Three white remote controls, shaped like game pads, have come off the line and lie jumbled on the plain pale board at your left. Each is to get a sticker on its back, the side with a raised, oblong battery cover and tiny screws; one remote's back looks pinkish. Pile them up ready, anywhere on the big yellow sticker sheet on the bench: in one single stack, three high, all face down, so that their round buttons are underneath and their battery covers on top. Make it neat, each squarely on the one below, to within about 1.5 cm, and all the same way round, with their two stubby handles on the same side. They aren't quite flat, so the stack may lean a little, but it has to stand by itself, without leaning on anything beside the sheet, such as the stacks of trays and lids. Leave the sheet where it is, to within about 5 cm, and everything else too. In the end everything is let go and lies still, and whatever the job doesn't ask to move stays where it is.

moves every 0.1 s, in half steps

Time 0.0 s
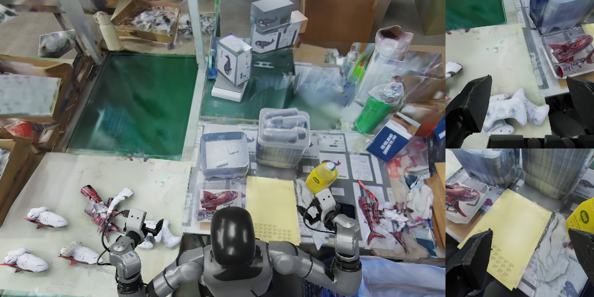C560 R571726327461562568588504547080e587717262 L435728315526560576596495471080e432722250

R493500502502498501490 L498504499496506505488
R488502505503494503490 L494508498495512509488
R477504508507490506494 L488516499492522521493
R470504510509486507500e496504493 L484518500492530527500
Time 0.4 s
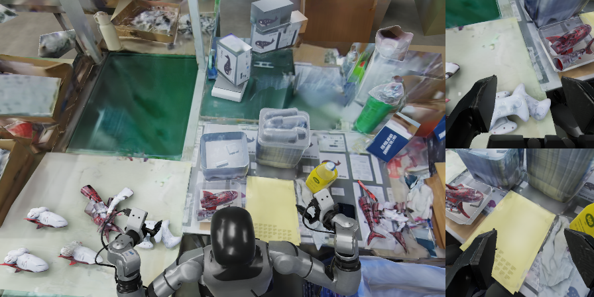C560 R568726328457559568586505551071e587718263 L435730314530565570593499462069e433720248

R463504513510484507500e496506493 L482522499489534532500
R461504514510484509500 L482522499489536532500
R460502516512482510500 L482524499489536532500
R461504512510482509500 L482524499489536532500
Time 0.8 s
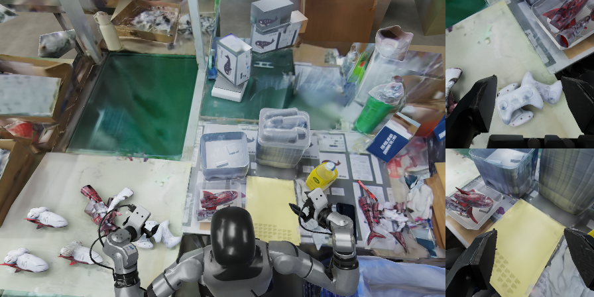C560 R562727330447553566581506559071e587720263 L433735314532575558582510443069e433715248

R461506512510484507500 L482524497487536532500e498470506
R463504513510484507500 L482524497487536532500e498468506
R461504512510484509500 L484522498489538532500
R461506512510484509500 L484520500491538531500
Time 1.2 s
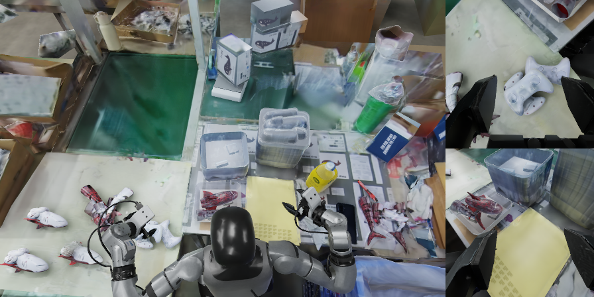C560 R556728332439546564574507566071e587724265 L431739313530585544564516425069e432711250

R463506513512484508500 L484524498489536532500
R463506513512484508500 L484526498489536532500
R463506513510484507500 L485526496487536532500e498474514
R461506512510484507500 L484524498487536532500e498470514
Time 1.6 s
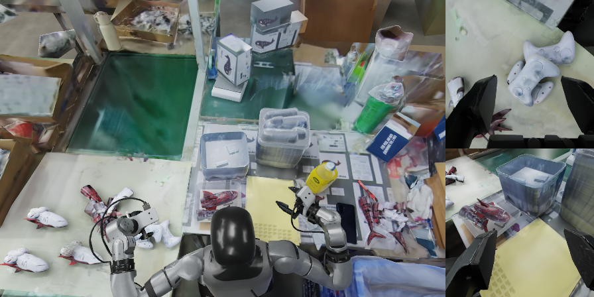C560 R550729334430538561568507573071e586728267 L429745312523593529544517412069e431708253

R461504512510484507500 L485520500489538530500
R463504513510484507500 L486514506495538532500
R463504513510482507500 L485520502493538531500
R463506513512482508500 L485524500489536532500
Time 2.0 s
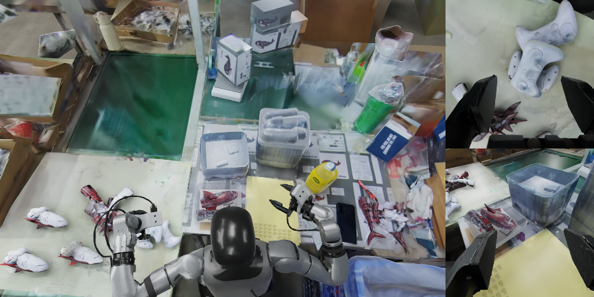C560 R544730337423531556560506579071e586731270 L427749311512598518520516403069e430705256

R464506511510484507500 L489522501490534528500
R469504508509486505500e498508514 L489518501491530524500
R473502507507488504500 L492514500494524521500e501484511
R482500505508492502500 L494508500498516516500e502482507
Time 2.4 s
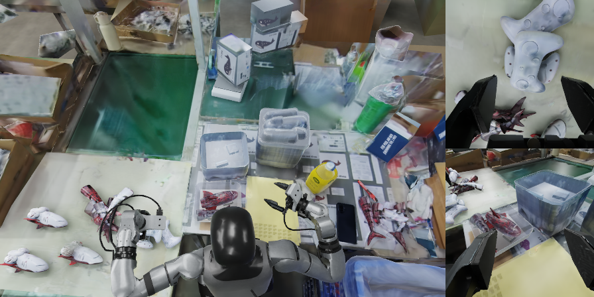C560 R539731338418526552554505584071e586733273 L426754310502600509501509400069e430704259

R484498504508494502500 L496502507501514513500
R487498503506494502500 L496496513503514511500
R484496504506494502500 L498502508501514513500
R482496503506492502500 L495504505500514515500
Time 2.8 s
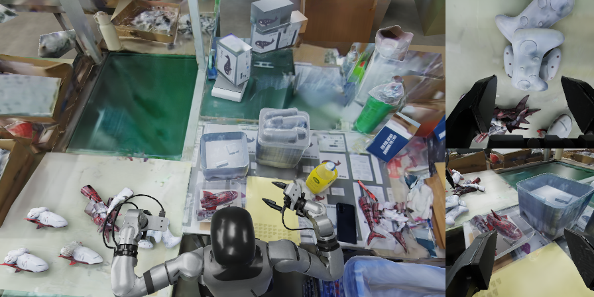C560 R537731339417523550552504585071e585734274 L425755311497600507493507400069e430702260

R482498503508492502500 L496504505498516514500
R487498503506494502500 L495502503499512510500
R491496502504496501500 L497500503500506506500
R494494500 L498498501
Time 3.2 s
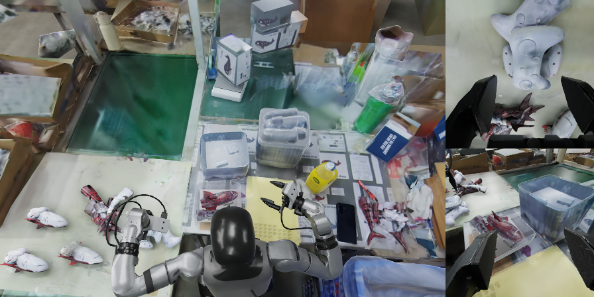C560 R536732340416522549551503586071e585735275 L425756311493600506487505401068e429702261

R494494498 L497496503
R494494498 L497496503
R494494498 L497496503
R494494498 L497496503
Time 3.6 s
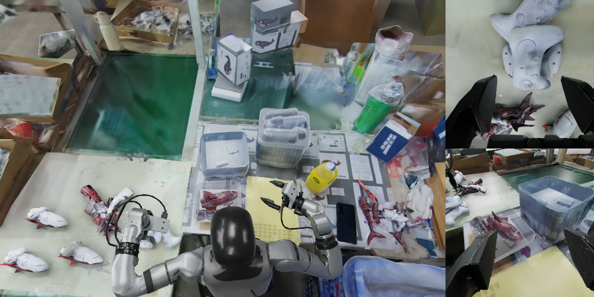C560 R536731340416522549551502586071e585735275 L425756311493600506486505401068e429702261

R496498499 L497496503
L499496502
hold
hold
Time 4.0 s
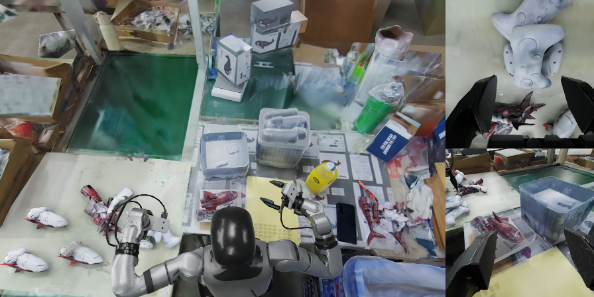C560 R535731340415522548550502587071e585735275 L425756311492599507486506401068e429702261

hold
hold
L502524501
L504548501
L504566499
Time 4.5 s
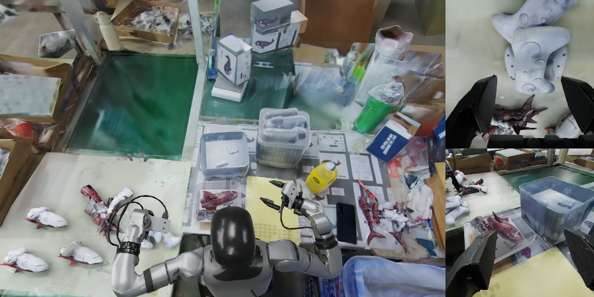C560 R535731340415522548550502587071e585735275 L426760312492599508486507401068e429702262

L504568499
L503556497
L503544497
L501528496
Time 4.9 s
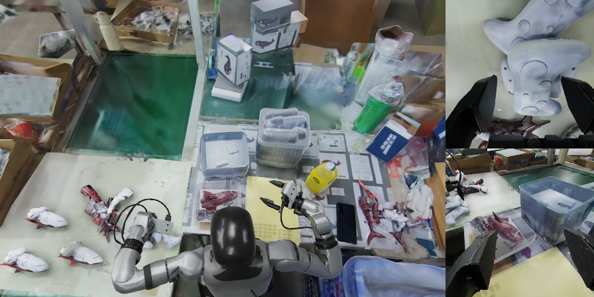C560 R535731340415522548550502587071e585735275 L426768313492599508486507401068e428703265

L501520496
L501512496
L499508496
L499504496498498499460
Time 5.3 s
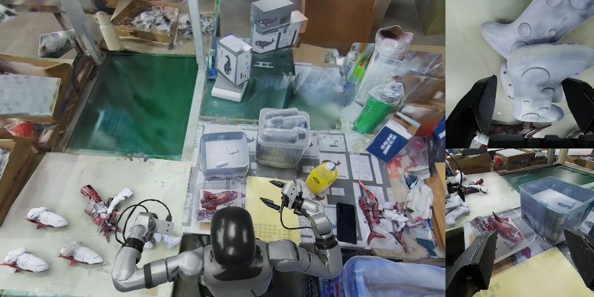C560 R535731340415522548550502587071e585735275 L426770313492599508486507401061e428703266

L499504496498498499460
L499504496498498499460
L502504494498500499460
L502504494498500499460
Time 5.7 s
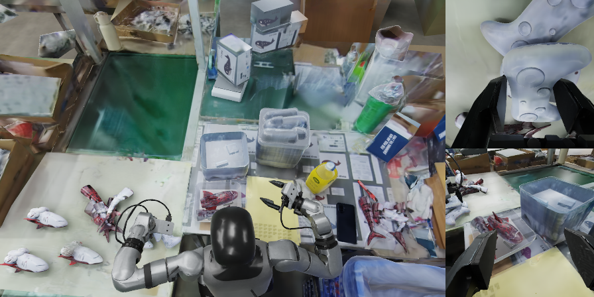C560 R535731340415522548550502587071e585735275 L426770313492599508487507401047e428703266

L501504496498500499460
L501504496
L501504496
L501504496
L501502496
L501492496
L501482496
L501460498
L502438507
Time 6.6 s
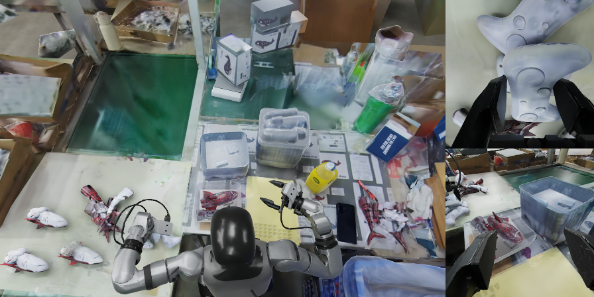C560 R535731340415522548550502587071e585735276 L425767311491599506488505401047e429702264

R493496496501496504500 L509440507505500491490
R486494492502492507500 L514448508505498483490
R473492484501484513500 L526444505506494471490
R465490478500478515500 L534434505506492462490
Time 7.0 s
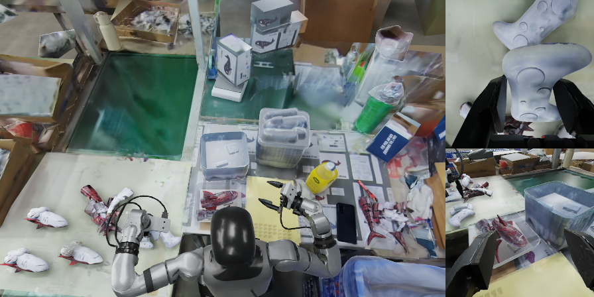C560 R532730338412518544545503589071e584736276 L428758311502600507491507401047e429702261

R459488474501474519500 L548430505509490455490
R459488474500474521500 L556432507509492453490
R459488474498474520500 L562434507509490453490
R459488474498474520500e495510517 L565436506507490452490
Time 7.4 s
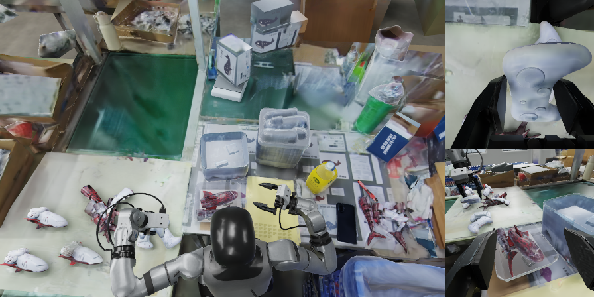C560 R525728334405507530531505595071e583739279 L436748311527596510500511401047e430703259

R458488474498472520500 L567440504507490452490
R458488474498472520500 L570440503507492452490e508486488
R458488474498472520500 L572442504507492452490e510484486
R458488474498474520500 L573440506509492453490
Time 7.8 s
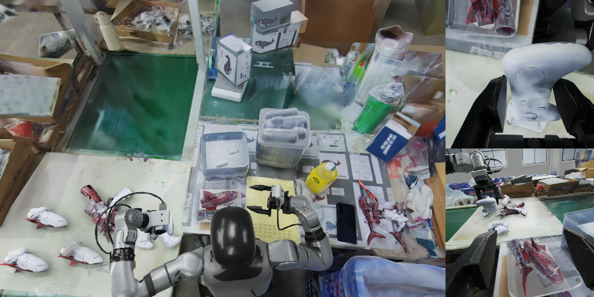C560 R518725330401496515514507599071e581742283 L447739311551585514510510401047e431701257

R459488474498474520500 L574440508513492454490
R459490474499474518500 L576444505509490453490
R459492474499474518500 L576448505507490452490
R458492474499474518500 L576448505507490452490
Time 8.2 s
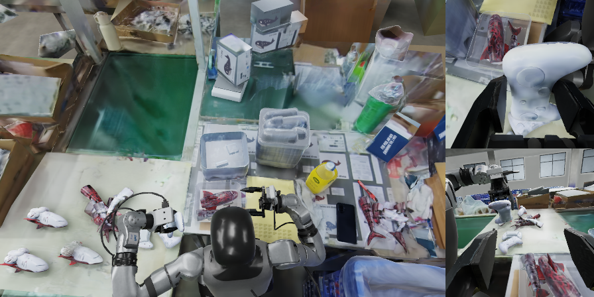C560 R511723326401484500499508600071e577746288 L460731312570568522519511403047e432701254

R459492474499472518500 L574450504507492452490
R458494472500472516500 L576450503507492452490
R458494472500472516500 L576452503505492452490
R458494472500474516500 L577454501505490452490
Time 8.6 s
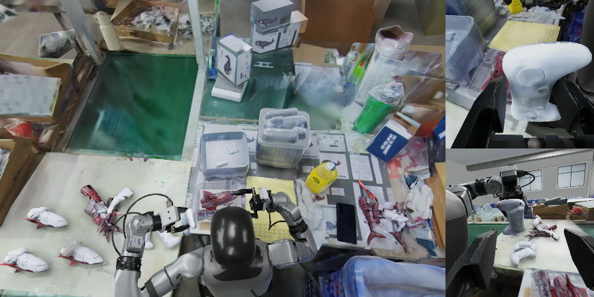C560 R504721322405474485483506598071e572749292 L472724313584547528528508404047e433702252

R472496482499482512500 L552468500503494468490
R476498483499482510500 L546472500502496469490
R476496483501482511500 L543472504502496469490
R472494480501482511500 L547472503503496468490
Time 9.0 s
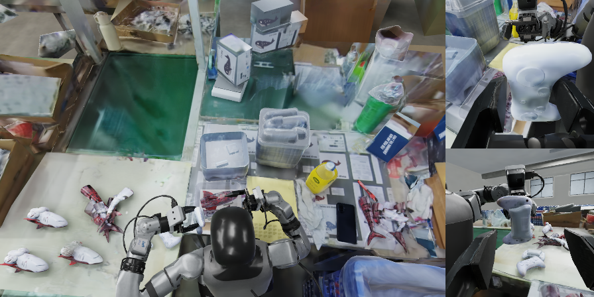C560 R500721320408468476473504596071e567752295 L480720313589532532533504406047e433703251

R482496484500488508500 L531478502502496478490
R485498487500490506500 L526482503503496482490
R485496487502490507500 L524484505503496482490
R485496487502488507500 L526484503503498482490
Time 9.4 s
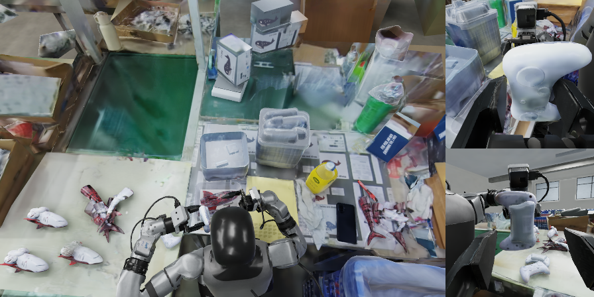C560 R497720319411464472469503595071e565753296 L485718314591523535536502407047e433704251

R487498488500490506500 L522484502502498484490
R489498489501490504500 L518486501502498486490
R489496489501492504500 L516486502501500488490
R489496489501492504500 L516488502501500488490
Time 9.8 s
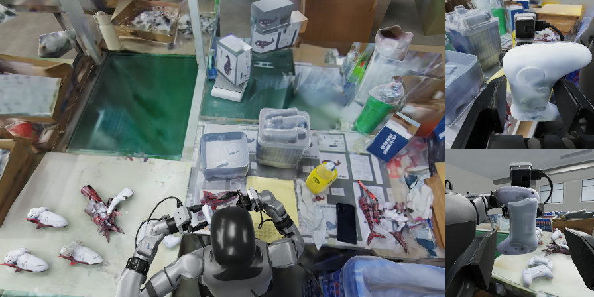C560 R496720318413463469465502594071e563753297 L488717314592517536537500407047e433704251

R489496489500492506500 L516488502501500488490
R491496489501492504500 L514488502501498488490
R494496490501494504500 L508490500502500492490
R496496491 L504492499
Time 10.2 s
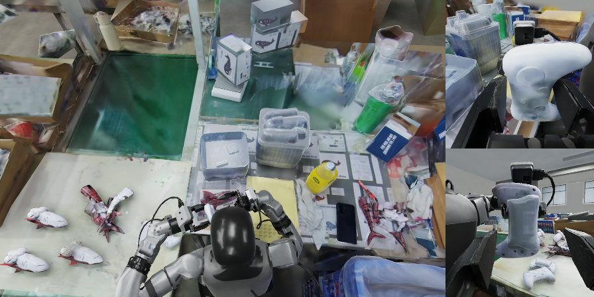C560 R495720317414461467464502593071e561754297 L489716314592514537538499407047e432704252

R496496493 L502492499
R496496493 L502494499
R498496493 L502494501
R498496493 L502494501
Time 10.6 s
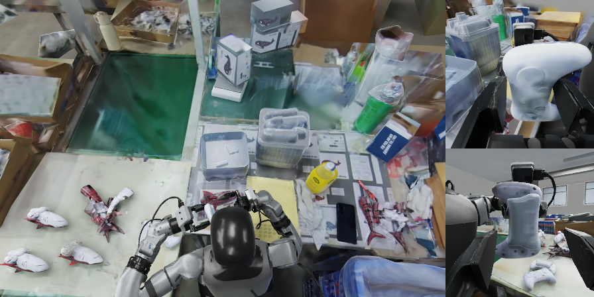C560 R495720317414461467463502593071e561754297 L489716314592513537537499407047e432704252

R500496494
R499496496
hold
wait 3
R483502493
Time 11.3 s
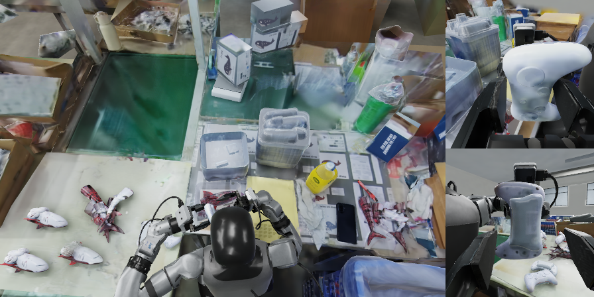C560 R494720316415460465462501592071e561754297 L490715314592512537537499407047e432704252

R469504485496502501500
R459508482
R459510482496504499500
R468508487
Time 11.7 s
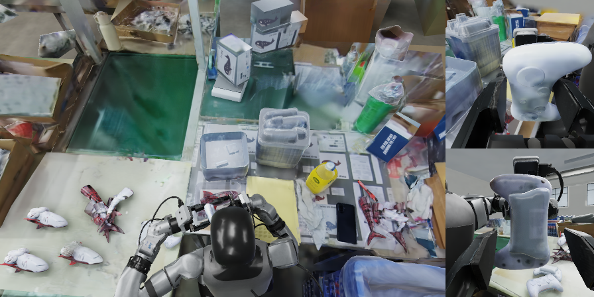C560 R488720313415459466462503592071e557756296 L489715314592512537537499407047e432704252

R477506492
R487506496
R492504498
R496504499501502498460
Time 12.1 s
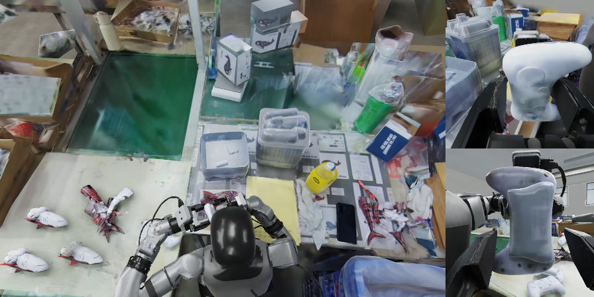C560 R486721312415459467462503593064e556756296 L490715314592512537537499407047e432704252

R498504499501502498460
R498502499501502498460
R498504499501500498460
R500504500500500500460
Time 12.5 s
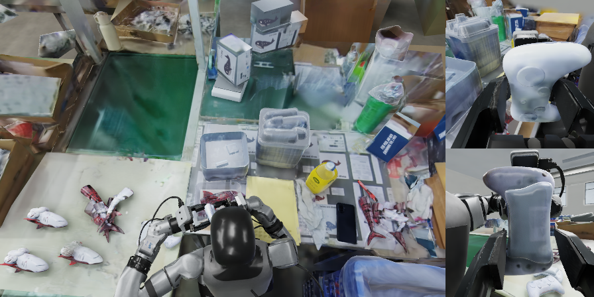C560 R486721312415459468463504593049e556756296 L490715314592512536537499407047e432704252

R500502500500500500460
hold
hold
hold
hold
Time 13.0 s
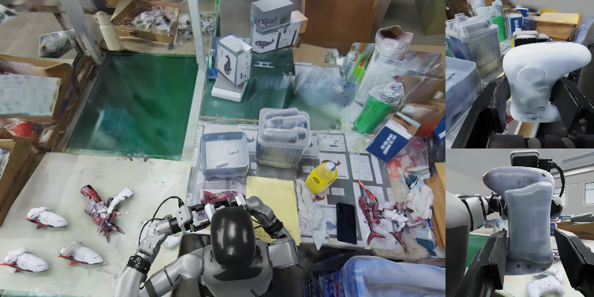C560 R486721312415459468463504593049e556756296 L490715314592512536537499407047e432704252

L500500500500498500521
L500500500500498500521
R500500500500500500460 L500500500500500500518
R500498500498500499460 L501502496
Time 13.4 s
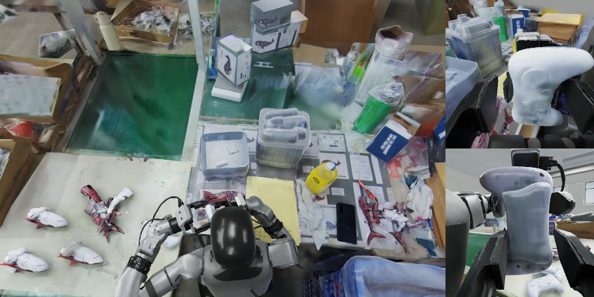C560 R486721312414460468463503593048e556756296 L489715315592512537538499407067e432704252

R500498500498500499460 L501502496
hold
hold
R513498506 L489502495
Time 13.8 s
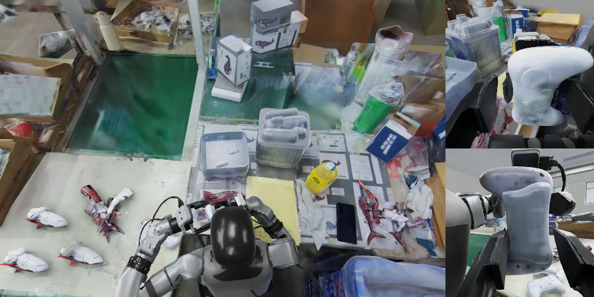C560 R486721312415460467463504593048e556756296 L490715314592512537537499407067e432704252

R524498511 L476502489
R534500514502504494490 L463508492497494503500
R536504514502506486490 L460512493495488505500
R548514515504510472490 L448524494489480509500
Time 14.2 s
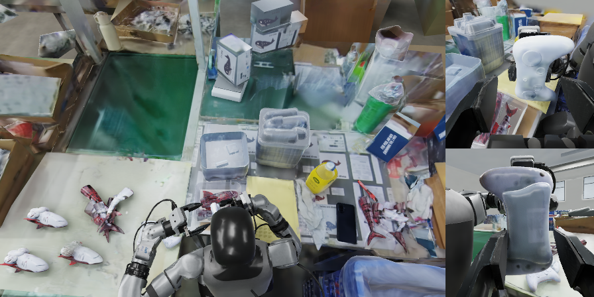C560 R491722314411466469465505594048e562754296 L483716313590513541541498409067e435705247

R557522518504512464490 L435534494484476512500
R563530520505514460490 L426542496481472515500
R565530518505514460490 L426544498481472515500
R565532518505514460490 L426548498481472515500
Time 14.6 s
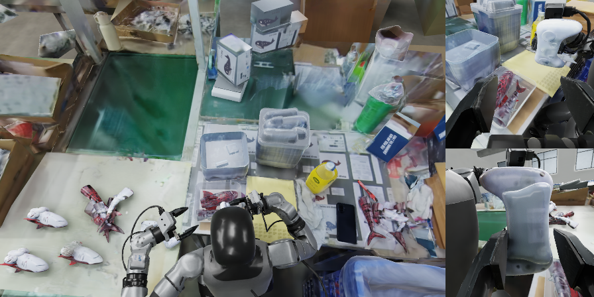C560 R502728317404490475474511596048e574747294 L471722312581524553556494418067e440704241

R565534518506514458490 L426548498481472515500
R563534520507514460490 L424550497479470515500
R563536520507514458490 L424550497479470515500
R563538520507516458490 L423550499481470515500e504506495
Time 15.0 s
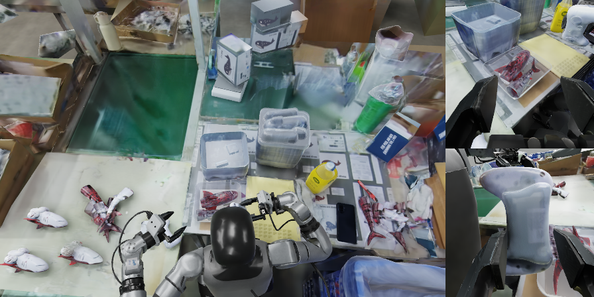C560 R513735319403515482484514598048e582738290 L459730312569536563570490429067e442703239

R564542522509518455490 L423552499481470515500e501508496
R564542522511516455490 L421552499481468515500
R566544523511516455490 L422554497479468517500
R566544523511516455490 L424554497481470517500
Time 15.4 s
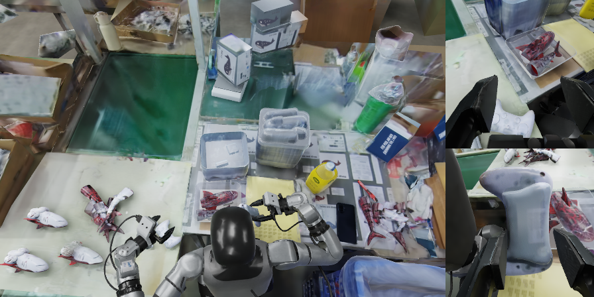C560 R523744321409541490495514599048e587731286 L446738312553548570583490445067e442704239

R568546525511518455490 L424554497481470517500
R566546525511516453490 L426554498481470515500
R566548525511516453490 L426554498481468515500
R566548525509516453490 L426556498479468517500
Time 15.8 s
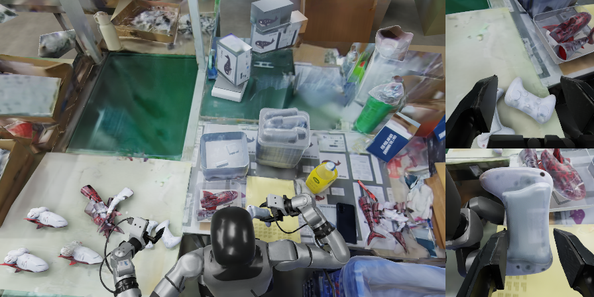C560 R533753323422563497506511599048e589725283 L434747313536559572592491461067e440704241

R566550525511518453490 L426556496479470517500
R546532521509514467490 L448538494486480513500
R540530520508512471490 L455534496489482511500
R538530519508510471490 L457534496490482512500
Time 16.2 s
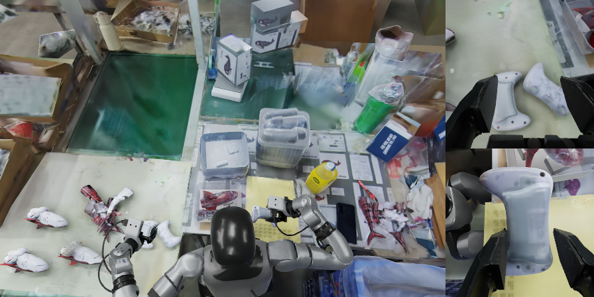C560 R540759324436576504513506599048e590722282 L425754312523567570596494474067e438704243

R541536516507510469490 L457536498489482511500
R532524513506508479490 L471524498492488508500
R526522511505508481490 L476522497493488509500
R521520512505508481490 L482520499493490509500
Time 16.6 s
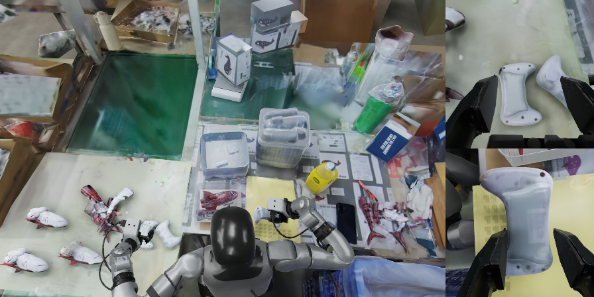C560 R543764325444583507516503599048e590721282 L421759312516571569598497481067e436705245

R522522510503508480490 L482522499493490509500
R521518512505506483490 L484518498494492507500e496512501
R520514512504506487490 L487514501496494505500e498512501
R518512511506506487490 L487514496496494505500
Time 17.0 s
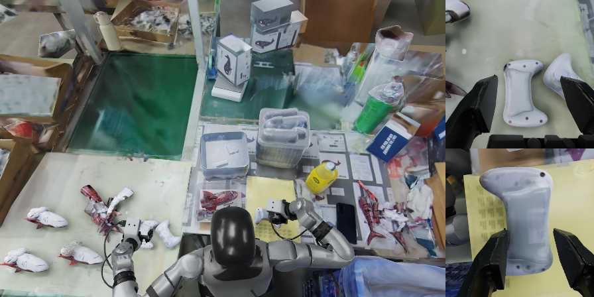C560 R545768325451587508519502598048e590720283 L419762312510573567599498487067e436707245

R518510511506506487490 L487514494494496507500
R518510511506504487490 L488512499496496507500
R519508514506504487490 L487510501496496507500
R515506513505504491490 L490506499498498506500
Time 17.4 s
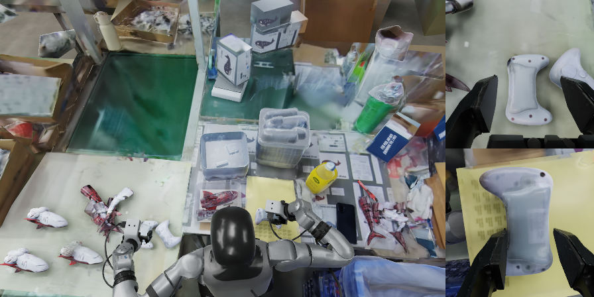C560 R545770325455589509520500598048e590720284 L417765312507575566599500490067e435707246

R515502513504504493490 L494502500
R513498512504504495490 L496498501
R513498512504502495490 L496496501
R513498512504502495490 L495496503
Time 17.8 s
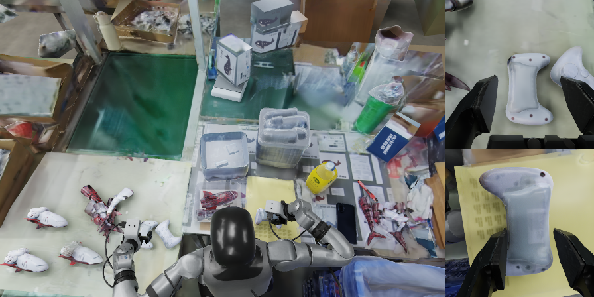C560 R546770325456589509521500598048e590720284 L417765312507575566600500490067e435707246

R511498511505502495490 L495496503
R509496511505502497490 L496496501
R506496508 L496496501
R503498505
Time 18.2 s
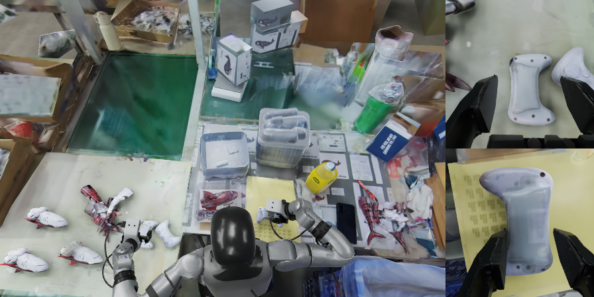C560 R547770326457590511521498598048e590720284 L417765312506575566599502490067e435707246

hold
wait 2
R498516499497502495490 L498524499
R498532501496506491490 L496546501498500499500
R499546498495508488490 L497564497
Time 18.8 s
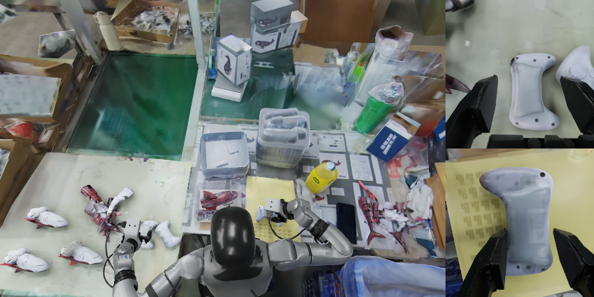C560 R547772328461591513523497597048e590720286 L416769313506575566599502489067e434709247

R501552490493508490490 L496566493494498498500
R499542489493504494490 L498556493
R500534492495502496490 L500548494
R501522496 L502532494
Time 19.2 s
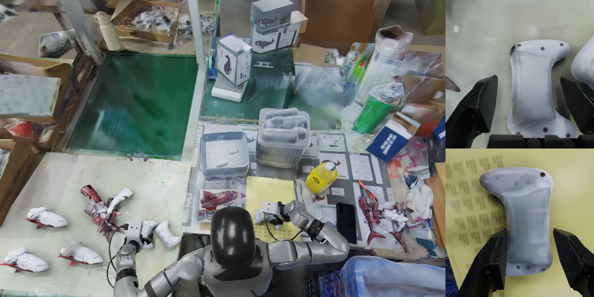C560 R547778327464593511525499597048e589723288 L415777312505576565600501491067e432713249

R499514498 L502520494
R496508499 L503510497
R499506498 L502506501
R499506498499500502524 L504504501500502500460
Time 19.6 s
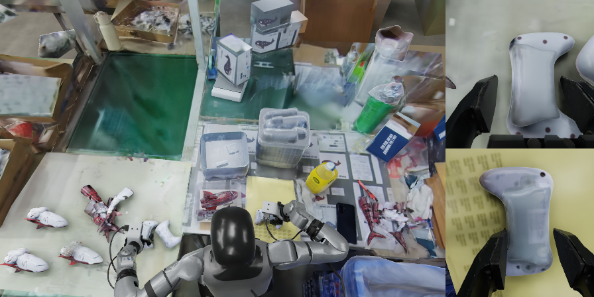C560 R547779327465593511525498597049e589724288 L415779312505576565600501491060e432714250

R499506496498500501524 L504502501500502500460
R499506496498500501520 L504502501500502500460
R497502497 L503502503500500500460
L503502503500500500460
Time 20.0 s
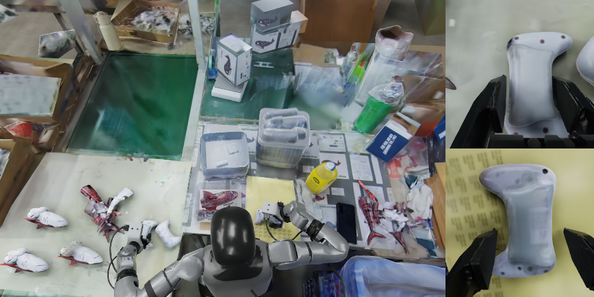C560 R547780326464593510525499597070e589724288 L415779312505576565600502490048e432714250

L502502501500500500460
hold
hold
hold
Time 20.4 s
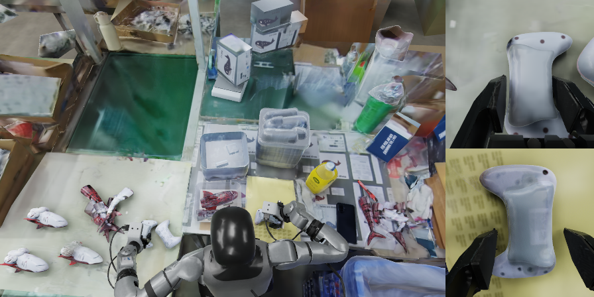C560 R547780326464593510525499597070e589724288 L415779312505576565600502491048e432714250

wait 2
R500488500 L502492499
R500478500 L502482499
R500454500 L500458500
R499438498 L496436505
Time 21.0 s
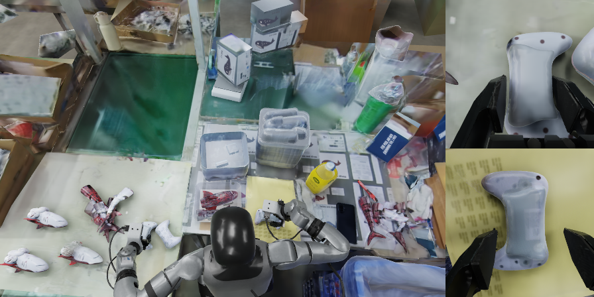C560 R547775327464593511525498597070e589722288 L415776310505578563599502490048e433712249

R501444498501506502500 L501430513509506496490
R501458496503512505500 L505434518514512494490
R511458499506520510500e507480469 L524436519521522491490
R518450503509524513500e506484456 L543434518524528488490
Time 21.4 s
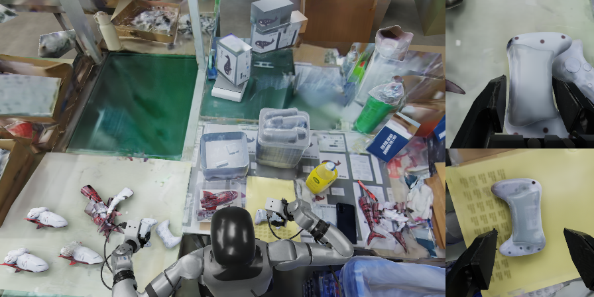C560 R548768326462592514533499595070e590719284 L419767312514573567598498482048e434709247

R524442509515526514500 L561438521528534489490
R524438517518526516500 L571446522526538489490
R532442513517528515500 L579458522528538489490
R537446510515528514500 L579464520528536489490e505524489
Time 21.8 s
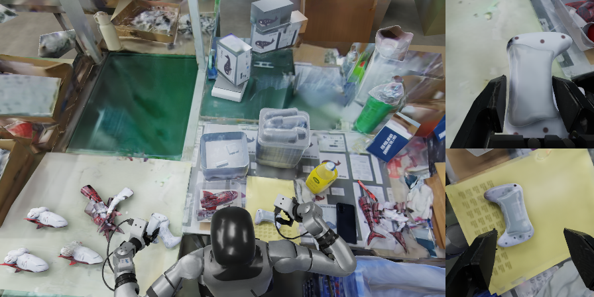C560 R553759328457586529548495587070e590720275 L431759315534561572592494461048e436710244

R540450505513528514500 L584472519527536487490
R542452506511528513500 L585478516525538486490
R544454506511528513500e492498462 L587482514523538486490
R546456505510530515500e491496464 L587484514525538486490
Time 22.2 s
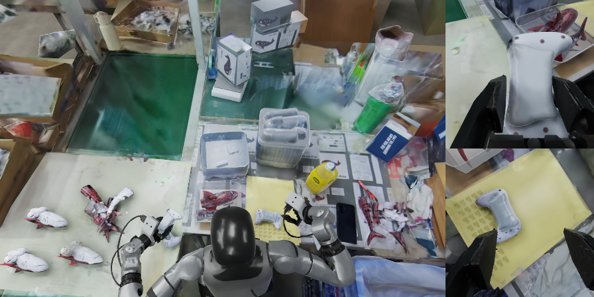C560 R560751328457580541563494578070e588722269 L446756318554547570581494441048e435715244

R531470502507518510500 L558490508515524492490
R530468504509518511500 L558492508517524492490
R535468501507522512500 L568490511520528489490
R545462502508528517500 L585488516525536486490
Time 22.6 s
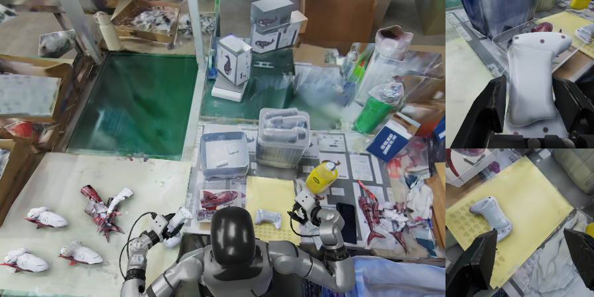C560 R565745330457574552572494569070e587723265 L457754320568536564570496429048e434719248

R548462501508530517500 L588492512523536486490
R548464499508530517500 L589496510521536485490e490552537
R548464499508530517500 L589498510521536483490e493558540
R550464499508530517500 L589500508521538483490
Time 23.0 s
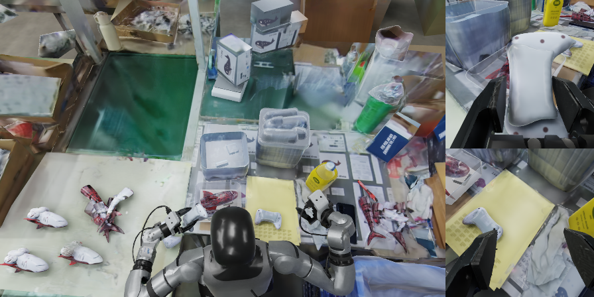C560 R572740330460567562582497557070e586724263 L470753324581522554555502417048e432727253

R550464499510528517500 L588502506519538485490
R534478499505520512500 L573504506509530496490
R517490499502510507500 L563508505502522509490
R505498497 L566510508496520522490
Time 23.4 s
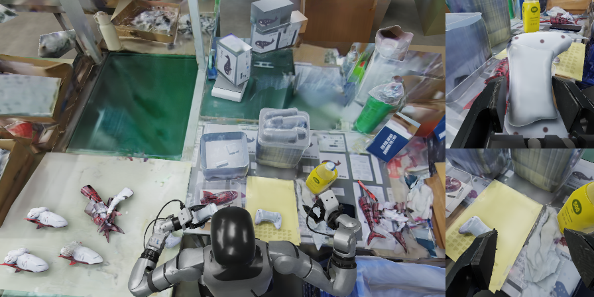C560 R578736330463562569589500546070e586725262 L485754326591518538537508408048e431735264

L577506515499520527490
L567506513498518522490
L568514511495518524490
L571514514495520526490
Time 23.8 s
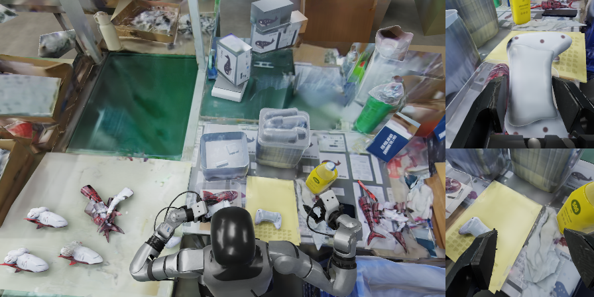C560 R579736330463562570589501546070e586725262 L497754330591531528525513404048e430736276

L565510512497518524490
L564518510493518525490
L567520513494518529490
L561514513497518526490
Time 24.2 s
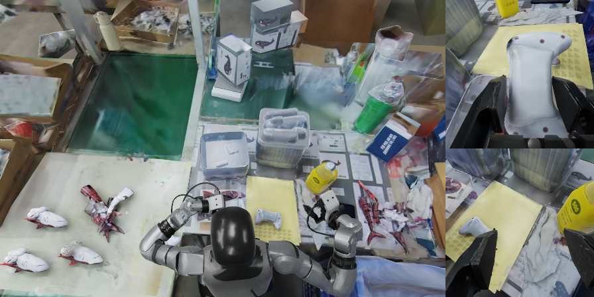C560 R579736330463562570589501546070e586725262 L509755333588544516511514402048e435739294

L556524514494516529490
L561522521496518530490
L555516520499516527490
L552518521499516527490
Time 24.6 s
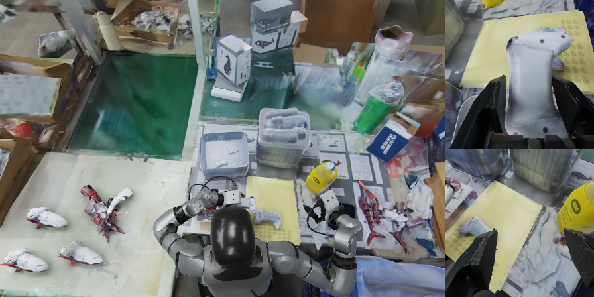C560 R579736330463562570589501546070e586725262 L520759336581558506498513401048e446738309

L551516525499514527490
L555510528501514525490
L529508521501508517490
L524504517503508513490
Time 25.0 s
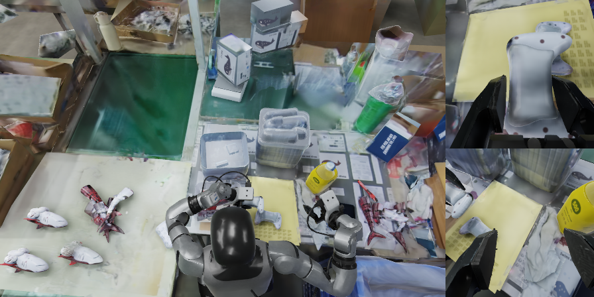C560 R579736330463562570589501546070e586725262 L527762338573569498489509401048e456734318

L524500517504508509490
L530496519506508510490
L524496517504508507490
L520492516507506506490
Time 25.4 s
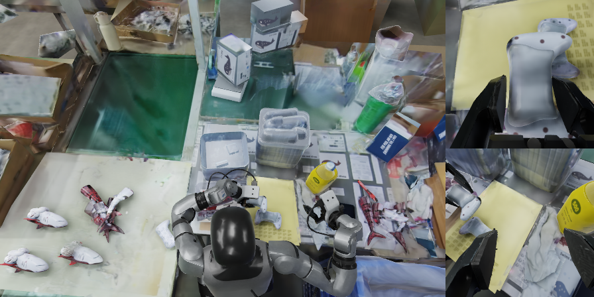C560 R579736330463562570589501546070e586725262 L531764340568573495484508402048e461732320

L519490514505506504490
L520488512505506504490
L520488512506506502490
L517488513506506502490
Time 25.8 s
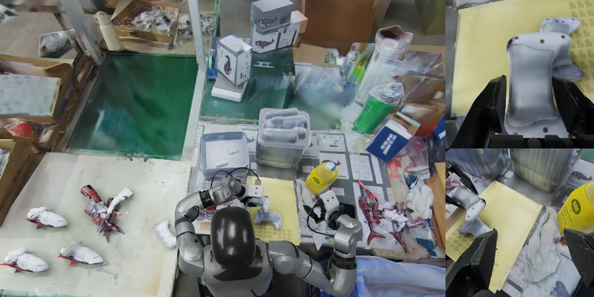C560 R579736330463562570589501546070e586725262 L534765341565575493482507402048e465731322

L518486511506506502490
L514484510506504500490
L508482508506504500490
L506482508507502498490
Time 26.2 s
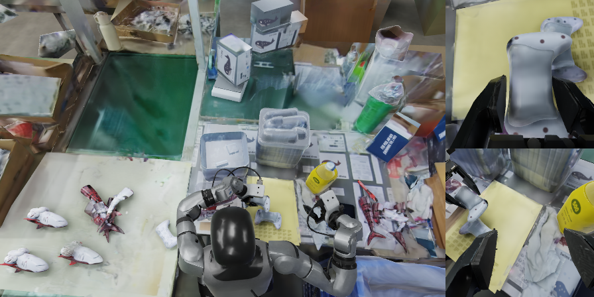C560 R579736330463562570589501546070e586725262 L535766341564576492480506402048e467730322

L506482508507502498490
L509482507507502498490
L507484504505502497490
L505488504
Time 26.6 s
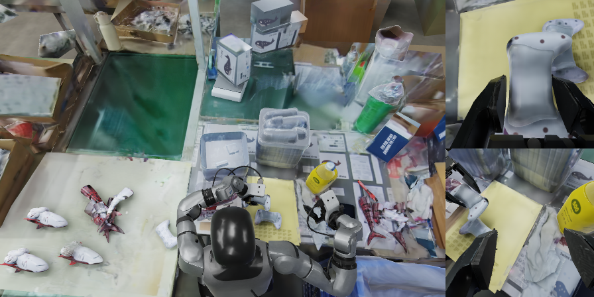C560 R579736330463562569589501546070e586725262 L535764342564576493480508402048e467730323

L502492501
L502496501
hold
hold
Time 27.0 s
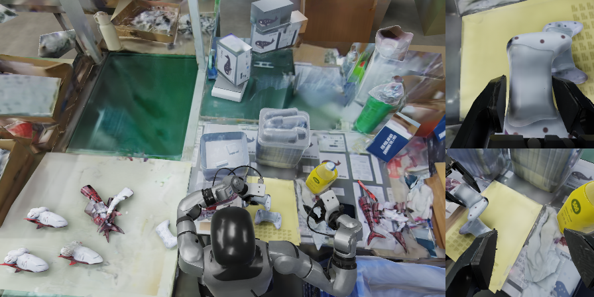C560 R579736330463562569589501546070e586725262 L536763342565576493479509403048e467729323

hold
L516502482
L531502463501500502490
L544510448501500504490
L548516439500500506490
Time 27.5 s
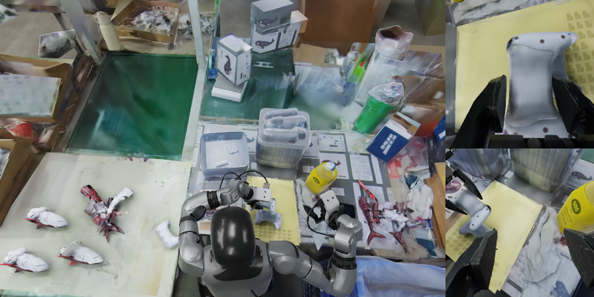C560 R579736330463562569589501546070e586725262 L542763336564577495479511403048e471731323

L537526450498498508490
L527532456498498506490
L514536471
L508536479
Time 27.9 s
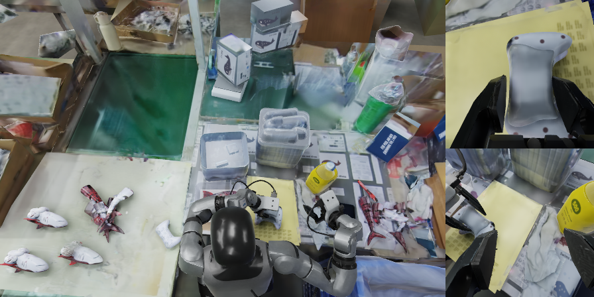C560 R579736330463562569589501546070e586725262 L547768330562578495479510403048e477734321

L503528488
L502522492
L501514496
L501512496
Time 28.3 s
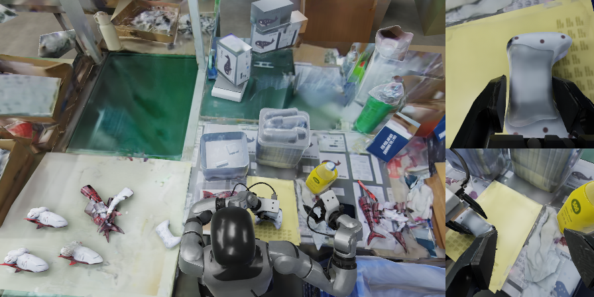C560 R579736330463562569589501546070e586725262 L547770329562578495479510403048e477735320

L501508496498500501520
L499508496498500501520
L500506494498500501517
L499506496
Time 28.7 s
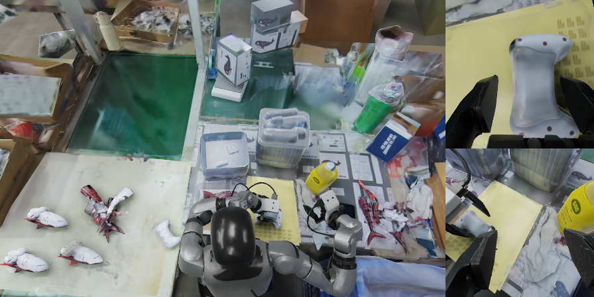C560 R579736330463562569589501546070e586725262 L547770329562578495480510403066e478735320

L499506496
L499504496
L499504498
hold
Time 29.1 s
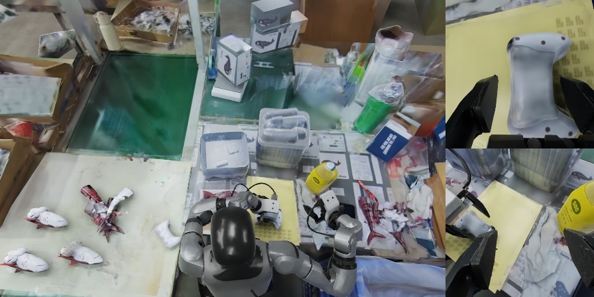C560 R579736330463562569589501546070e586725262 L547771328561579494480509403066e478736320

hold
L500488500
L500478500
L502454501
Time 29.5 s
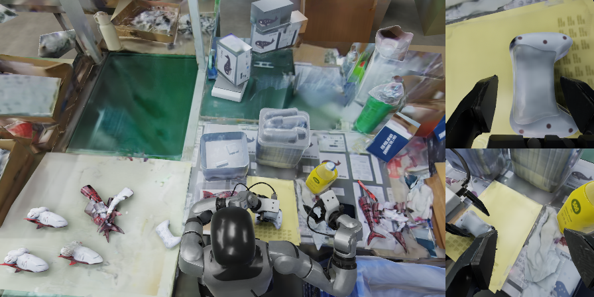C560 R579736330463562569589501546070e586725262 L547769329561579496480510402066e478734321

L503436497
L481440493499506502500
L460456487498510506500
L436470482500512508500
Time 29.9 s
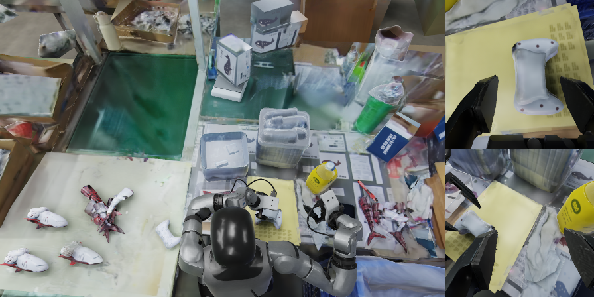C560 R579736330463562569589501546070e586725262 L543760329559580494477510403066e475729323

L426478481500514508500
L419482479499516510500
L445486482500514506500
L447488481500514506500
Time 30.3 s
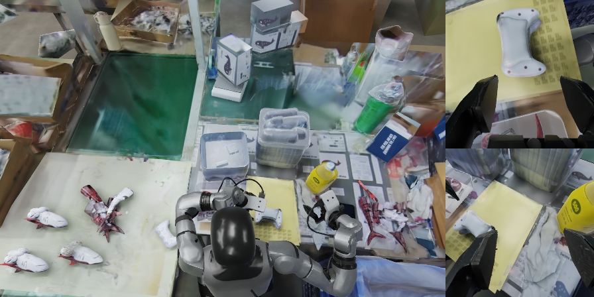C560 R579736330463562569589501546070e586725262 L530758326554584490469509405066e465725323

L437490480500514508500
L419490484501514511500
L445492482500514508500
L445494482500514508500
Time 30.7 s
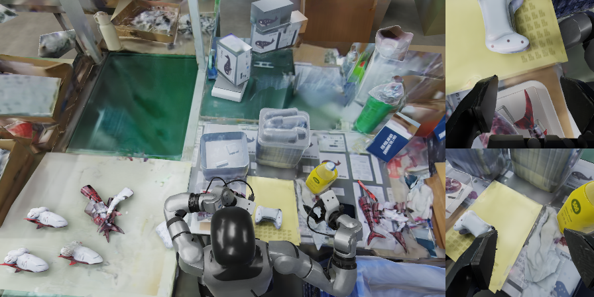C560 R579736330463562569589501546070e586725262 L518757324549587488462508408066e455721321

L436494482500514508500
L419494486501514511500
L447494483500514506500
L445496489502514507500
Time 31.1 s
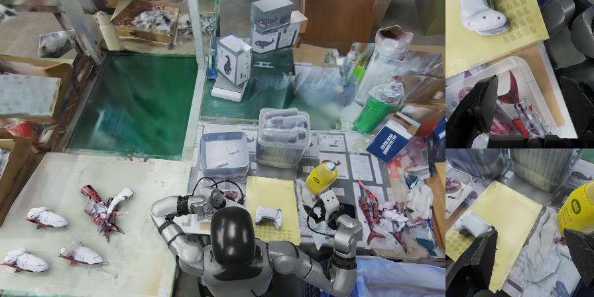C560 R579736330463562569589501546070e586725262 L506756321543589484455505411066e445718316

L436498490504514509500
L418500489503514511500
L443500488502512507500
L443500488502512507500
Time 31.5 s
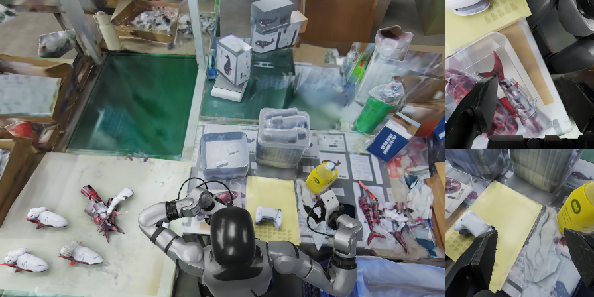C560 R579736330463562569589501546070e586725262 L495756319537591482449504414066e436715307

L435500488502514509500
L420500490503514511500
L444498493502512507500
L441498494502512507500
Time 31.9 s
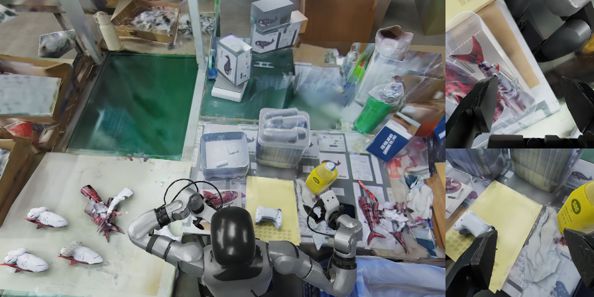C560 R579736330463562569589501546070e586725262 L483756316530593480442502419066e431713298

L431500493502512509500
L415502493503512511500
L441500494502512507500
L441500494502512507500
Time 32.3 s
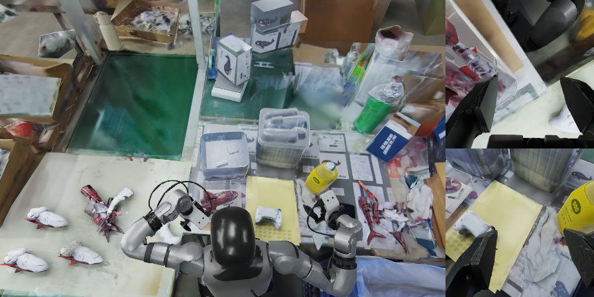C560 R579736330463562569589501546070e586725262 L471757315524595479436499423066e428710289

L431502493502512509500
L413504490503512511500
L438502493502510507500
L438504493502510507500
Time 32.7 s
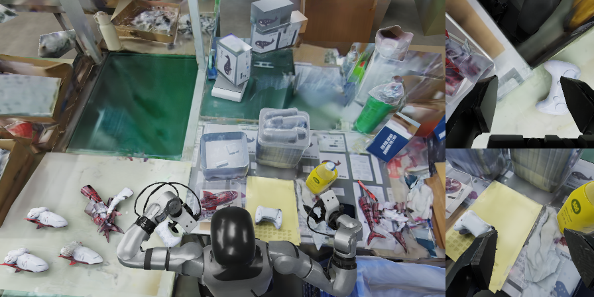C560 R579736330463562569589501546070e586725262 L460757313517596479431497428066e427707282

L430508491502510509500
L418512489501510511500
L436508490502508509500
L446512491502506507500
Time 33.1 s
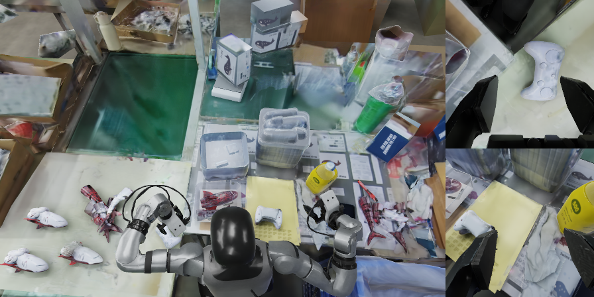C560 R579736330463562569589501546070e586725262 L449759312511597480426494433066e428705279

L453516491500504506500
L455518491500504506500
L462514494498502506500
L468512495498500506500
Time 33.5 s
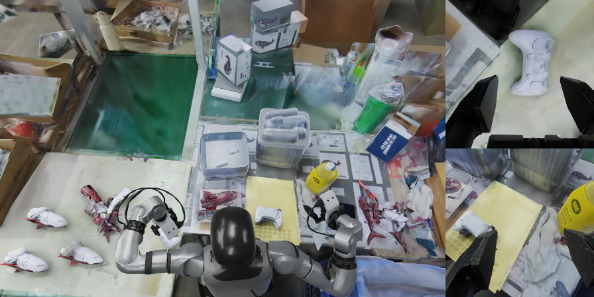C560 R579736330463562569589501546070e586725262 L443762311507598480423492437066e428704278

L473510494499500504500
L477508494
L479508494499498502500
L479506494499498504500
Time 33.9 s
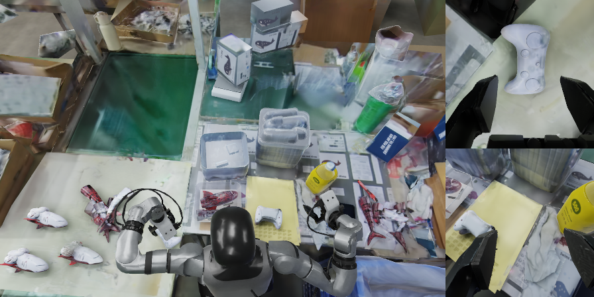C560 R579736330463562569589501546070e586725262 L440763310505598480422492438066e428704278

L479506494
L479506494
L485504496
L489502495
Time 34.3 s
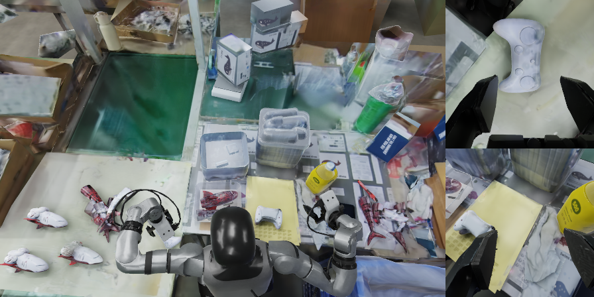C560 R579736330463562569589501546070e586725262 L438764310504598480421491439066e428705278

L493500496
L493500496
L493500496
L493500496
L495500496
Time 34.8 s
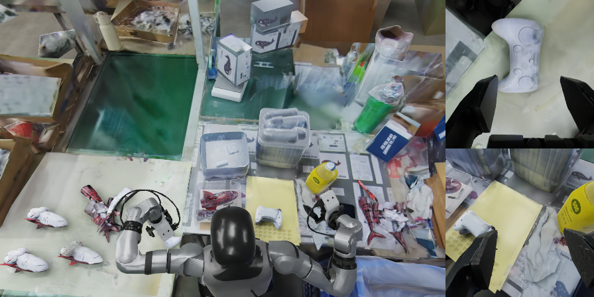C560 R579736330463562569589501546070e586725262 L437764310504598480422490438066e428704278

L497500497
hold
hold
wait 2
L502522501
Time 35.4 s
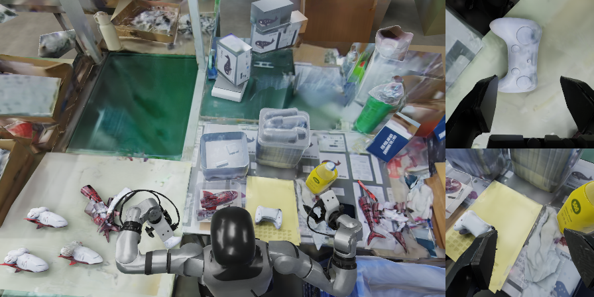C560 R579736330463562569589501546070e586725262 L437764310504598480423490437066e428704278

L504546499501502498500
L498560499
L496562499499504502500
L494550500
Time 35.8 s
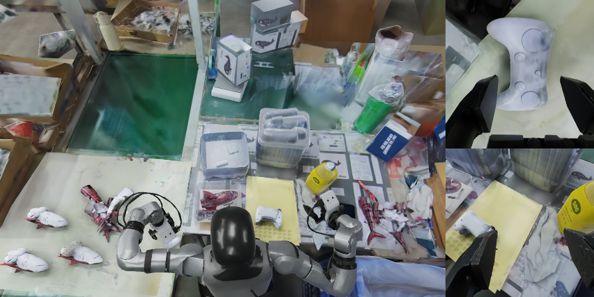C560 R579736330463562569589501546070e586725262 L438774309506598479422492438066e427708280

L491540502
L491524502
L494516500
L496508501
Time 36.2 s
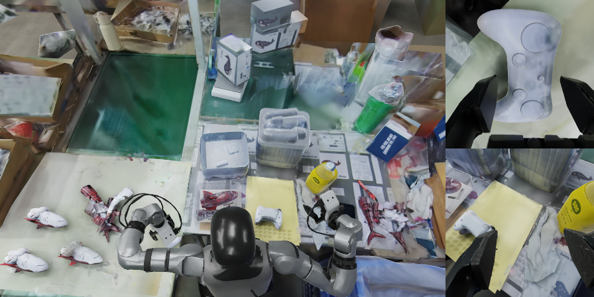C560 R579736330463562569589501546070e586725262 L437778309506598479422491438066e427710281

L498506501
L498504501499502502460
L498502499499502502460
L498502499499502502460
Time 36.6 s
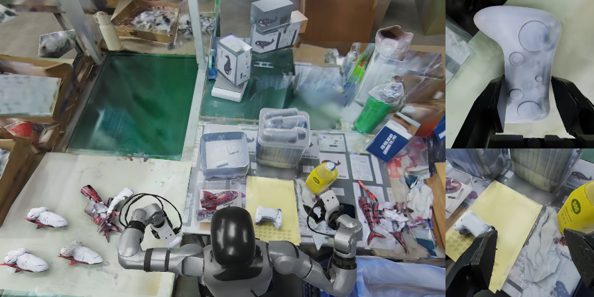C560 R579736330463562569589501546070e586725262 L437778309506598479422491438047e427710282

L500502500502502501460
L498502499502500501460
L498500499499500502460
hold
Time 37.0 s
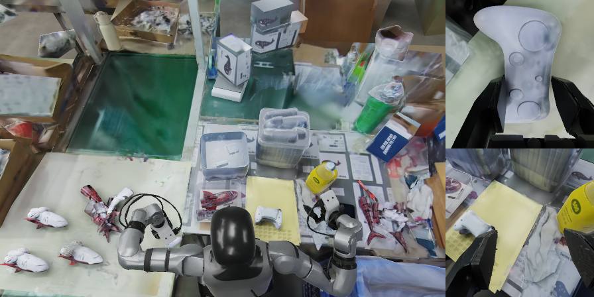C560 R579736330463562569589501546070e586725262 L437778309506598480422492438047e427710281

hold
hold
hold
L500490500
L498480499
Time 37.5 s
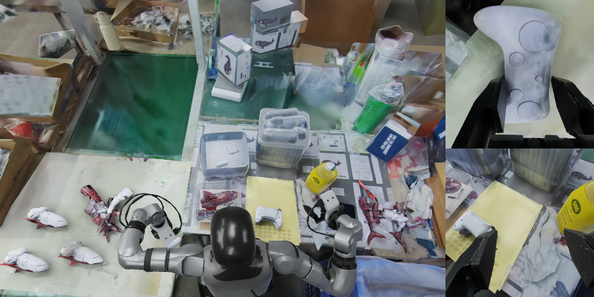C560 R579736330463562569589501546070e586725262 L437778309504598478422489439047e427710281

L502458501
L507438506
R489500503499496504500 L512442508509506490490
R479498507500494508500 L516454509514510485490
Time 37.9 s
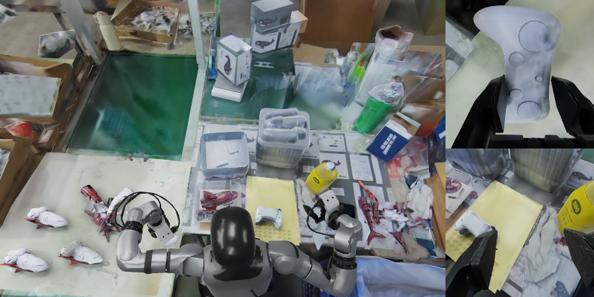C560 R579736330463562569589501546070e586724262 L436771309503598479422489438047e427706279

R464498511498488516500 L523456515522516479490
R453500514498486522500 L531448523530520473490
R448500516497484524500 L539446530533524472490
R446502516497484526500 L543448533535524472490
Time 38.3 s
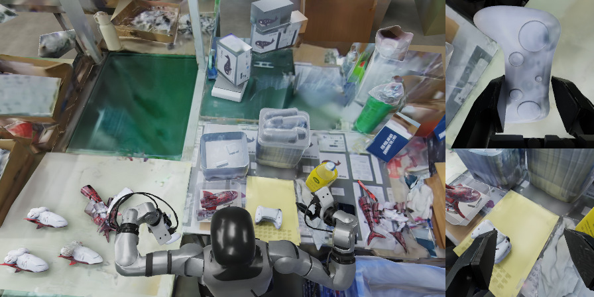C560 R570734333449556565583512554070e587726267 L441762312516599494415510448047e428702276

R444502515495482524500 L545454533535524472490
R444502515495482524500 L543456533534524474490
R444502515495482524500 L547460534532524474490
R444502513495482526500e502506523 L547460534532524474490
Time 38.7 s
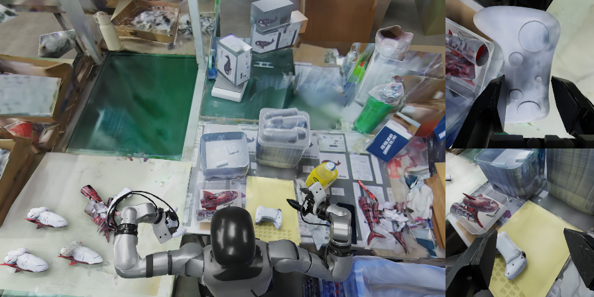C560 R561734336436549560575523562070e587729273 L448756318531595509412532465047e429701275

R444502513495482526500e502504521 L547462534532524474490
R442500515497482526500 L547462534532524474490
R439496516499480527500 L549464534532524474490
R440498514499480527500 L549464534532524474490
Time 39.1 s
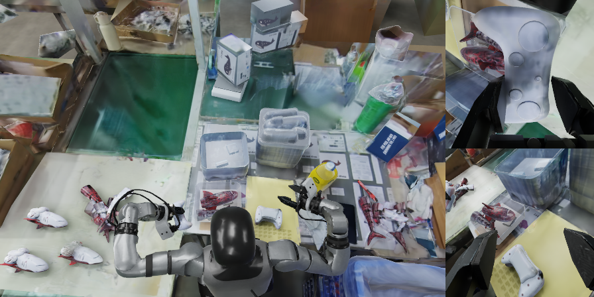C560 R552734339424539552564535568070e587731278 L456750324547586521415550484047e429701275

R442500515497480526500 L550466535534524474490
R442498515497482526500 L550466535534524474490
R442498513497482524500 L550466535534524474490
R440498512499482525500 L552466535532524474490
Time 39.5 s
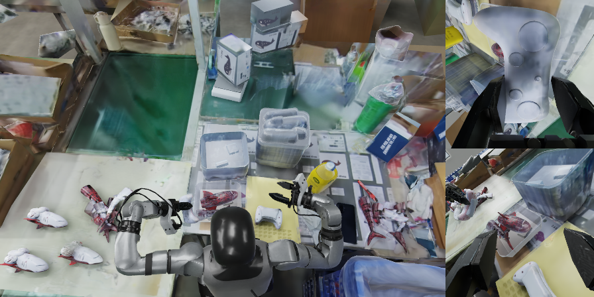C560 R542733342414527544551544574070e585735284 L465746329562573528423563506047e428703277

R440498512499480525500 L552464535534524474490
R440496512499480527500 L552464537534522474490
R440496512499480525500 L550464537537522473490
R441496510499480525500 L550464535535524472490
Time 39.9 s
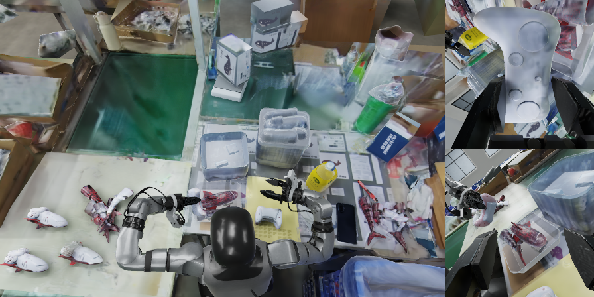C560 R533733345407514534536551578070e582739290 L474741335576557531436571528047e427705281

R441496510500480523500 L550464535536524475490
R441496510499480525500 L553464534536524475490
R439496510499480525500 L548464536536522475490
R439494510500480523500 L549462534537522473490
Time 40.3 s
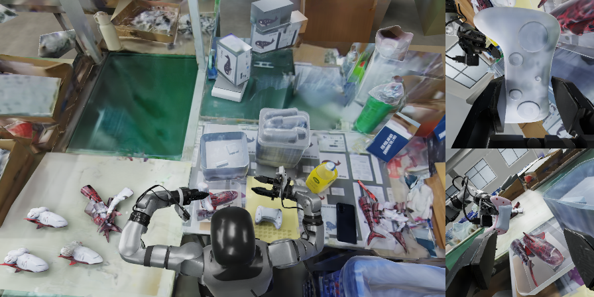C560 R524733347403500525521556580070e577744296 L483737340588539528452573549047e427710287

R440494508502478523500 L548462536537522473490
R440494506502478523500 L548462536537522473490
R458494503502486515500 L528470525526514482490
R460494501503486513500 L523472521523512486490
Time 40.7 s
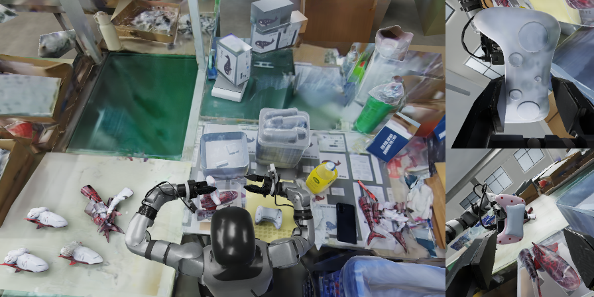C560 R516733349402489517508559580070e571746300 L490734345594524523467569564047e429716294

R461492499504486514500 L526472520523512486490
R456490500504484516500 L532472519524514482490
R469492498503490511500 L517472513520508489490
R473490494504490509500 L514474510517508490490
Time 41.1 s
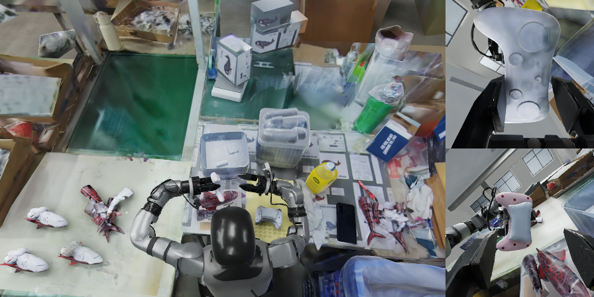C560 R511733350403482513499560580070e567748303 L495733348597514519477565573047e431720298

R475488493506490508500 L514476508515508490490
R473490492504490507500 L518474509515508490490
R475488493506490508500 L514474508515508490490
R475488493506490508500 L515476506513508491490
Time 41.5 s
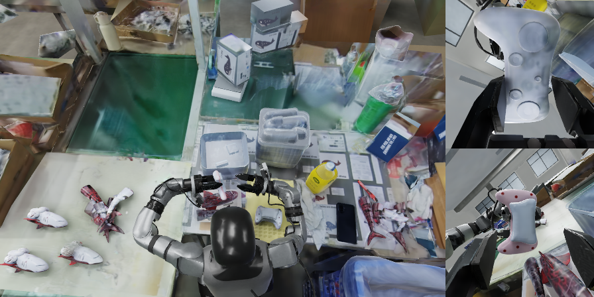C560 R509734350403478510495560580070e566749303 L497732349598509516482562577047e432722301

R475486493506490508500 L515476506513508491490
R475488493504490507500 L513476506513506491490
R479486492504492507500 L512478503512506493490
R483486493505492505500 L508478502510504494490
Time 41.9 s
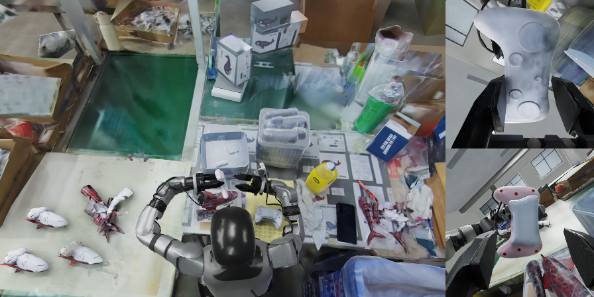C560 R507734350404475508491560580070e564750304 L499731350599505514486559579047e434723302

R486486492505494504500 L504482499507504496490
R488486492506494502500 L502480499505504497490
R488486492506494502500 L502480499505504497490
R488486490506494502500 L502482499
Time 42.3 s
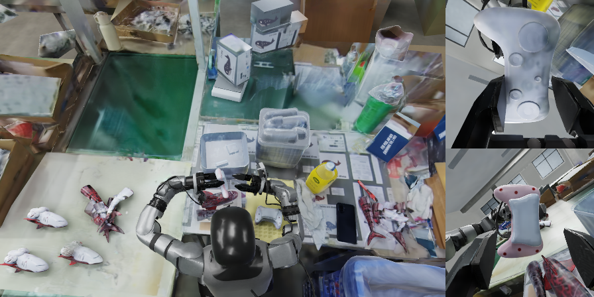C560 R507734350404475508491560580070e564749304 L499731351599505513486558580047e434723303

R490488493506496502500 L502486499
R493492494 L502488499
R497494497 L502492501
L500496500
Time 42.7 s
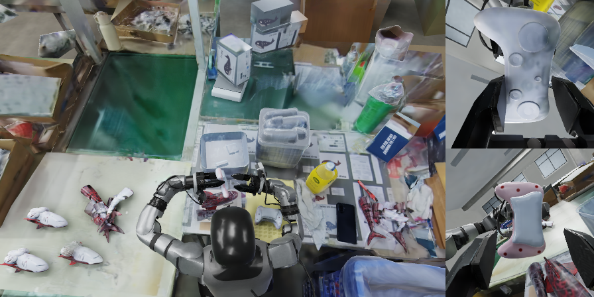C560 R505732349404474505489557581070e563750305 L499729350599504512488557581047e434723303

hold
hold
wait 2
R482502497501500502500
R464504494
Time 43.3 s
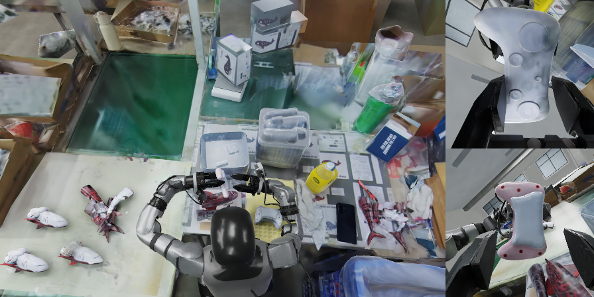C560 R504732349404472505488557581070e562750305 L499729350599504512488557581047e434723303

R454508493503500503500
R456510494
R466510497
R474508497
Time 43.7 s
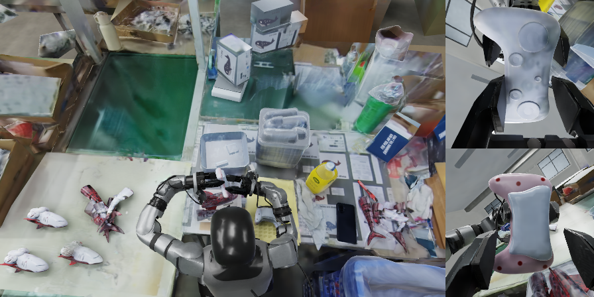C560 R497733348404471505487556582070e558752304 L499729350599504512488557581047e434723303

R486506498
R492504498
R496504499502500499460
R498504499502500499460
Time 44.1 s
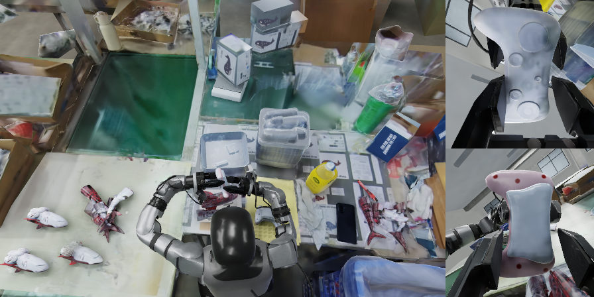C560 R495733347404471505487556582054e557752305 L499729350599504512488557581047e434723303

R498504499502500499460
R498504499501500498460
R498504499501498498460
R498502499500498500460
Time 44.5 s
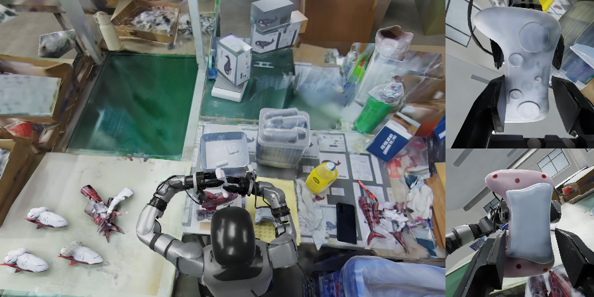C560 R495733347404471504487555582051e557752305 L499729350599504512488557581047e434723303

hold
hold
hold
hold
L502500499501500498521
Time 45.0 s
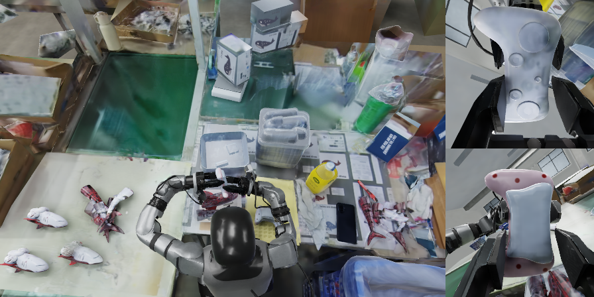C560 R495733347404472504487555582049e557752305 L499729350599504512488557581048e434723303

L502500499501500498521
R501500498500500500460 L502500501500498500518
R502498501500502500460 L500504500
R502498501500502500460 L500504500
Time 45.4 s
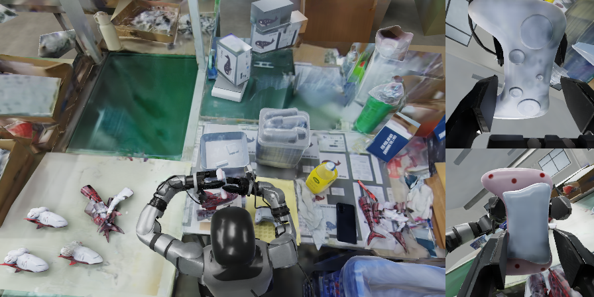C560 R495734347404472504487555582047e557752305 L499729350599503512488557582067e434723303

R502498501500502500460 L498504499
hold
R515496504 L487504496
R527494508 L474504495
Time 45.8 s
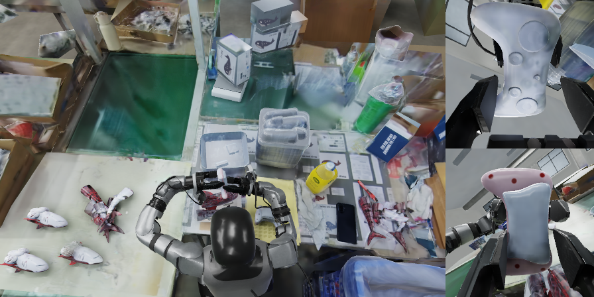C560 R496733347404472504488555583047e558752305 L498729350599504513487557581067e433723302

R533496507504500493490 L477502494
R531498507506500485490 L486502498
R543500504514500473490 L488504499
R554502501518498466490 L484506500
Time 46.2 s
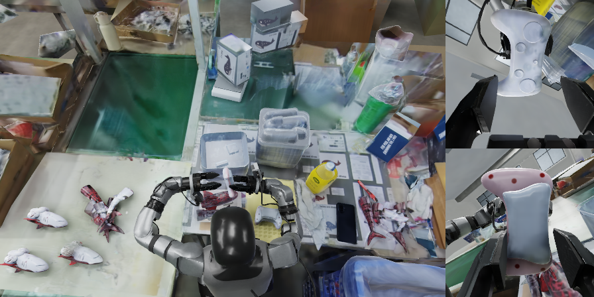C560 R503734348402483503494552585047e564748306 L495729349599503512488558581067e432722301

R559506498522500460490 L482504497
R561510498522500458490 L484504500
R561510498522500458490 L484504500
R563514499523502456490 L484506500
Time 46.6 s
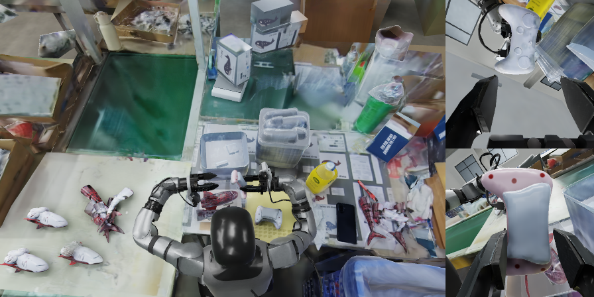C560 R514736347400508501505542591047e573741306 L493729349599503512488558581067e432722300

R563514499522502458490 L482506499
R565514497523502456490 L482504499
R566518500523504456490 L482504499
R566518500525504457490 L484504500
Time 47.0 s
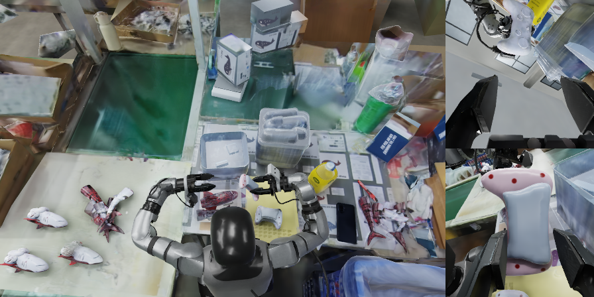C560 R524740346406533503514529595047e580733303 L490730348599503512488558581067e431721299

R565518499526502458490 L484506500
R566518502526502458490 L484504500
R566520502526502458490 L482506499
R566522502525504457490 L482504499
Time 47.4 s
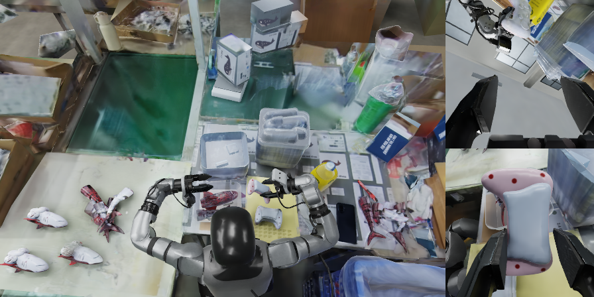C560 R535745344417555508518513598047e585727298 L488730348599503512488558581067e431721298

R566522502527504456490 L482504499
R563522503527502456490 L482504499
R544512506521502471490e513470475 L487506501
R539512509520502472490e510472478 L487506501
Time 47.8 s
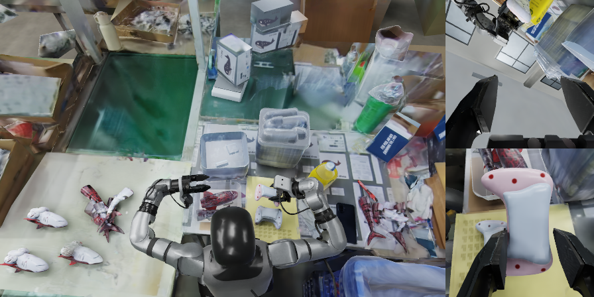C560 R543750343430570514518498598047e588723292 L486730347599503512488558581067e430721297

R537514508518504474490 L487506501
R538516506518504472490 L488506499
R532506513516504480490 L489504501
R525506513516504482490 L491504502
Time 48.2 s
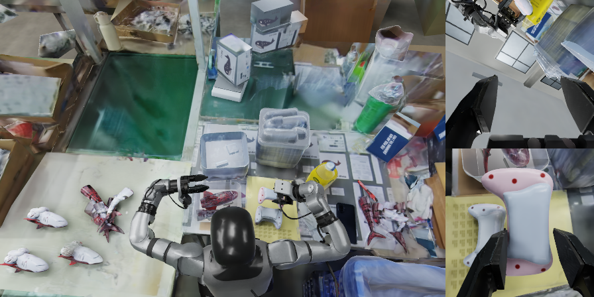C560 R547753342439577518517490598047e589721289 L485730347599502512488558581067e430720297

R521508512513504483490 L491504502
R522512510511504482490 L494504500
R520510512511504484490 L494504500
R520510510511504484490 L494504500
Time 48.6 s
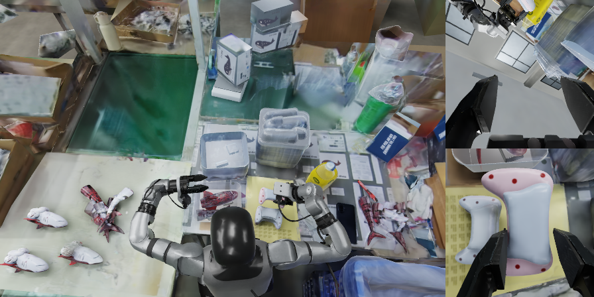C560 R548755342444580522517485597047e589721288 L484730347599502512489557581067e430720296

R521512508509502484490 L492504500
R521510508509502484490 L492506500
R520508510508504486490 L491506502
R516504509507504490490 L493506502
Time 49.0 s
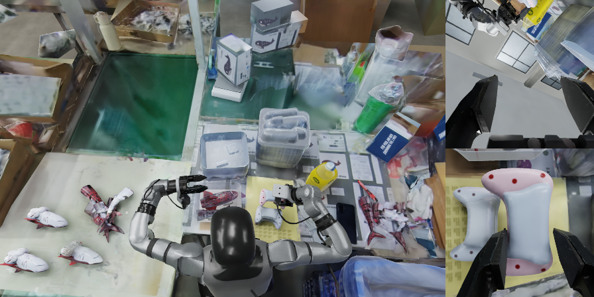C560 R549757342449582524515481597047e589720288 L483730347599502512489558581067e430720296

R516500509504504493490 L496504501
R516498509504504495490 L498504501
R516498509504504495490 L498504501
R516498509504504495490 L498504501
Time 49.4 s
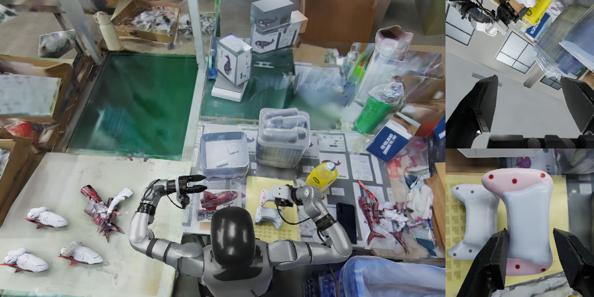C560 R550758342450583525516480597047e589720287 L483730347599503513488557581067e430720296

R512496510
R507498506
R503498503
hold
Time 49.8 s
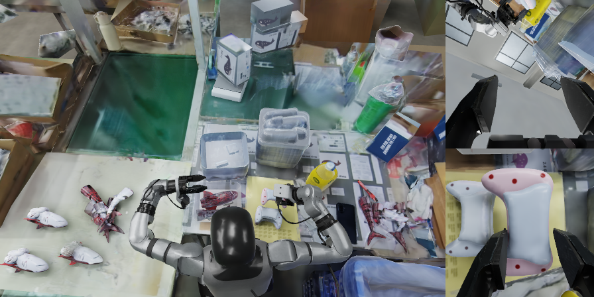C560 R551757343451583526516479596047e590720287 L483730347599504513488557581067e430720296

hold
hold
hold
R493500479497502495490
R487498459494506490490
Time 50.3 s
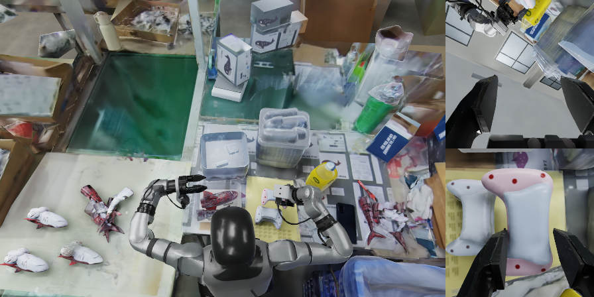C560 R551758341454584527517479596047e590719286 L483730347599504513487557581067e430720296

R477502440493508488490
R473506434493508488490
R476516444494506490490
R483524456496504493490
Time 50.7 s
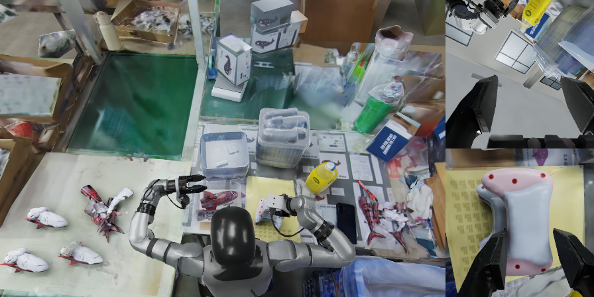C560 R548758332461588526518480596047e590718283 L483730347599504513488557581067e430720296

R489528472497504497490
R493530479
R496528486e502492494
R498522491e501488496
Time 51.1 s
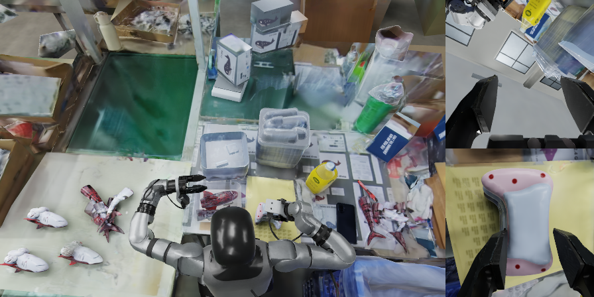C560 R547762329463589526520480596047e590718282 L483730347599504513488557581067e430720296

R496512493
R496510493495500503490
R498508491495500503524
R500508492493500502524
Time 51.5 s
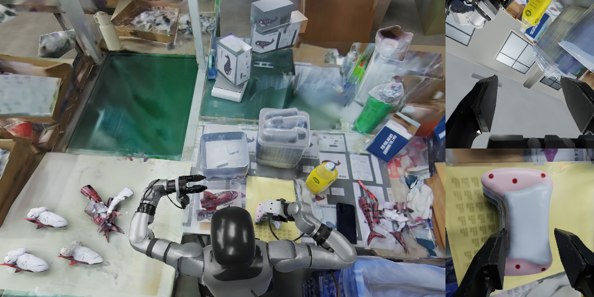C560 R547763329463589527519479596050e590717282 L483730347599504513488557581067e430720296

R500508492496502501520
R498506493
R497504495
R499502498
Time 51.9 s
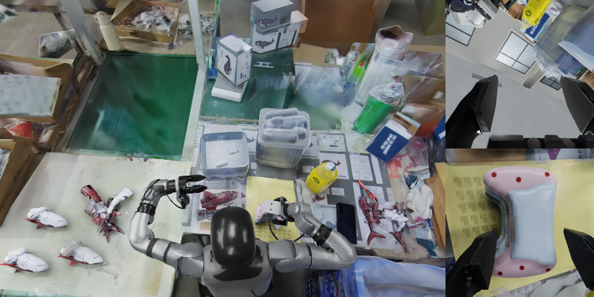C560 R547764328463589525520481596070e590717282 L483730347599504513488557581067e430720296

R501502498
hold
hold
R498488501
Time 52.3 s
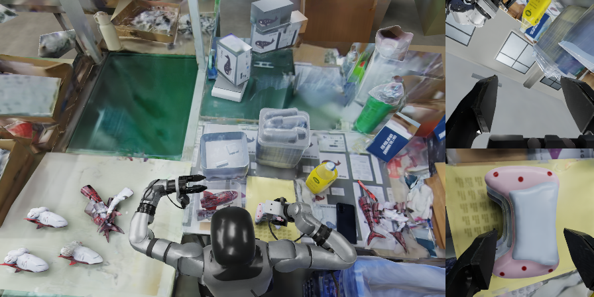C560 R546764328462589525520482596070e590717282 L483730347599504513488557581067e430720296

R499478502
R500460500
R502450501
R502436501e500466506
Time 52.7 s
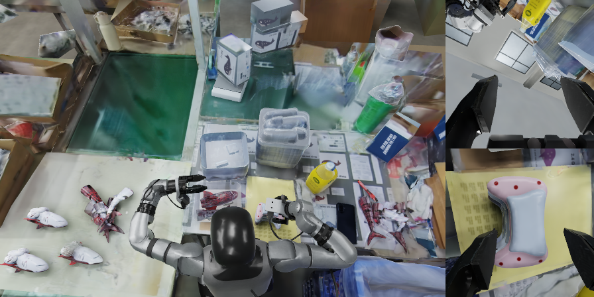C560 R546757328462589525520481596070e590716282 L483730347599504513488557581067e430720296

R501430502e500460508
R500452500
R501476502
R503492503
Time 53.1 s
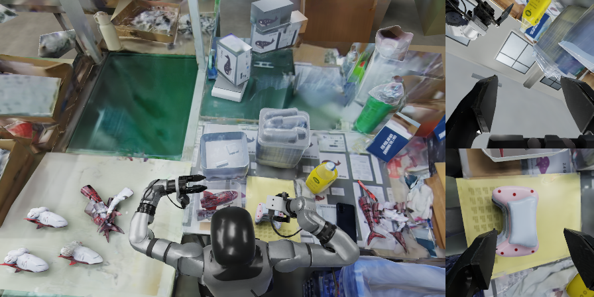C560 R546750328462589525519481596070e590711283 L483730347599504513488557581067e430720296

R503498503
R503498503
R503498503
hold
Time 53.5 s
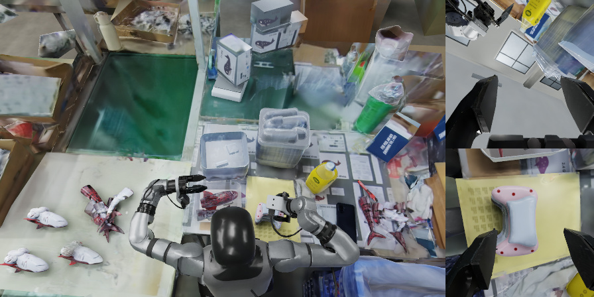C560 R546750328462589525520481596070e590711283 L483730347599504513488557581067e430720296

hold
hold
hold
hold
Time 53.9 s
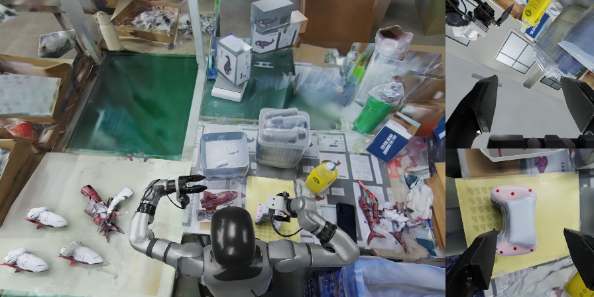C560 R546750328462589525520481596070e590711283 L483730347599504513488557581067e430720296

hold
hold
hold
hold
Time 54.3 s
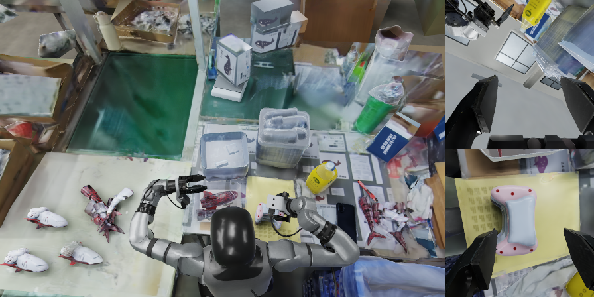C560 R546750328462589525520481596070e590711283 L483730347599504513488557581067e430720296

hold
hold
hold
hold
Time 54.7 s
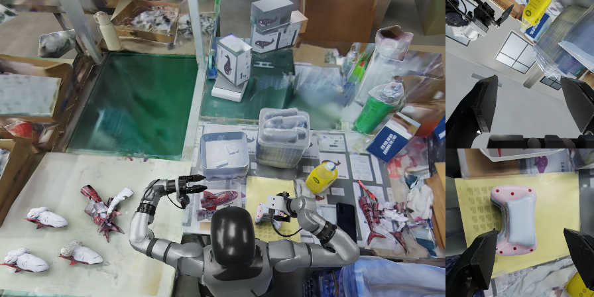C560 R546750328462589525520481596070e590711283 L483730347599504513488557581067e430720296

done
